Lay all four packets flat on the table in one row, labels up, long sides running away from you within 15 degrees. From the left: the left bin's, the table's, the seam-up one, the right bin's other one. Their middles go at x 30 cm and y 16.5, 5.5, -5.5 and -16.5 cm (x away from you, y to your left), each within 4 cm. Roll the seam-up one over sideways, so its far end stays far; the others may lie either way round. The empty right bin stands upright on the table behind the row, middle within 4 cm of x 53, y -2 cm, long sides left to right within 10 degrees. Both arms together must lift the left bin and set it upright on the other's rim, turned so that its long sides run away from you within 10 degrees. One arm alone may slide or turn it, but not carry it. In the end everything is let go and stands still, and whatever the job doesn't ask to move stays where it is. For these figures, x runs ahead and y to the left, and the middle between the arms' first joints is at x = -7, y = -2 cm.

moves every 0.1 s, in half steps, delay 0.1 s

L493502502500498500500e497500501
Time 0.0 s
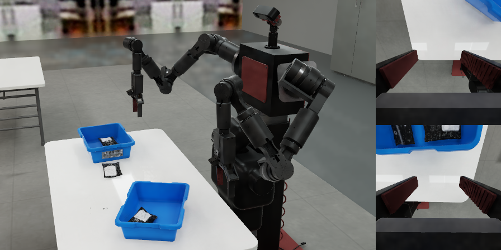C520 R432680786497600497464502593087e467649828 L532681584505600500467502594087e575652573

R501502503 L470504510504492501500e485498507
R501502503 L447508516506484502500e472496513
R501500503 L424510520506476502500e459492519
L405514526507472503500e448488525
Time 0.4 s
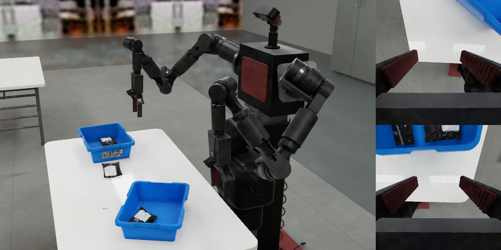C520 R432680786497600497464502593087e467649828 L524683586505600503457499590087e570651575

L388516530507468503500e438484528
L378518529506464500500e432478532
L372518529504462500500e426472536
L371518526502462501500e427468541
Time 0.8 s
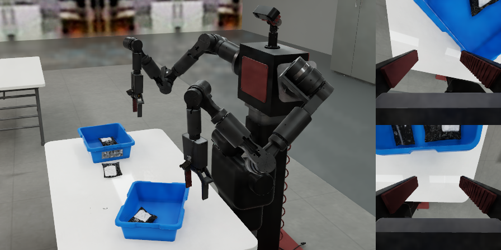C520 R432680786497600497464502593087e467649828 L501687590504600509435496576087e558647581

L374518521499462502500e429464542
L380516517496464500500e431460542
L390514514494466500500e434456544
L400512509493468502500e441456542
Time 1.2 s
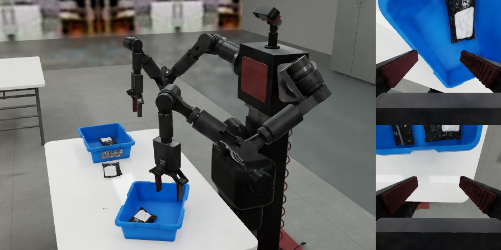C520 R432680786497600497464502593087e467649828 L478692593502600508417498555087e546640588

L413508504491472501500e449458539
L427506500491476501500e455460534
L442502500491482501500e465466530
L458500499493488502500e474474522
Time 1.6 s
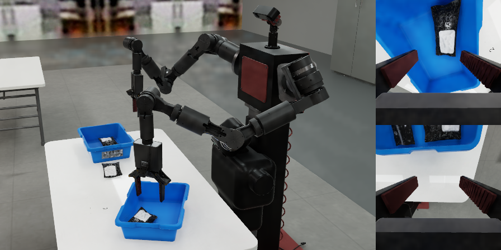C520 R432680786497600497464502593087e467649828 L464694593502600503408501539087e537633594

L472498500495492502500e486484514
L485498501e493494506
L493496502
L495496502
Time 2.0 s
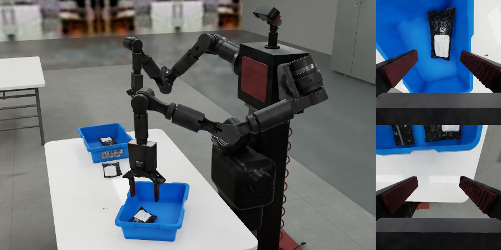C520 R432680786497600497464502593087e467649828 L461694593501600501407501536087e535631596

L493498502
L493498502
L496498500
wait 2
L498520495e504506501
L499558487500496500500e512522502
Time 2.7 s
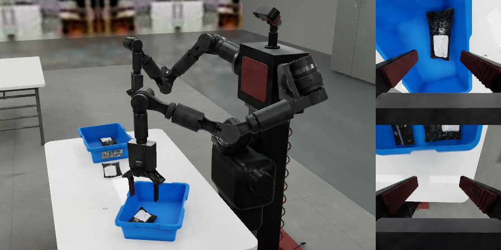C520 R432680786497600497464502593087e467649828 L460695592500600500407500536087e535632597

L502568484e514526503
L505540491e507516503
L503512499
hold
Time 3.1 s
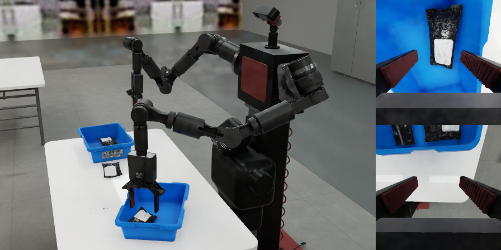C520 R432680786497600497464502593087e467649828 L461704590501600500406501534087e536634597

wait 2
R494500498500504500500e499500497
R476500489496518500500e496498488
R455500479492536499500e492494476
R435500469490552498500e488490463
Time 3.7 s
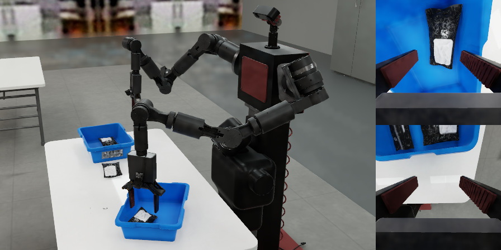C520 R427680785497600495477504597087e466648825 L461704590501600500406501534087e536634597

R421502466491564496500e485484454
R412508467491570496500e484480447
R411514469493574495500e483478442
R418520473497576492500e485474439
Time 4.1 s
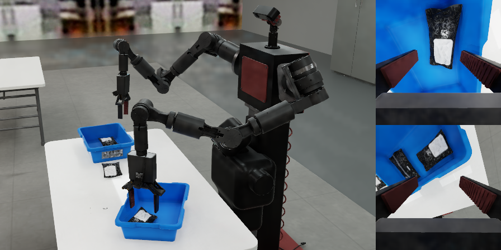C520 R409682779495599491529510595087e463645816 L461704590501600500406501534087e536634597

R425524478499574491500e485470437
R436530482504568491500e487468439
R450530485505560491500e489468445
R464528488507552494500e492472452
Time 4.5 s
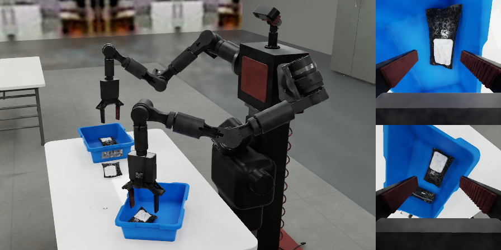C520 R395688776498600495573505568087e461640805 L461704590501600500406501534087e536634597

R474524490508540497500e496476460
R484520492508528497500e497480469
R491512495503516497500e497486480
R497504497e499494491
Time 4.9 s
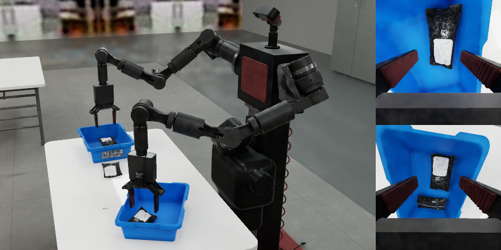C520 R392692774500600500586500550087e460636799 L461704590501600500406501534087e536634597

hold
hold
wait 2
R504530500500506500500e512518496
R514590503500514500500e536550494
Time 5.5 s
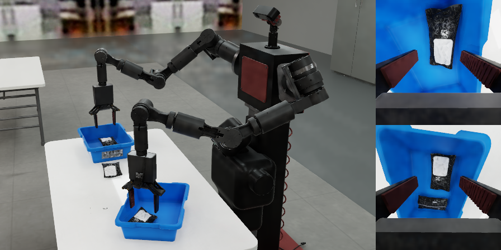C520 R391693774499600499587501549087e461637797 L461704590501600500406501534087e536634597

R521606506500514500500e544558495
R519562505501508498500e527534497
R507518503
hold
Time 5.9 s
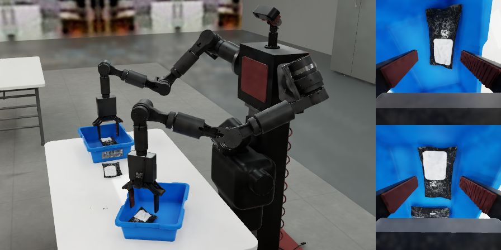C520 R395707775500600500590500543087e466644797 L461704590501600500406501534087e536635597

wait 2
R498508499 L500512500
R498516499 L499524502
R499514502 L499520502
R499514502 L500520500
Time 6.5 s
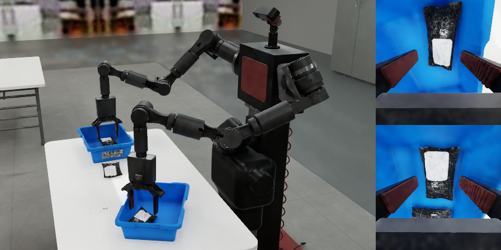C520 R394709775499600499590501543087e466644797 L460707591501600501406500534087e537635598

R500520500 L500524500
R501514498 L502520501
R502516501 L502522501
R500518500 L500526500
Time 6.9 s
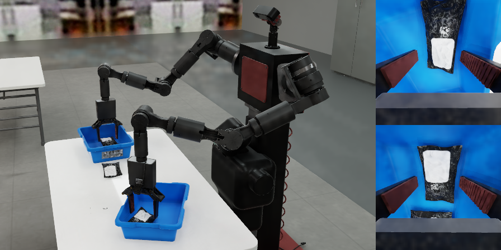C520 R393712775499600499590501543087e467645797 L460711591500600501406500534087e537637598

R502516501 L501520498
R500514500 L501516498
R500516500 L500516500
R502510501500498500460 L500510500500500500460
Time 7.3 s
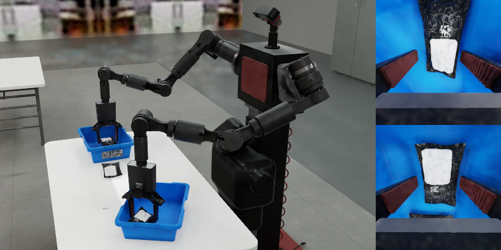C520 R393715775499600499591501543087e467645797 L460715591501600501406500534087e538637598

R502504501500498500460 L500502500500500500460
R500502500500500500460 L500500500500500500460
R500502500500500500460 L502500501500500500460
R500500500500500500460 L500502500500500500460
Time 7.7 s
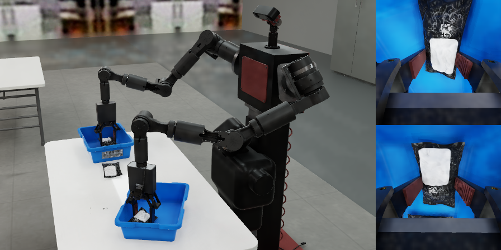C520 R393715775499600499590501543064e468646797 L460715591500600500406500534056e538638598

R500500500500500500460 L500502500500500500460
L500500500500498500460
R507468471 L519476522
R514436441 L538454546
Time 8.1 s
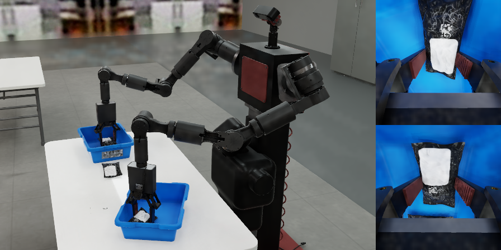C520 R394714774500600500591500542064e468645795 L461713592500600500406500533056e539639599

R534418438 L542440552
R553414451 L539436549
R565416458 L534430547
R569420460500496500490 L532426544
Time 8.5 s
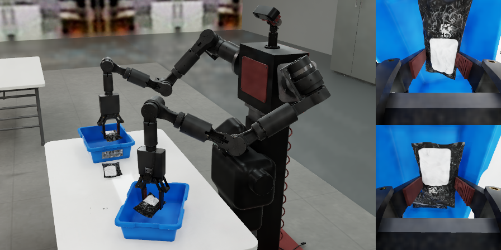C520 R404697763500600499590500543064e469643790 L470700602501600500406501533056e541642601

R576426458500480500490 L531424542
R578430457499466502490 L529424541
R582434458499464502490 L529424543
R584436459500464500490 L529422543
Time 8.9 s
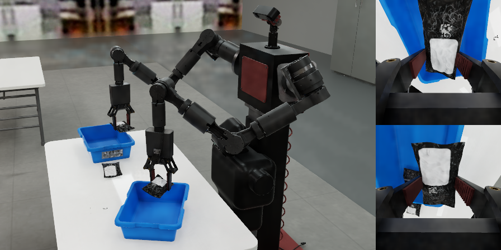C520 R418684756500600500582500557064e472643786 L475687609501600500406501533056e539642604

R584438459500464500490 L531422544
R582436458500464500490 L531422544
R548462473500478500490 L516454525
R514486490499494502490 L503484510
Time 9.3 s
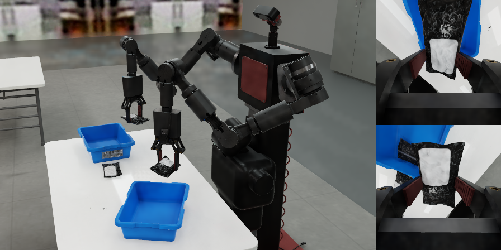C520 R435671747500600499565500576064e473642782 L482671618501600500406501534056e535638609

hold
hold
hold
hold
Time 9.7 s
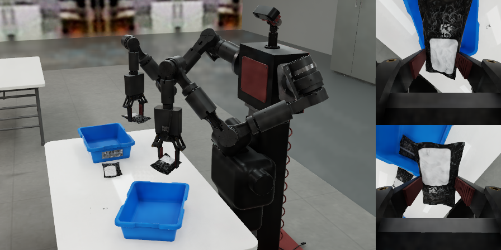C520 R435671747499600499565501576064e473641781 L482671618501600500406501534056e536639609

L505512510499510502490e507510498
L518540543494536504490e526532499
L544576587492568503490e547558501
L584606630494590500490e567572504
L621616650500596496490e575576505
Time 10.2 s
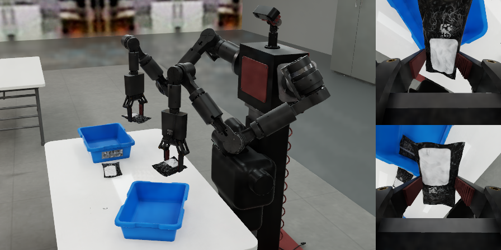C520 R435671747499600499565501576064e473641781 L490684634497600496429501570056e543647610

L637602641503586493490e570564507
L605566595505556493490e549542506
L549528540504524495490e522518504
L512506507
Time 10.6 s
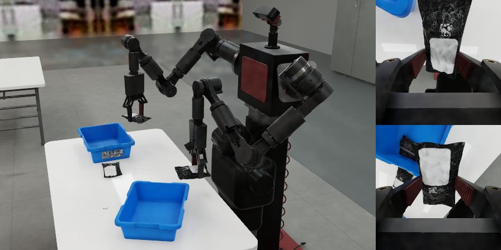C520 R435671747499600499565501576064e473641781 L509698654501600500464501593056e552656611

hold
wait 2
R504510495502492501490e503506503
R518536481505470504490e515522510
R540570462506442507490e531542520
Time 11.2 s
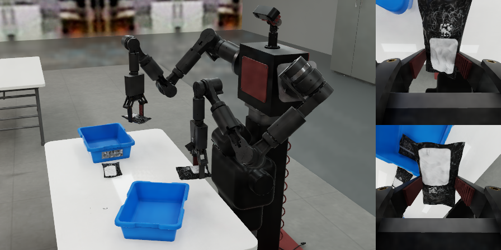C520 R436674745498600501558501581064e475644782 L510699655501600500465500594056e553657611

R572600444506420507490e544558530
R607616438506408502490e552562537
R636620440503406497490e554560539
R649610449501414492490e552552539
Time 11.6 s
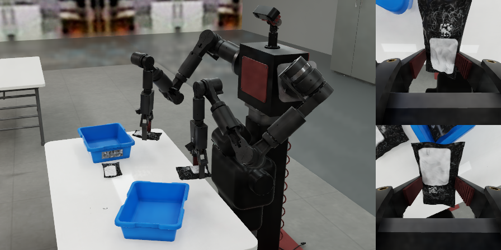C520 R455696733494600501498499600064e483654788 L510699655501600500465500594056e553657611

R639588465500430489490e544540531
R594554482499456491490e529524519
R541522494500482496490e512510509
R509504499
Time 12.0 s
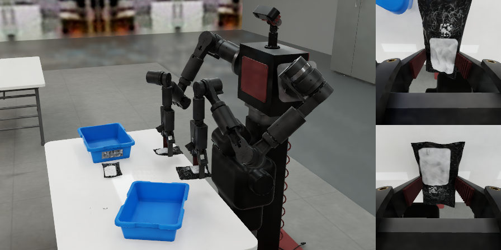C520 R475708728500600500464500593064e490660793 L510699655501600500465500594056e553657611

hold
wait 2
R500506500 L500512500
R501510498 L500524500
R500514500 L500530500
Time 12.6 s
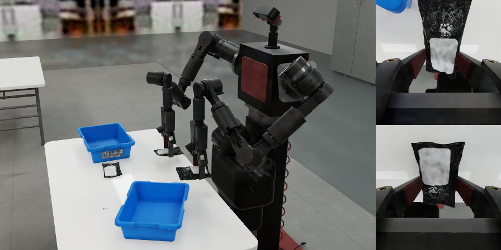C520 R475708728500600499464501593064e490661793 L510701655501600501465500594056e554657610

R500514500 L500530500
R502514501 L501530498
R500510500 L501522498
R500510500 L501524498e504498484
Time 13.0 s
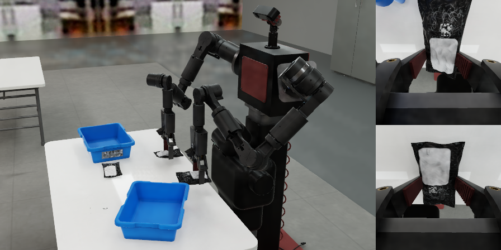C520 R475711728500600499464501593064e491661794 L510706655501600501465500594056e557659609

R500512500 L500528500e506500483
R502514501 L501530496497500501490
R502514501500502500490 L501530498
R500514500e495502513 L500530500
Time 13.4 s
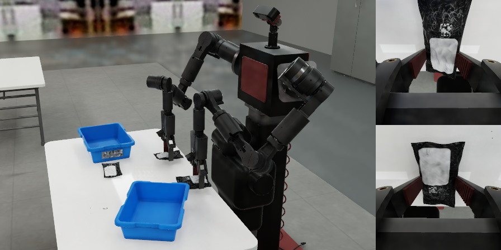C520 R475713728500600499465501594064e491662795 L510712655500600500465500594056e559659607

R500510500e491500514 L500522500
R499512502 L501516498
R499514502 L501516498
R500508500500500500523 L501510498500498500530
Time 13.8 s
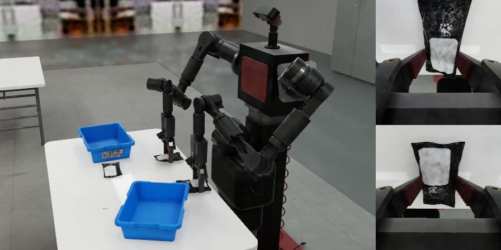C520 R475716727500600499465501594064e490662796 L510715655500600500465500594056e560660606

R502504501500500500523 L502504501500498500531
R500500500500500500522 L500500500500500500528
R500500500500500500509 L500500500500500500511
hold
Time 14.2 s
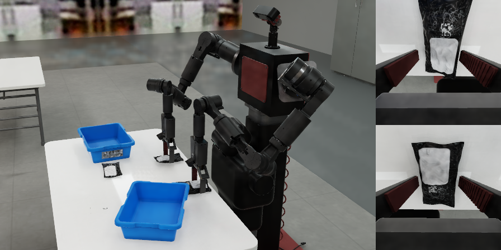C520 R475716727500600499465501594085e490662796 L510716655500600500465500594086e560660606

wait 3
R493458502 L500478500
R484416503 L500454500
R450412502497500503500 L497444501
R423428507496500505500 L497444501
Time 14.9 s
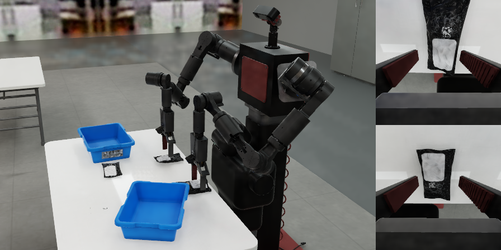C520 R471704728500600499464501593085e485658794 L510709654500600499464501593086e558659607

R410436511498502506500 L497442501
R408438512498502506500 L497442501e466476506
R444462507 L499466504e478482500
R482486502 L497488501
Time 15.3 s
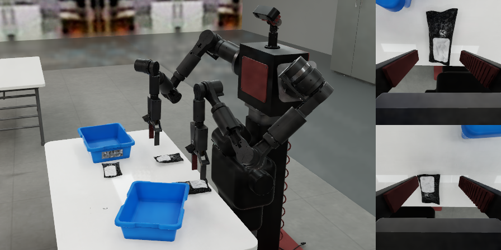C520 R455693730496600497465501594085e477652793 L509699655500600500464500593086e553656608

hold
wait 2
R485500499e496496499
R446502495e484484496
R396502493499502502500e472472496
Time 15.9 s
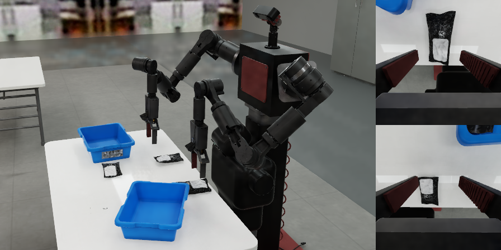C520 R451694730497600498464501593085e474649793 L509699655500600500464500593086e552655608

R353498500498504506500e462460494
R329496510498504506500e457452495
R324494525498504506500e455444494
R335494536498504506500e456444496
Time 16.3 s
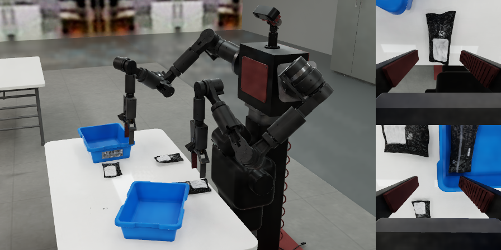C520 R419694732493600496464501593085e467641792 L509699655500600500464500593086e552655608

R360494541e462448499
R394496537499500502500e471456498
R437496525e483474500
R477498510e493490502
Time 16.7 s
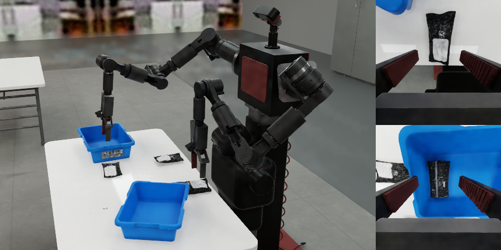C520 R396693739490599496464500593085e461633791 L509699655500600500464500593086e552655608

R495498502
hold
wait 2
R506530496498498499500e511520506
R520586493493496497500e527554519
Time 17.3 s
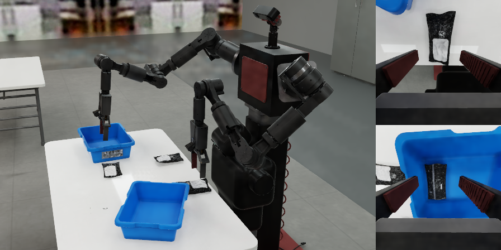C520 R395694738490599495464501593085e462634792 L509699655500600500464500593086e552655608

R526600495491496496500e533564525
R519558501494498498500e520538516
R506516502
hold
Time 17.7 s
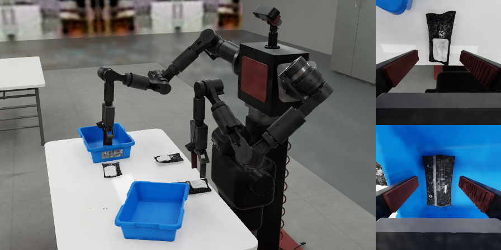C520 R399707738492599491462506592085e465641795 L509699655500600500464500593086e552655608

hold
hold
R500512500
R501524498
R500518500
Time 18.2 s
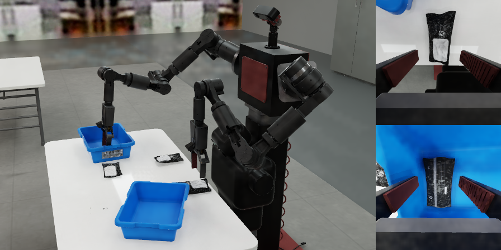C520 R399708738491599490462506592085e466641795 L509699655500600500464500593086e552655608

R502518501
R500524500
R502520501
R502514501
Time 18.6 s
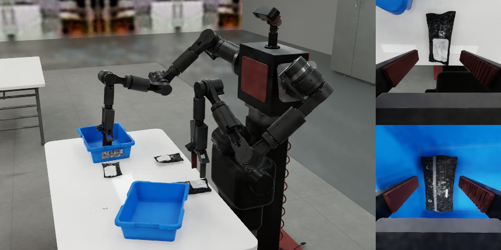C520 R399713738492599490462506592085e467642795 L509699655500600500464500593086e552655608

R502514501
R502510501501500498460
R502506501501500498460
R500502500500500500460
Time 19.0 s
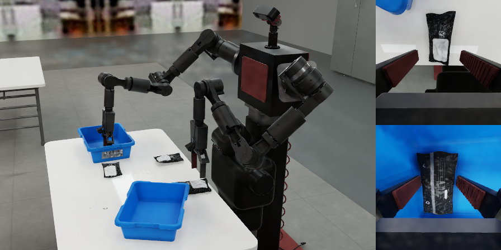C520 R399715738492599491462506593059e467643795 L509699655500600500464500593086e552655608

R499500497500500500460
R500500500500500500460
R501500498500500500460
R505470498485500494490 L483484522515500506500
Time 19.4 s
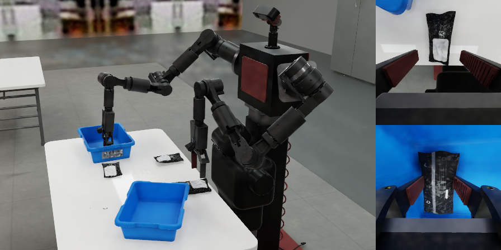C520 R399715738492599490462506592059e466643796 L509699655500600500464500593086e553655608

R507438494470500489490 L465468542530500511500
R508424497464502487490 L455460551537500514500
R512424496463502486490 L456460550537500514500
R518426492463502486490 L456460548536500513500
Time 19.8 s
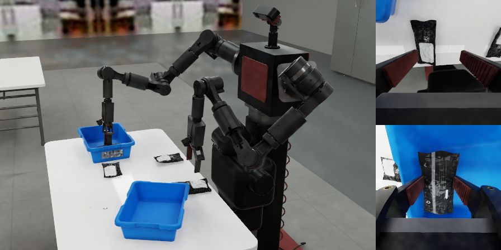C520 R402701736501594467463531588059e466644801 L501692664491597523466475591086e555657606

R523430490463502484490 L458460548536500512500
R532436484463502486490 L458462548536498512500
R537440482463502486490 L458462548536498513500
R547446477464500487490 L458462548537500514500
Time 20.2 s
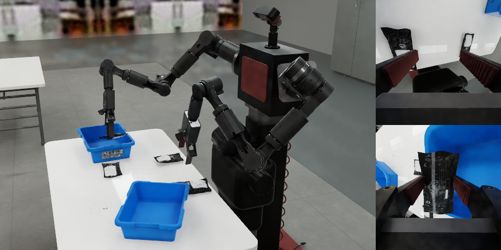C520 R408687733510582444469556576059e467648804 L492684674482587547470450581086e559660604

R551450472463500486490 L458460548538500512500
R554452469463500484490 L458458548538498512500
R556454470463502484490 L458460550538498512500
R556452470463502486490 L458460550538498512500
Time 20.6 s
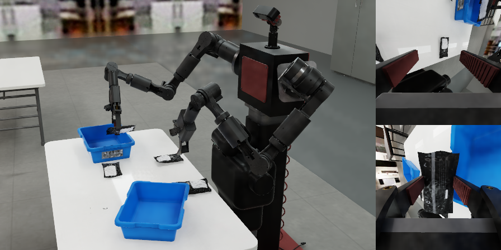C520 R419677727518563424475577559059e474654803 L483675685474568568477427564086e565664606

R556454472463502486490 L458460550536500512500e526516505
R556454472463500484490 L458460550536500512500e523512502
R556454470463500484490 L458462548538500512500
R556452470463500484490 L457460546538498512500
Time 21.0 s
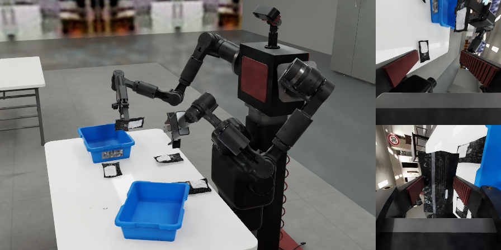C520 R430667721523539411484592536059e483660799 L474666695469545584486411543086e569667609

R556452470463502484490 L458460548539498510500
R556452470463502486490e561530487 L458460550538500512500e507506515
R556452470463500486490e562530494 L458458550539500510500e500502511
R557454472463500484490 L457462546537500510500
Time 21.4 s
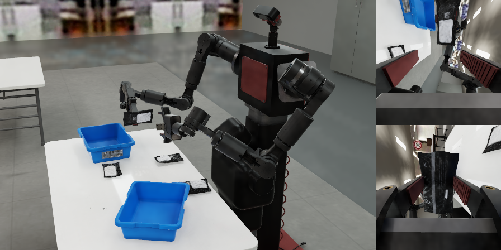C520 R441657715525512404494599510059e495665794 L465658705466518592495402517086e571669615

R556452472463500484490 L456460548537500510500
R534472483478500490490e541514494 L475474531524500505500
R510492495493500495490e515510512 L492490510509500499500e498498495
Le501498481
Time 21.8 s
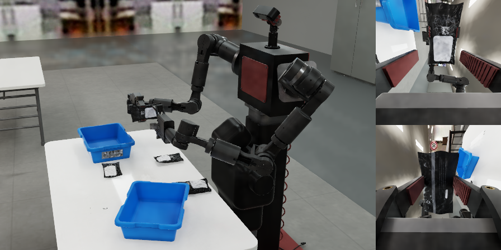C520 R449651712525494403502600494059e503668791 L460652712466500594500400500086e570669620

hold
hold
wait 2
L496500511
L492498522
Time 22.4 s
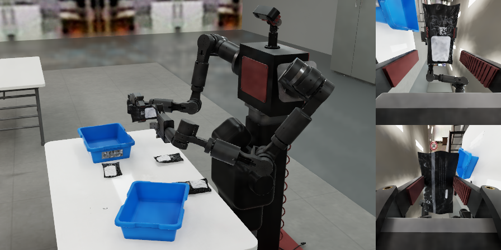C520 R449651712525494403502600494059e503669793 L460652712465500594500400500086e569669618

Re502508524 L489498528
Re501510530 L491496531e490492481
L491496529500498500500e488490474
L491500524
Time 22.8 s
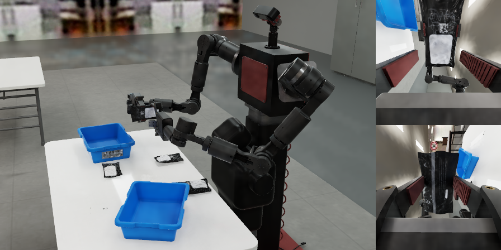C520 R448651712525494403502600495059e503670795 L458651718465500594500400500086e567668619

L490500526
Re501508526 L492500521
Re500506523 L496498511500500500460e492492482
L499500502500500500460e495494479
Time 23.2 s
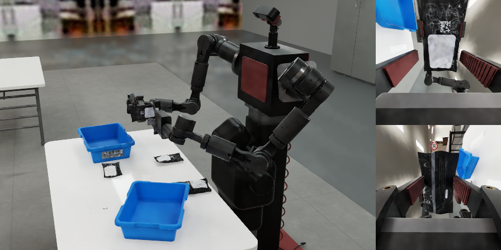C520 R448651712525494403502600494059e503670797 L456651722465500594500400500077e565667618

L499502497500500500460
L498500499500500500460
L500500500500500500460
L500502500500500500460
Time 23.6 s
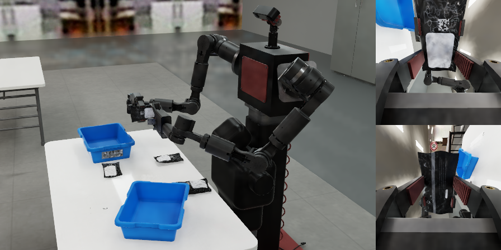C520 R448651712525494403502600494059e503670798 L456651722465500594500400500059e565666616

R500500500500500500528
R500500500500500500528
R501500498500500500526
R500500500500500500510
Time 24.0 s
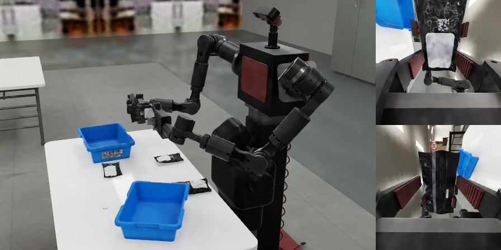C520 R448651712525494403502600494080e503670798 L456651722465500594500400500059e565666616

hold
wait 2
R495506509504502500500 L506504489496500499490
R488512515508506497500 L512508481494500498490
R485514518508506495500 L514510475494500500490
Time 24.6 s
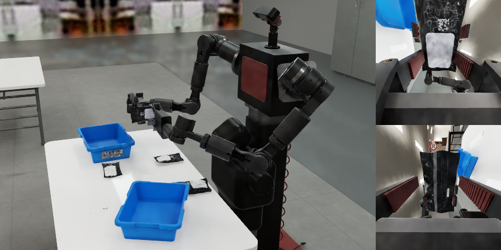C520 R448652713524496403503600497085e503671799 L457652720464502593499400502059e565666614

R484514520507506494500 L514510475494500498490e508496456
R488510515506504496500e502506524 L512508481494500498490e504492456
R489516502509508493500e509508522 L511516487489500496490
R488522493515510489500 L514524492483500494490
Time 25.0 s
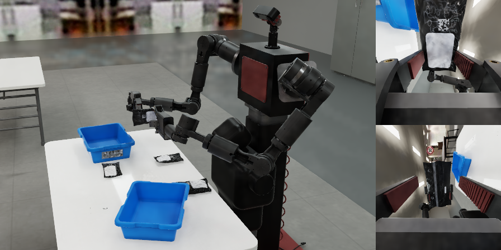C520 R444654716519501402508600502085e504672802 L460654716465508593496400507059e566665607

R486524491518512487500 L515526495481500495490
R489516494511508493500 L508518495486500497490
R489516494509508493500 L510516497486500497490
R486522492512510490500 L512522496482500496490
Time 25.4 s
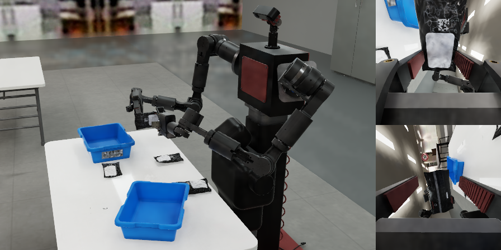C520 R442658714513509401516598511085e506673803 L462659715465520592491402518059e565663602

R485524490517512489500e511506517 L515526495481500495490
R489516494512508492500e507506522 L510518495486500497490
R491518495511508493500 L510516495486502497490
R488522493514510490500 L512522496483500494490
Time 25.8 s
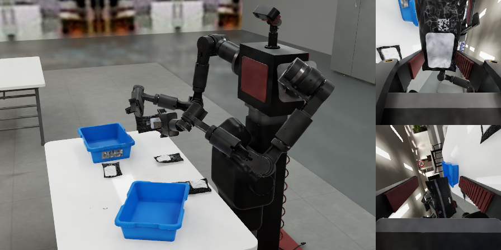C520 R439662713506517402525595518085e508673805 L464663714466531589488405528059e563661599

R486524491517512489500 L512524496481500495490
R490516492511508493500 L510516497488502498490
R490516492511508493500e498502516 L510516495488502498490
R486520491513510488500e495502519 L513522494483500494490
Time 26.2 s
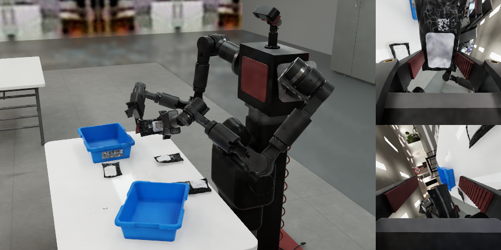C520 R436666711501526403534591525085e508673805 L466668714468541585484409538059e561658598

R486524492517510489500 L514524497481500495490
R489516494511506493500 L508516497486500497490
R489514494511508493500 L510516497486500497490
R486520492514510490500 L512522496483500494490
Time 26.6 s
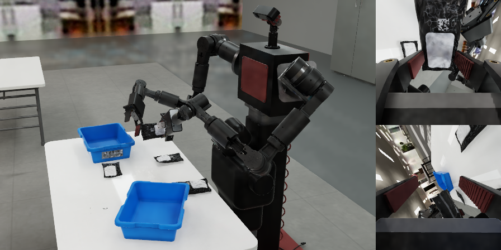C520 R434671710497536407543585531085e507673806 L469672713469552580480415548059e557655597

R485522490514510490500 L515524495481502495490
R490514492511508493500e491498507 L508516497488502498490
R490514492511508493500e488498508 L508516497489500496490
R488522493514510490500 L513522494483500494490
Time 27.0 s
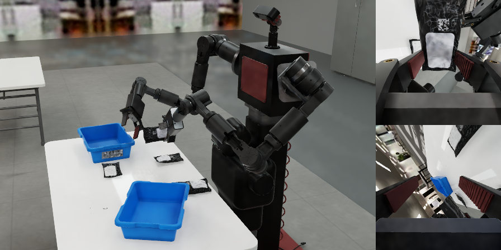C520 R431675708494544411551579535085e505672805 L471676712472561574477421557059e553653598

R484524492517510489500 L515524495481500495490
R490514492511506493500 L510516497486500497490
R490514492511508493500 L510516497487502495490
R488520491513510488500 L512520496483500494490
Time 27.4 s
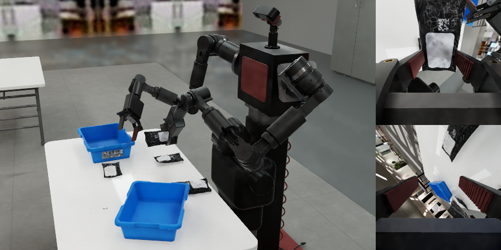C520 R429679707491553416559571539085e502671803 L474680710475570566475429566059e549650599

R485522490515510489500 L512522496481500493490
R490514492511508493500 L509516499489502496490
R490514492512508492500 L510516497489500496490
R486520491515510489500 L513522494483500494490
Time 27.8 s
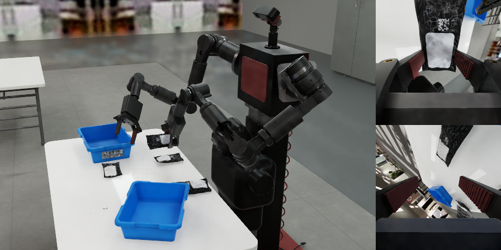C520 R426683705490562422567562540085e499669800 L476685709478578559472437573059e545646602

R485520488515510489500 L514524497481500495490
R490514492511506493500 L509514499486500497490
R489514494511506493500 L510516497487502495490
R486520492515510489500 L512520496485500494490
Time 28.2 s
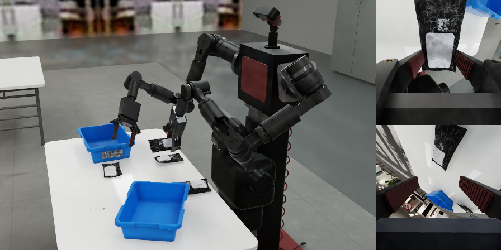C520 R424686704490568428573555541085e496666796 L478689709481584550470446579059e542644606

R485522490516512487500 L514524497483500494490
R490512492509506493500 L511516498487500495490
R490514492511506493500 L510516497487500495490
R488520491515510489500 L512520496483500494490
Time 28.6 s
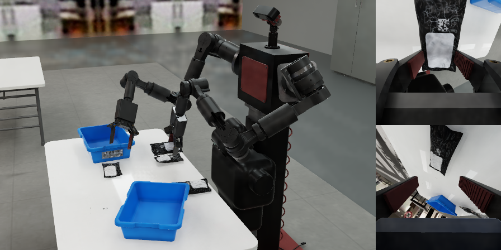C520 R421691702491576436580544540085e491662791 L481693708485590540468457584059e538641611

R487520489515510489500 L514524497481500493490
R490512492511506493500 L509516499487502495490
R490514492512508492500 L510516497489502496490
R488518491512510490500 L512518496485500494490
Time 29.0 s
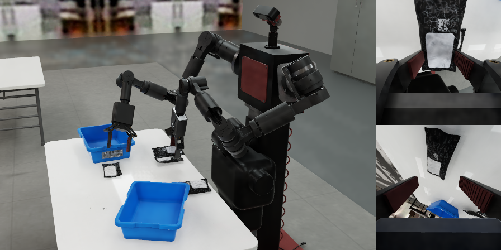C520 R419695701492583444586534538085e487657786 L483697707489595530467468589059e535638617

R486518491512508490500 L512520496483500494490
R488514493512508492500 L511516498487500495490
R489512494512508492500 L510514497489500496490
R492512493509506493500 L510514497489500496490
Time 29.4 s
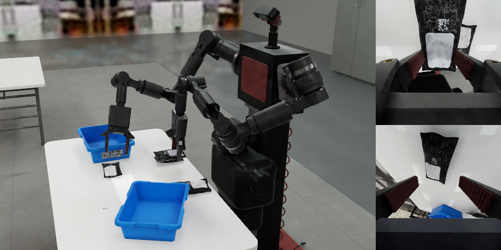C520 R417699699495588452591524535085e483652782 L485701706493598521466478591059e533635622

R492510493509506493500 L509514499489500496490
R491510495508506495500 L507514498491500496490e486476514
R491508495507504494500 L507510498491500496490e486474510
R493510495507504494500 L503508497492500499490
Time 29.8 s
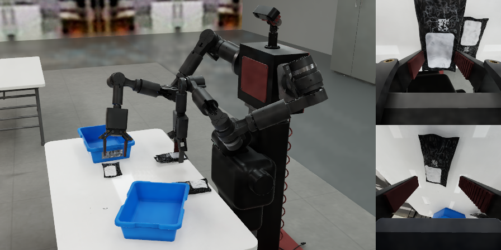C520 R415701698498591458593517533085e480647778 L488704705496599513465486593059e531632626

R495506496506504496500 L503506499494500500490
R497504497505504498500 L505508498494500498490
R495506496505504498500 L505506498494500498490
R495506496503502497500 L504506500494500498490e491480507
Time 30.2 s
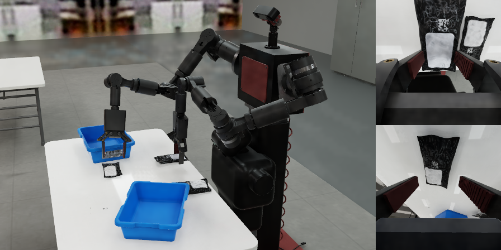C520 R414703698499592461594514530085e478643776 L488705705496600509465490593059e530630628

R497504497503502497500 L504506500e490478505
R496504499503502497500 L503506499496500499490
R497504497503502497500 L501504498494498498490
R497504497503502497500 L503504499
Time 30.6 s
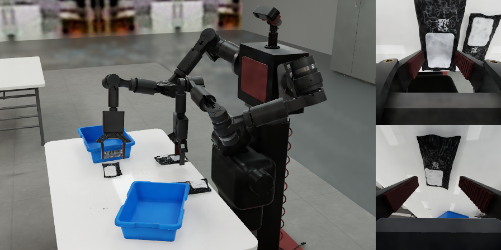C520 R414704697501593463595511529085e477640775 L488707704498600506465494593059e529627630

R497502497 L504504501496500499490
R496502499503502499500 L503504499e492482503
R498502499503504497500 L503504499e491480501
R498504499 L501502498496500499490
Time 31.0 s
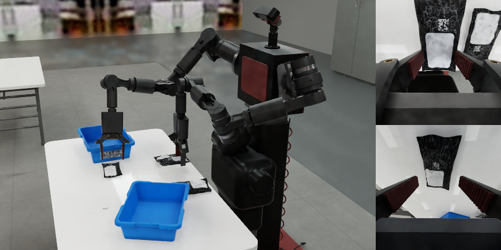C520 R413705697502594465596509528085e476638773 L490708704499600504465496594059e528626632

R496504499503502499500 L501502498
R496504499503502497500 L503502499496500499490
R497502497 L503504499
R497502497503502499500 L503504499496500499490
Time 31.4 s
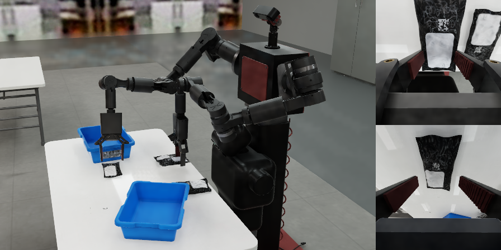C520 R413705697503594467596507527085e475635772 L490708704500600502464498593059e527624632

R498502499503502499500 L503504499e493480506
R498502499 L503504499e493478502
hold
hold
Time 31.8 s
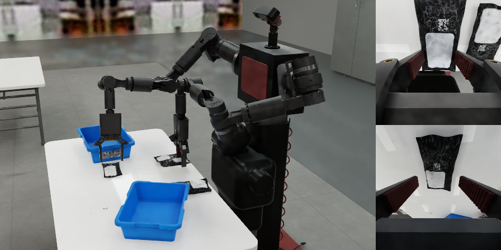C520 R412706696503595468596506526085e474634772 L490709704501600500465500594059e527622633

hold
hold
R499510502503500499500 L502508501
R498520506 L500514500
R498524506 L499518502498500499490
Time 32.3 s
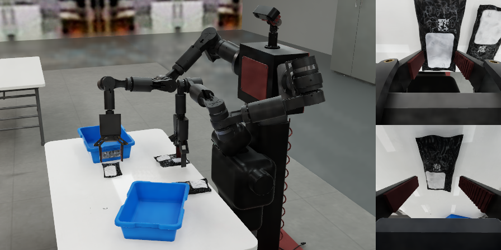C520 R412707697503595469596505526085e474633771 L490710704500600500465500594059e527622633

R499526504 L501520503
R499528502 L502520501
R500528500 L500520500e497494501
R502524501 L500518500e497490501
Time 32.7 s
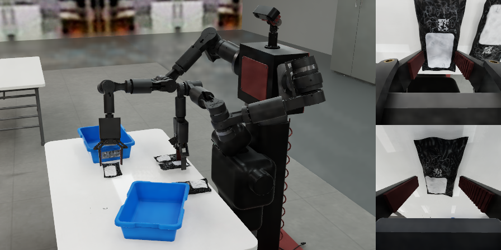C520 R411713697503595469596505526085e474634772 L491714705501600500465501594059e527623634

R502520501 L500516500
R500512500500498500460 L501510498498500499528
R500504500500498500460 L500502500500500500528
R500500500500500500460 L500500500500500500526
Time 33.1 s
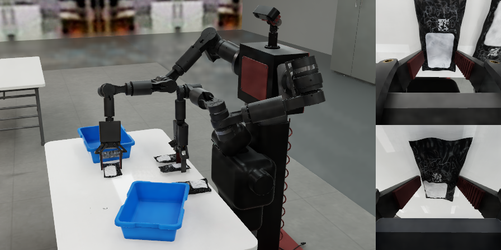C520 R411715697503595469596505527065e474634772 L490716704501600499464501593076e527622634

R502502501500500500460 L500500500500500500509
R502500501500500500460
R499500502500500500460
hold
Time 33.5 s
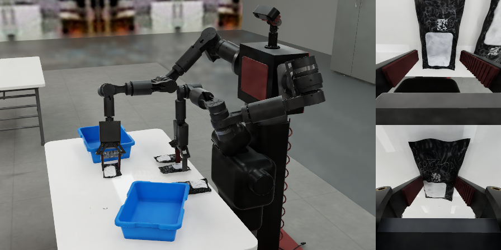C520 R411715697503595469596506527065e474634772 L490716704501600499465501594086e527621634

R514470497 L500460489500496500500
R529436492 L500420478499492502500
R548432486 L498416448500482506500
R560438482 L501430423499472508500
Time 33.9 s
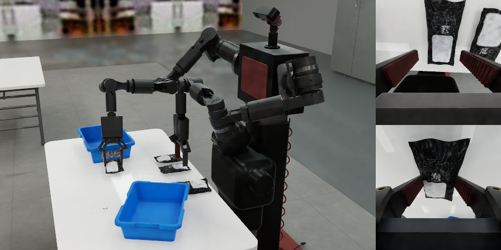C520 R416705696503595469596506526065e477636771 L491704700499600500457500590086e526619628

R569446481 L500440408497468507460
R567444480 L500440408499468508460
R569442481 L500440408499468508463
R569442481 L503440407500466506483
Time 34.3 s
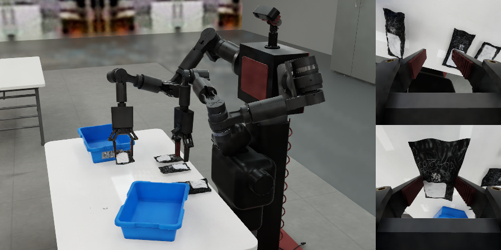C520 R429695693503595469596505526065e482639769 L491694684495600498439499579048e525616614

R541466488 L501466445499480504500
R512490496 L498490482
hold
hold
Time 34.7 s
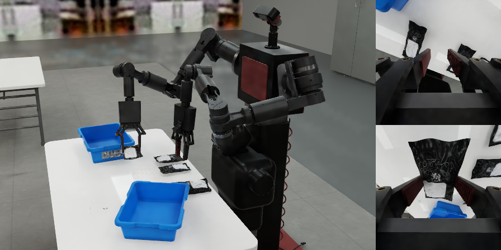C520 R436690691503595469596505527065e485640767 L491688674493600496430498571038e527616603

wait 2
L496502482502496501500e507508481
L489512432506480500500e526524437
L483524363508458501500e556542386
L486530298507442505500e591550348
L498526249501436509500e622542334
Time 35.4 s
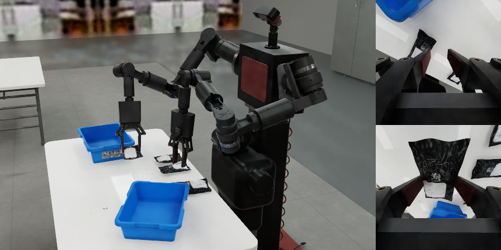C520 R436690691503595469596505527065e485640767 L489691651491600499414493551038e538620587

L518514227493434512500e642522340
L535498237488440515500e641500363
L541486283487454512500e622484398
L531486360489472507500e578484440
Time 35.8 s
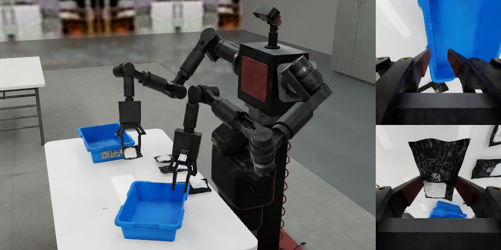C520 R436690691503595469596505527065e485640767 L494691600485598487402486513038e560623562

L516494442495490502500e532492478
L505498487
hold
hold
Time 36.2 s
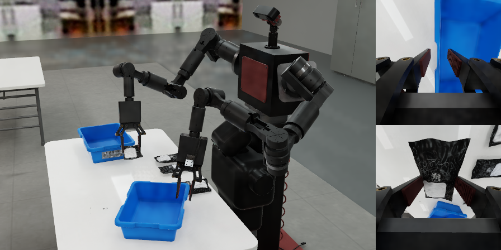C520 R436690691503595469596505527065e485640767 L496690593484597484401485509038e567622556

hold
R504502495500498500490e501498498
R516504487500488500490e501494492
R531508475502474501490e503486486
R548512464502464501490e506480479
R562514455502454501490e507476475
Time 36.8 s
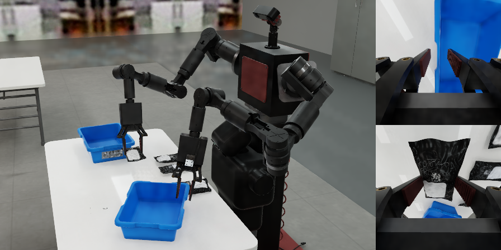C520 R441692687508595471590506543065e486638764 L496690593484597484401485509038e568622556

R576516452503446499490e509470471
R584518453502440501490e512466468
R592520455500436500490e515466465
R598522462500432500490e517462466
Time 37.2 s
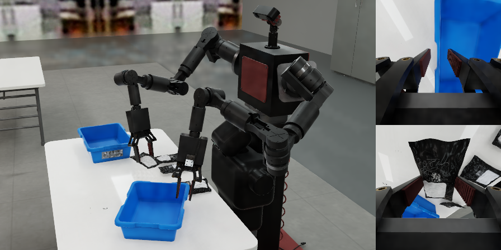C520 R458696678519596478563506577065e488632759 L496690593484597484401485509038e568622556

R599522469501430498490e517458466
R598522479501430498490e517456466
R592520488500434500490e520460469
R587522496500436500490e521462472
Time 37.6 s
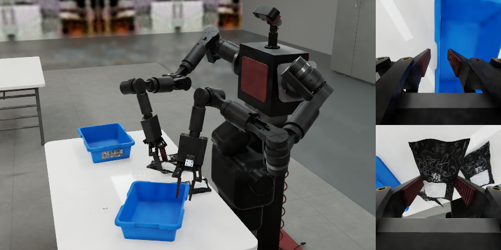C520 R477701674527596489516506598065e491624752 L496690593484597484401485509038e568622556

R578522504501442498490e521460474
R567518510503448499490e518462475
R555516514503454499490e517466478
R542512514501464498490e515472482
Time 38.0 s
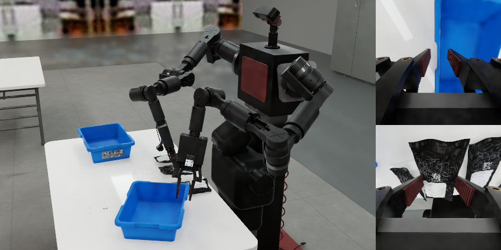C520 R492705675530595501476506597065e495619748 L496690593484597484401485509038e568622556

R530510511501474498490e511482489
R519506507501486498490e508484490
R507502503e505490493
hold
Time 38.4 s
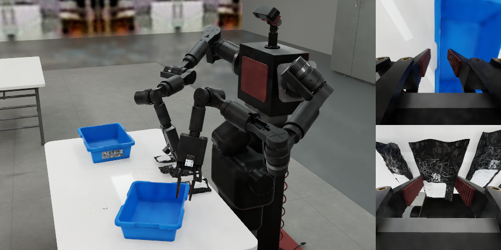C520 R496707677531595505465506594065e496616746 L496690593484597484401485509038e568622556

hold
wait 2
R500512500
R500524500502498501490
R502528501e502466488
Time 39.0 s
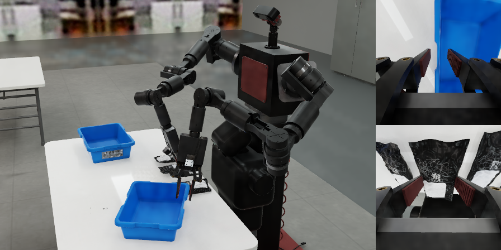C520 R495710677531595506464506593065e497614746 L496690593484597484401485509038e568622556

R503524499e501474492
R501524498
R500518500
R503514499
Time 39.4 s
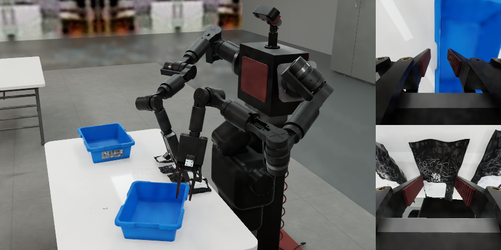C520 R495714677530595506464506593065e497610744 L496690593484597484401485509038e568622556

R503508499500500500522
R503502499500500500522
R503502499500500500521
R500502500500500500509
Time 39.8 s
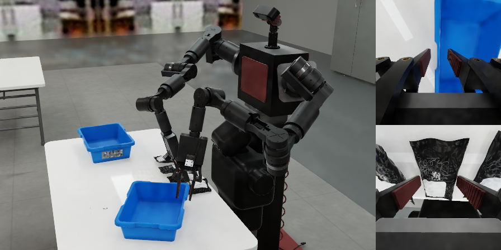C520 R496715676530595506464506593081e497609744 L496690593484597484401485509038e568622556

R500500500
hold
hold
R493456506
R489412511
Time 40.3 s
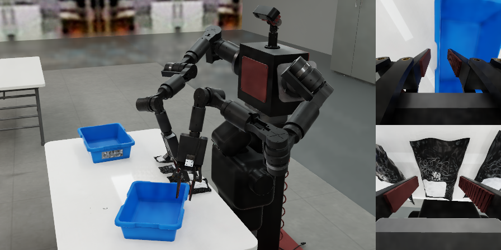C520 R497713678531595507464505593085e497603743 L496690593484597484401485509038e568622556

R460408532495500507500
R436424557491500514500e491240512
R418420580492506516460e487258536
R429408586491502512460e484302554
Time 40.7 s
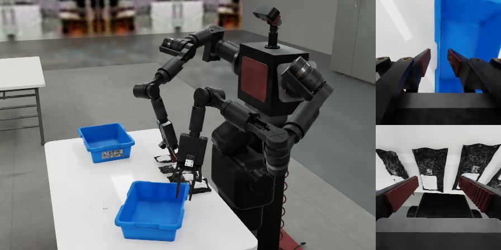C520 R485699685525597504464506593077e495577745 L496690593484597484401485509038e568622556

R438414573490500509465
R434430567492502510484
R432434566495502509500
R431432564495502509500
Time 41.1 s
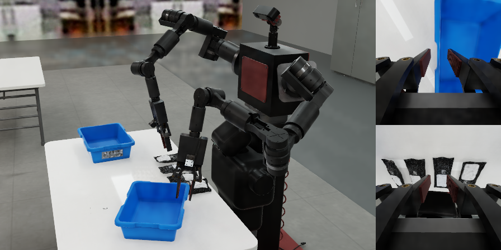C520 R473684700519598499462509592038e493550755 L496690593484597484401485509038e568622556

R458460538496502505500
R488486510
hold
hold
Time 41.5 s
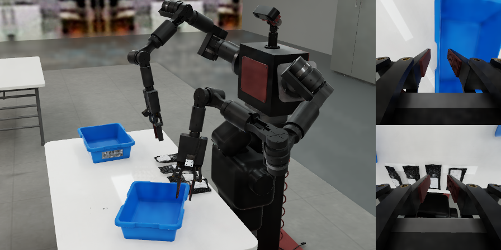C520 R467678705516599497463509593039e491543761 L496690593484597484401485509038e568622556

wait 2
R499500497e500500500
R493500491498502499500e493506502
R486502482495502496500e482512502
R477504476494504493500e471524502
R466504470492506493500e462532505
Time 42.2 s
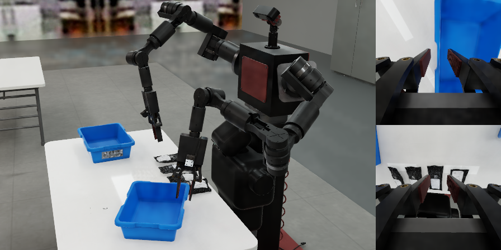C520 R465679701519598494464512593039e488546761 L496690593484597484401485509038e568622556

R455506466488508491500e455538506
R444508466486508491500e448548508
R433510468486510491500e442558512
R421510472485512490500e438566517
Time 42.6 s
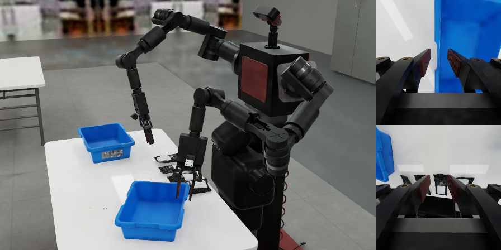C520 R454679694524596484470523593039e478555763 L496690593484597484401485509038e568622556

R406512482485514490500e437574521
R395514495484514492500e436580527
R384516508484514496500e438584534
R375518526484516496500e440588541
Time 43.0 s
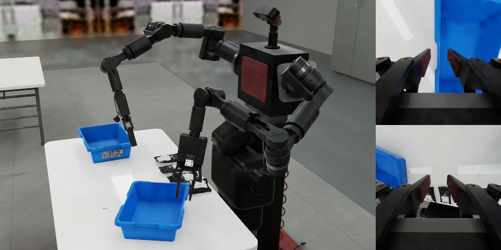C520 R434681692527592471480535592039e466571768 L496690593484597484401485509038e568622556

R370518543485514499500e443594549
R366522565486514503500e449594556
R368520583487514506500e457590563
R371520603493512508500e461592571
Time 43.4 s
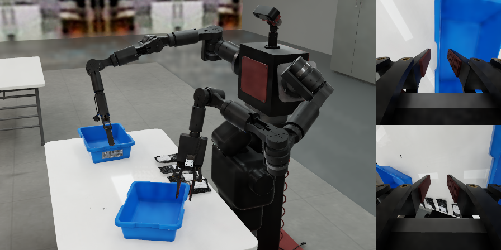C520 R407684702523588458489546588039e456589779 L496690593484597484401485509038e568622556

R380518619496510511500e467588575
R392514634497508514500e473582577
R404508641499504515500e481584578
R419506647502502518500e489576579
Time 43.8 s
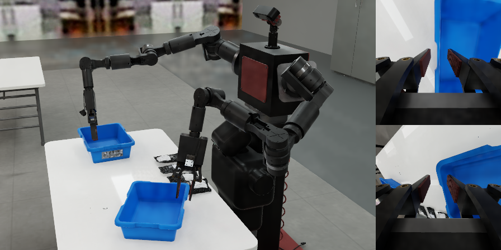C520 R385686727513588455487547587039e450606794 L496690593484597484401485509038e568622556

R437498645504502517500e495574588
R453498647508498518500e500566590
R466494641512496519500e504558585
R480492632514492518500e508550582
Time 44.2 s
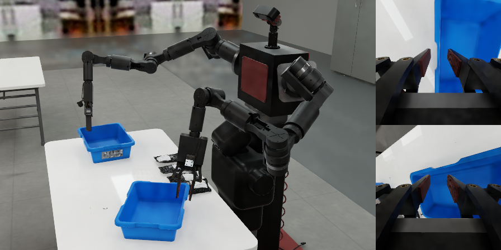C520 R375685756501591459481541589039e450618811 L496690593484597484401485509038e568622556

R493490621515490516500e510540576
R503488612516490515500e511534573
R509488600516490515500e513528567
R514490587515488512500e513522561
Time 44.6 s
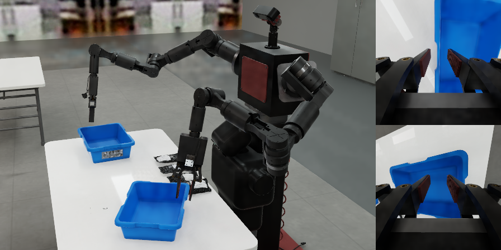C520 R375682778494595468470529591039e452626825 L496690593484597484401485509038e568622556

R517492573515488510500e513514552
R518494560514490508500e510510542
R517494547511492504500e509506533
R511496532507494503500e506504524
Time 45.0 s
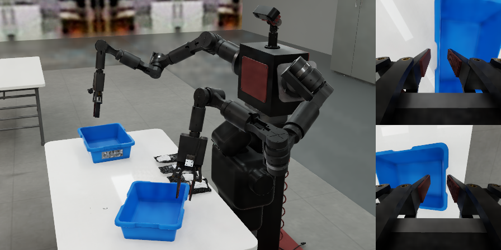C520 R378680790491597476462518590039e454629833 L496690593484597484401485509038e568622556

R507498520506496502500e505504515
R503500510e502502507
hold
hold
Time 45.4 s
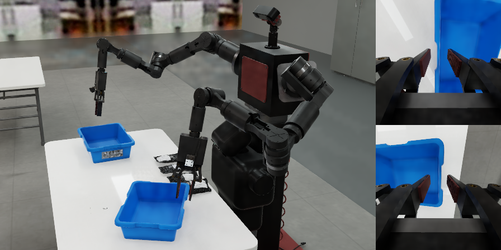C520 R379680792490597478460516590039e454629836 L496690593484597484401485509038e568622556

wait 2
R502512501 L499508497
R503524499 L498516495
R503530499 L500520496498498499500
R504524501 L500516496
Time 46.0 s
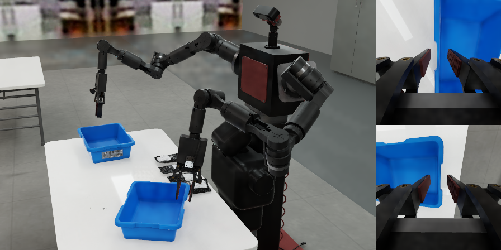C520 R379683792490597478460516590039e455631836 L495692592484597484401485508038e568623556

R504524501 L499516497
R502528501 L498516495
R503530499499502502500 L500518496
R504526500 L499516497
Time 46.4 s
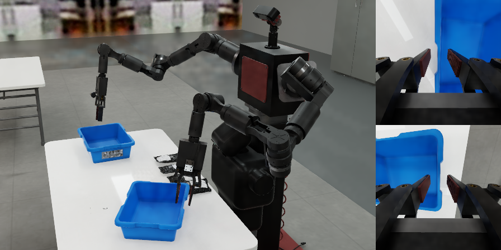C520 R380689792489597478460516590039e457634837 L495695591484597484401485508038e569623556

R503526499 L499516497
R499528497 L497518497
R500530496 L498520495
R501524496 L497516497e507516505
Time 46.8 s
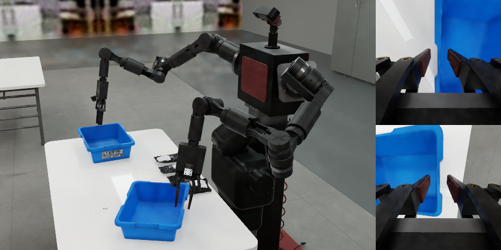C520 R379694792489597478460516590039e459636837 L495699591484597484401485508038e570625556

R500524496 L499516497e507516505
R498528495 L498518499
R498530493 L497520497
R500524496 L497516497
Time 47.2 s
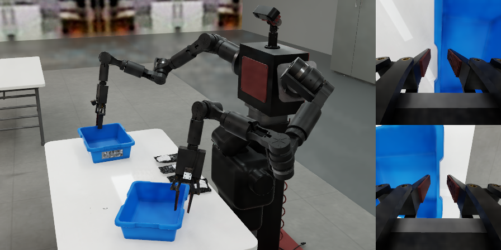C520 R379699791489597478460516590039e459638836 L494702590484597484401485508038e570627557

R501512498501500498462 L501508498500500500461
R500504500500500500462 L500502500500500500461
R500502500500500500474 L500502500500500500473
R500500500500500500491 L499500502500500500491
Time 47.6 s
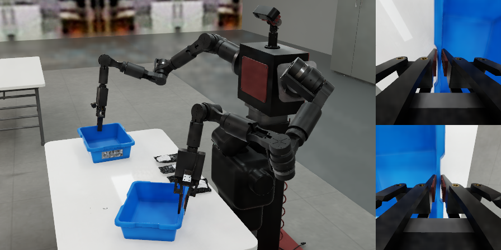C520 R379701790489597478460516590010e460639835 L494703590484597483401485508010e571627557

R500500500500500500491 L500500500500500500491
R500502500500500500491 L500500500500500500491
R501496498 L500496500
R501490498502500501491 L497490501499500497491
R506492489 L494492498499504497491
R510496478 L493496495501508498491
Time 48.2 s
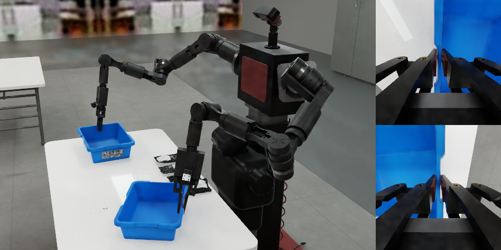C520 R380700790489597479461515591010e460639835 L493702590485597483401486508010e570627557

R512500473 L494500493500510500491
R515502471 L496500494500512500491
R513500477 L498500495500510500491
R511500476 L498500495500510500491
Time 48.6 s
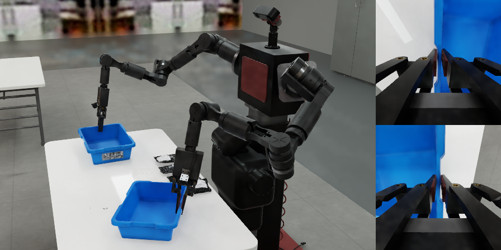C520 R382700785489597479461515591010e460640833 L492702588483597484402486515010e570625556

R514500475 L495500496500512500491
R514500473 L494500493501512498491
R514500473 L494502493501512498491
R513500477500500500491 L496502494500510500491
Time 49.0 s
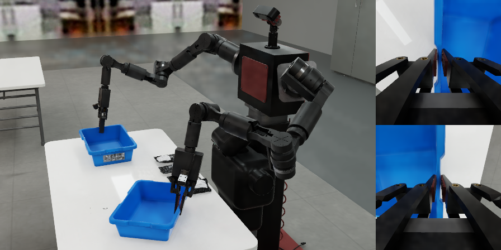C520 R384700780489597479461515591010e461641831 L490702587482597485403486522010e572625555

R514500475 L498500495500510500491
R514502473 L498500495500510500491
R515502471 L495500496500512500491
R514500473 L494500493500512500491
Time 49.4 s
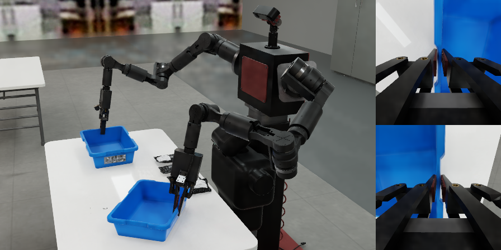C520 R387700775489597479462515591010e462643829 L489702586481597487405485528009e572624554

R513500477 L495500496501510498491
R513500477 L495502496501510498491
R514500475 L495502496500512500491
R514500473500500500491 L495500496498512499491
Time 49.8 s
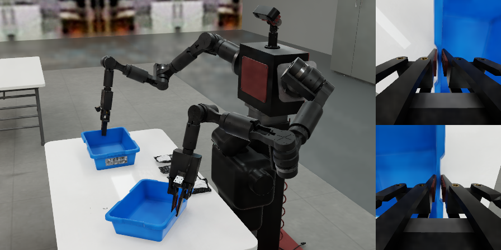C520 R389700770489597479462515591010e462644826 L488702585480597489407485535009e573623554

R515500471 L494500493498510499491
R514500475 L495500496500510500491
R513500477 L495500496500510500491
R514502475 L493502495500512500491
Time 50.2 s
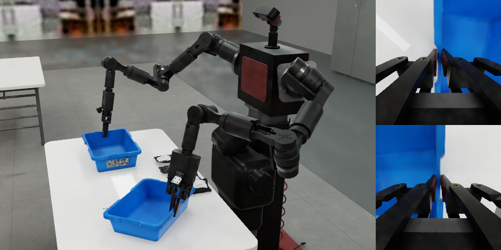C520 R392700765489597479462515591010e463645824 L486702584479597489410485541009e573622553

R514500473 L493502495500512500491
R515500471 L493500495501512498491
R511500476 L495500496501510498491
R513500477500500500491 L495500496500510500491
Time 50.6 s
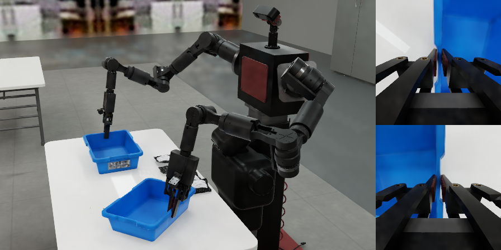C520 R395700760489597479462515591010e464645821 L485702583479597491413485547009e574621553

R514500475 L493500497500510500491
R515500471 L493500495500510500491
R515500471 L493500495498512499491
R513500477 L494500498498510499491
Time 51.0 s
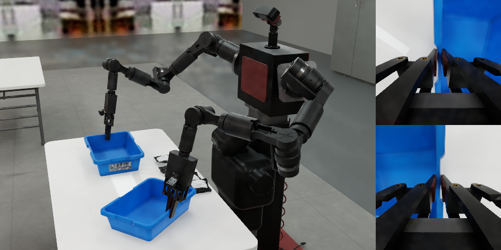C520 R397700755488597479463515592010e464646818 L483702582478597493416485553009e574621552

R513500477 L494502498500512500491
R514500473 L493502495500512500491
R515502471 L491500495501510498491
R514500473500500500491 L491500496501512498491
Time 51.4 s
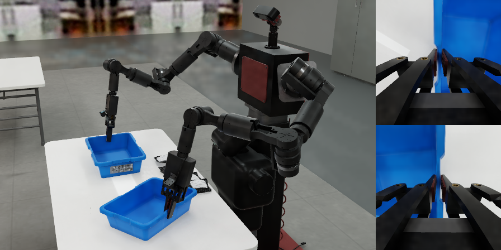C520 R400700750489597479463515592010e465646815 L481702581478597494420485559009e574620552

R513500477 L493500497500510500491
R513500477 L494500498500510500491
R514500475 L493500497500512500491
R515500471 L493500497498512499491
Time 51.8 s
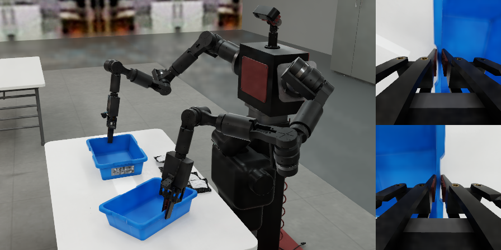C520 R402700746488597479464515592010e466647812 L480702581477597496425485564009e573620552

R515500471 L493502497498512499491
R513500477 L493502497500510500491
R513500477 L493500497500510500491
R514500475500500500491 L493500497500512500491
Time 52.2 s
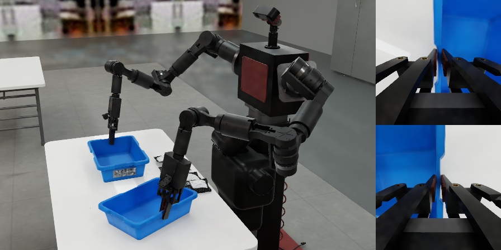C520 R405700741488597479464515592010e466647809 L478702580477597497429485569009e573620552

R515500471 L491500496500512500491
R515500471 L491500496500512500491
R513500477 L493500497498510499491
R513500477 L492500499498510499491
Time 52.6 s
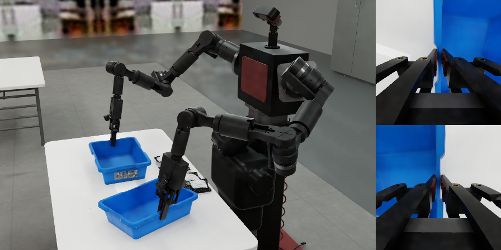C520 R407700736488597479464515592010e467647806 L476702580477597499434485574009e572619553

R514500475 L492500499501512498491
R515500471 L490500498501512498491
R515500471500500500491 L490500498500510500491
R513500477 L492502499500510500491
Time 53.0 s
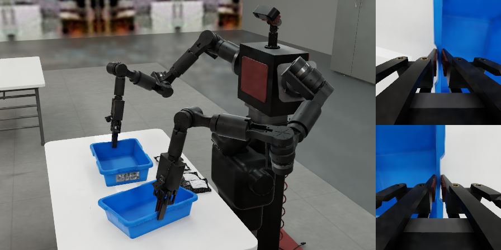C520 R410700731488597479464515592010e468647803 L474702579477597501440485578009e570619553

R513500477 L492502499500510500491
R514500475 L491500501500512500491
R515502471 L492500499498512499491
R515502471 L490500498498512499491
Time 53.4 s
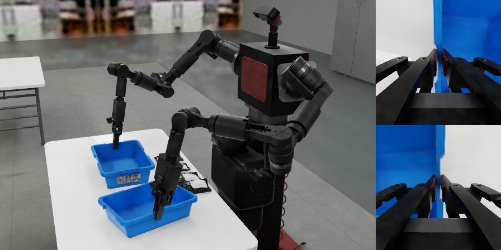C520 R412700726488597479464515592010e469647799 L472702579477597502445485582009e569619554

R513500477 L492500499500510500491
R512500479500500500491 L492500499500510500491
R512500479 L492500499500510500491
R513500477 L491500501500510500491
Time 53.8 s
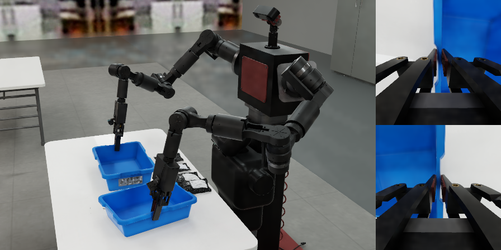C520 R415700721488597479465515592010e470646796 L470702579477597504450485586009e568619554

R512500479 L493500502500510500491
R511500483 L494502500498508499491
R510500485 L494502500498508499491
R507500488 L496500500500506500491
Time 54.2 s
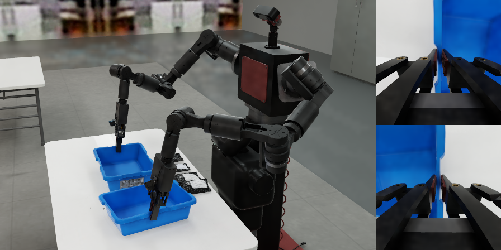C520 R417700718488597479465515592010e471646794 L468702579477597505454485588009e567619555

R507500488 L498500499500506500491
R507502488 L496502499500508500491
R507502488 L496502500500508500491
R506502489 L498502499
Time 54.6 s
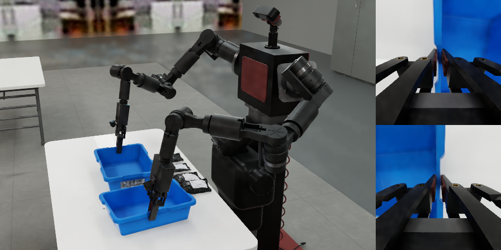C520 R418700715488597479465515592010e471646792 L467702579477597506458485589009e566619555

R505502491 L498502499
R507502494 L498502499500506500491
R505502493500500500491 L497502501500506500491
R505502493
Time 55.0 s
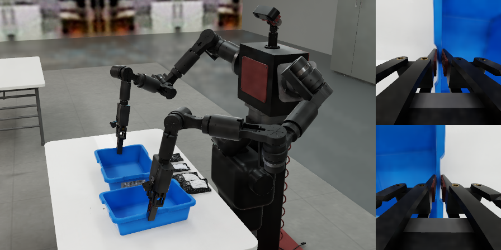C520 R418700714488597479465516592010e472646791 L467702579477597507459484590009e566619556

R505500493 L498502499500504500491
R504500495
R504502495 L500500500500506500491
R504502495 L500500500
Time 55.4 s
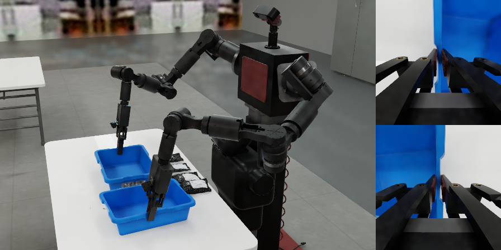C520 R419700713488597479465516592010e472646790 L466702579477597507461484591009e565619556

R504502495 L498502499
R504502495
R503502497 L497500501500504500491
R503502497
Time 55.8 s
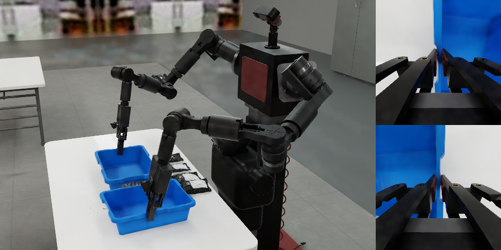C520 R419700712488597479465516592010e472646790 L466703579477597508462484591009e565619556

R504502495 L498502499
R504502495 L498502499500504500491
R504500495
R503500497
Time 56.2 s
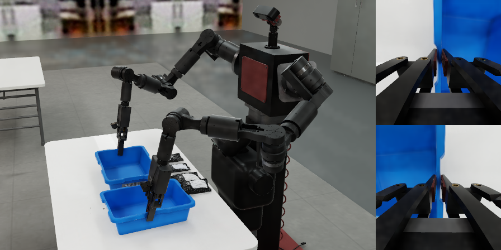C520 R420700711488597479465516592010e473646789 L466703579478597508463484591009e565619556

hold
hold
hold
hold
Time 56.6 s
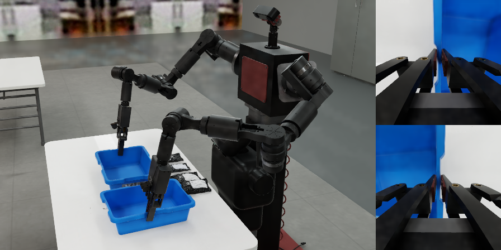C520 R420700711488597479465516592010e473646789 L466703579478597508463484592009e565619556

R500502500498500499525
R500502500498500499525
R500500500500502500522
R500498500500502500506
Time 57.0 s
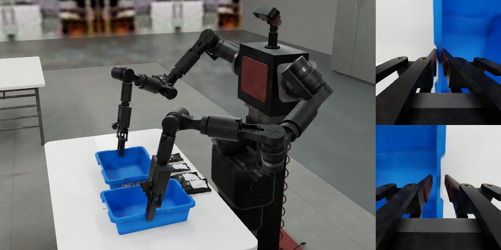C520 R420701711488597479465516592033e473646789 L466703579478597508464484592009e565619556

hold
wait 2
R506458502
R514416508
R527412474495502509500
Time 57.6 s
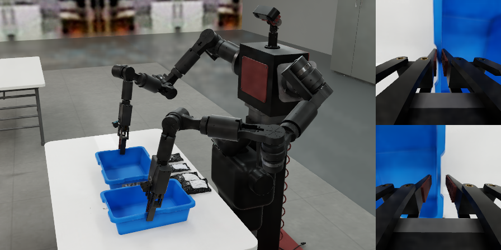C520 R422693712489597479465516592033e473645788 L466703579478597508464484592009e565619556

R539428442491502514500
R530462456493498508500
R510486485
hold
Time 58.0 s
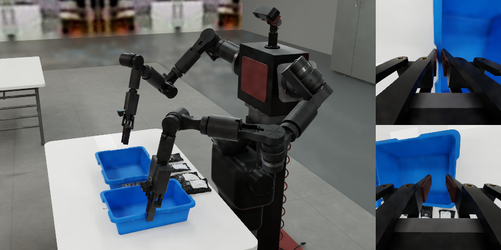C520 R427683704483595475465518592033e474643784 L466703579478597508464484592009e565619556

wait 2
R506504483500502500500e505500491
R528514436497506501500e519492467
R561522378495508502500e535484436
R592524330493506506500e553470411
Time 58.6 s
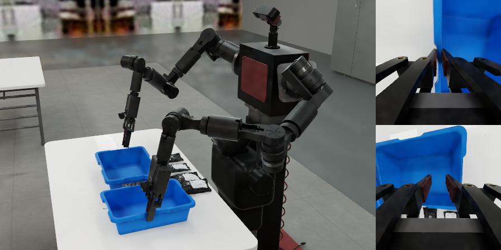C520 R432686692481595474470520593033e478641777 L466703579478597508464484592009e565619556

R618520307493502512500e567458397
R635510305491500518500e577452397
R637500319489496524500e583448405
R627490345488494525500e578450423
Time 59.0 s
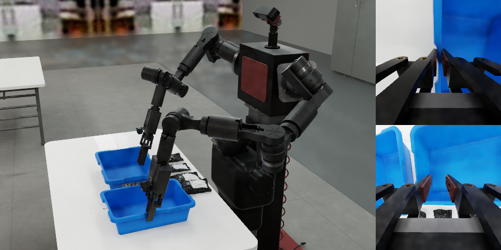C520 R456689654470590468471523593033e490634760 L466703579478597508464484592009e565619556

R601484384489492524500e564458443
R563486430492494516500e541474466
R528494472497496507500e518488486
R507498494
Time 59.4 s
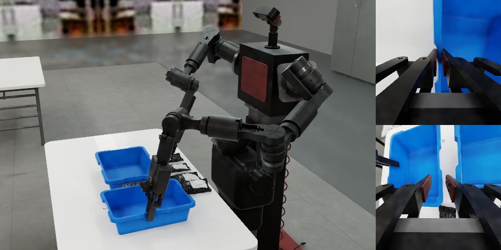C520 R471687638461584462466525591033e500628751 L466703579478597508464484592009e565619556

hold
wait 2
R498512499
R494524500
R494526500500498500500
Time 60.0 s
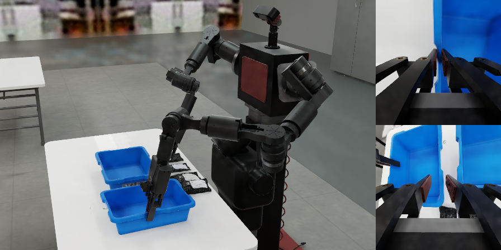C520 R470688637461584462465525590033e499627751 L466703579478597508464484592009e565619556

R494528500e480494507
R494528498500498500500e476490506
R489524500
R489522496
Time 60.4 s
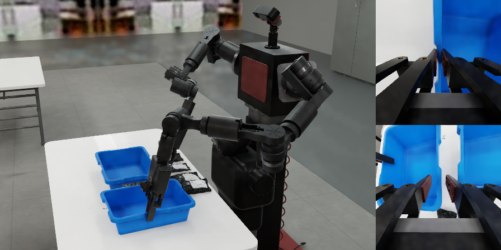C520 R469694637461584461464525590033e498627752 L466703579478597508464484592009e565619556

R488524491
R488524491
R491522490e494480493
R489524489e495478492
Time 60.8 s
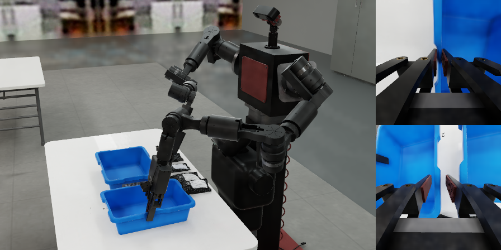C520 R467699635462584461464525590033e498626751 L466703579478597508464484592009e565619556

R487520489
R493510495500498500468
R501502498501498498468
R501500498500500500479
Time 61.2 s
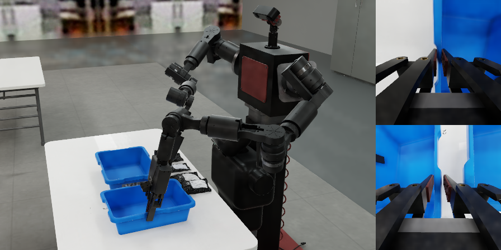C520 R466702634462584461463524590016e498624750 L466703579478597508464484592009e565619556

R500500500500500500486
R500500500500500500486
R501500498500500500486
R495464513 L495466513
R490430526 L489430528
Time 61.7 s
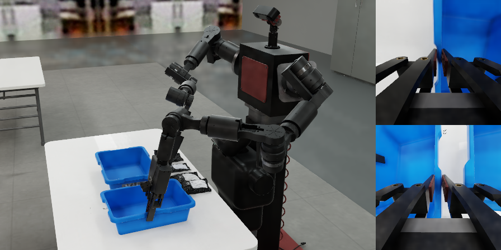C520 R466700635463585462463524590016e496623751 L466701580479597509464484592009e563618557

R482412530 L483414534
R482412532 L484410532
R482414536e446476524 L481414538
R479416539e443472526 L479416544
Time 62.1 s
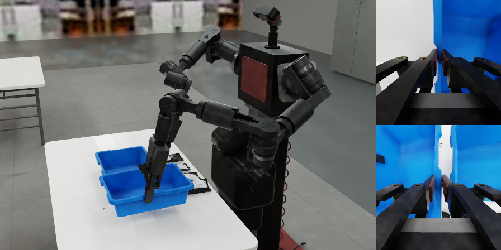C520 R464683642463585462463524590016e487622756 L464684587479597508464484592009e558614559

R471426553 L475426555
R470436563 L472438564
R467446571 L471446572
R468450573 L470448574
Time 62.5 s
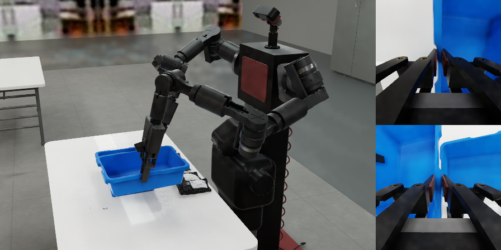C520 R459670655463584462463524590016e476620763 L459671600478597509464484592009e549609565

R468450573 L470448574
R468448573 L470448574
R477468543 L480468546
R489488513 L492488516
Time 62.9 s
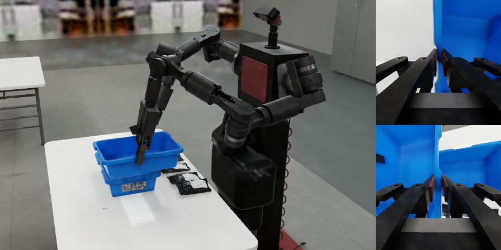C520 R453662668462584462463524590016e468619771 L453662613478597508464484592009e540606572

hold
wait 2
R496504509 L496504509
R490508520 L490508520
R488510525 L488510525
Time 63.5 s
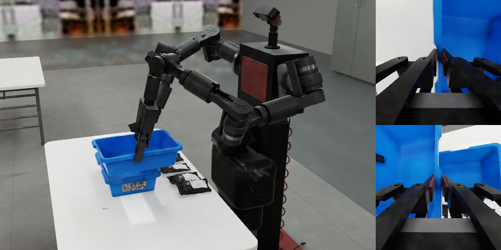C520 R453662669462584462463524590016e467620773 L453663614478597508464484592009e539605574

R488510527 L488510525
R488510527 L488510525
R486510527 L488510527
R486512525 L488510525
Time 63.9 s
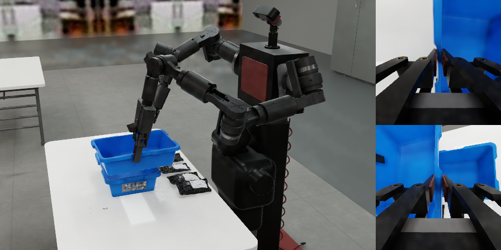C520 R450664675462584462463524590016e464622779 L450665620478597509464484592009e536606578

R489510524 L491510524
R489510524 L491510524
R488510525 L488510525
R488512527 L488510525
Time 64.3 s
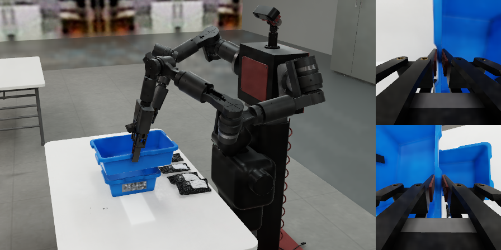C520 R448667679462584462463524590016e462624784 L448667624478597509464484592009e534606581

R486510527 L488510525
R486510527 L488510525
R488512527 L488510527
R488512525 L488510525
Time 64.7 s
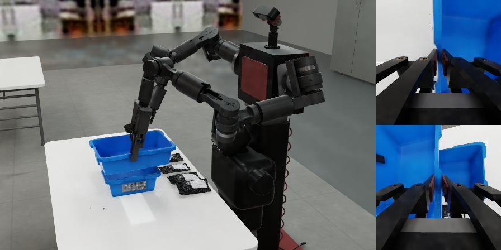C520 R446669685462584462463524590016e460625789 L446670630478597509464484592009e532607585

R489510524 L489510524
R489510524 L489510524
R488510525 L488510525
R486510527 L488510525
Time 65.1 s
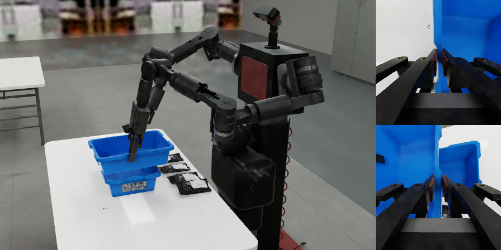C520 R444671690462584462463524590016e459627795 L444672634478597509464484592009e530607589

R486510527 L488510525
R488510525 L488510525
R488510525 L490510526
R488510527 L488510525
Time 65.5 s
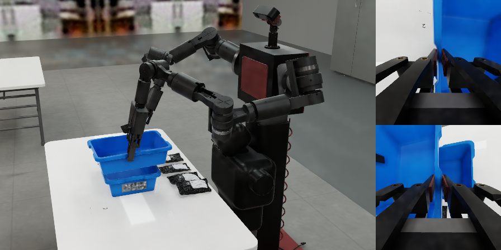C520 R441673695462584462463524590016e457628800 L442674639478597509464484592009e528607594

R489510524 L489510524
R487510523 L488510525
R488512525e487490534 L488510525
R488512525e486486537 L490510526
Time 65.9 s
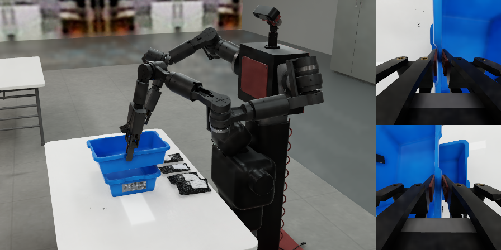C520 R439675699462584462463524590016e456628806 L439676644478597509464484592009e526608598

R488510527 L490512526
R488510527 L488512525
R488512525 L490512526
R488512525 L488510525
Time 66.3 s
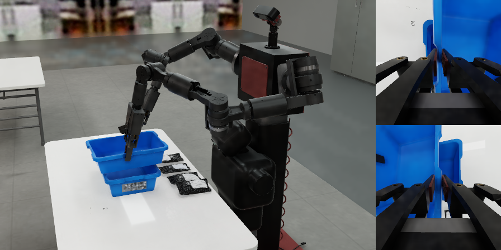C520 R437677705462584462463524590016e454627813 L437678649478597509464484592009e525608603

R489510524 L489510524
R492510514e494488521 L494510515
R496512505e493488512 L499512504
R497506501500500500528 L500508500500500500533
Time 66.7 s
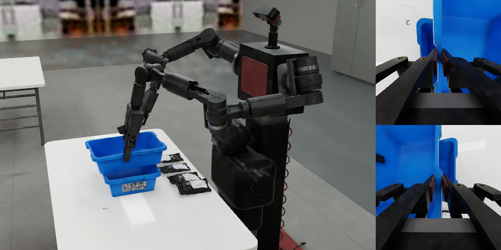C520 R436679707462584462463524590016e454626817 L436680652478597509464484592009e524608606

R500502500500500500528 L499502502500500500533
R502502501500500500525 L500502500500498500529
R502502501500500500508 L499500502500498500510
hold
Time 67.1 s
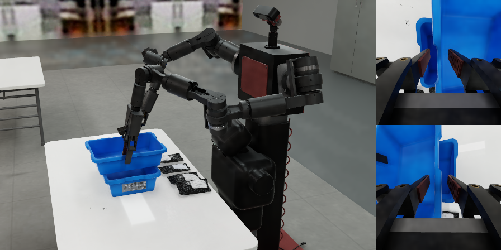C520 R435679707462584461463525590041e453625817 L436681652478597508466485593041e524608606

hold
hold
R515466516 L510460497
R530432533 L520422493
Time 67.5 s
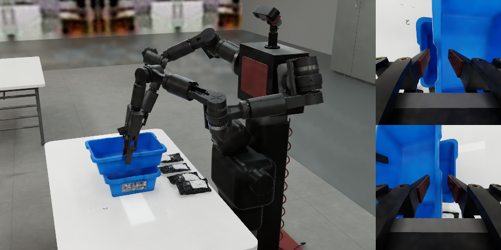C520 R437677709462584461463525590041e452622819 L437679652479598507465485592041e524607605

R531420548 L537412482
R528426562 L552422470
R525432569e469240589 L561430463
R515430580 L565436463
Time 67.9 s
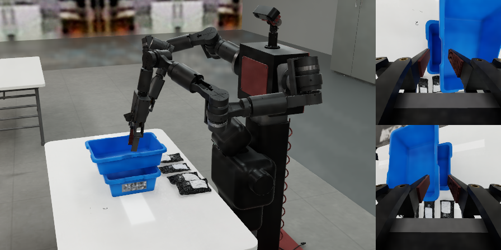C520 R445663718463584460463526589041e449602826 L447662647479597508465485592041e526603598

R500454556 L538462478
R493476525 L510488491
R496494505
hold
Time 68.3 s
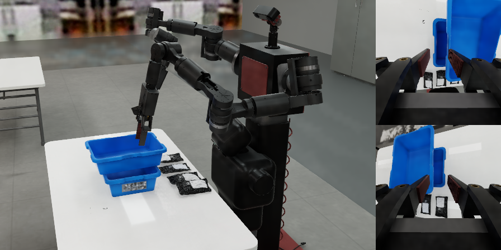C520 R445657725462584461463525589041e449575835 L452657644479597507465485592041e528602592

hold
hold
hold
hold
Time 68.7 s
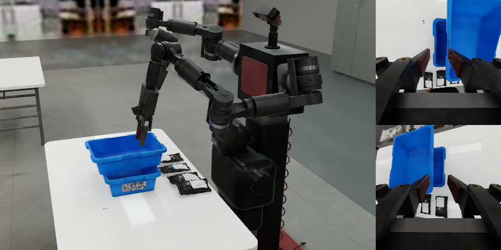C520 R445657725462584461463525589041e449575835 L452657644479597507465485592041e528602592

hold
hold
hold
hold
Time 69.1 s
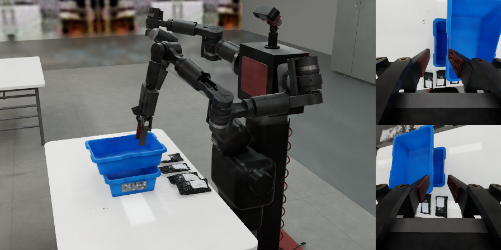C520 R445657725462584461463525589041e449575835 L452657644479597507465485592041e528602592

hold
hold
hold
hold
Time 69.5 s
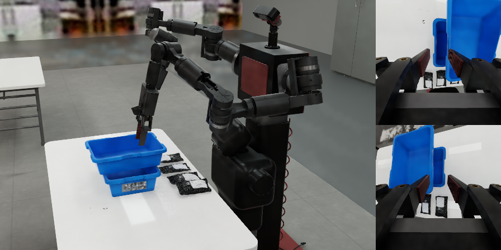C520 R445657725462584461463525589041e449575835 L452657644479597507465485592041e528602592

done
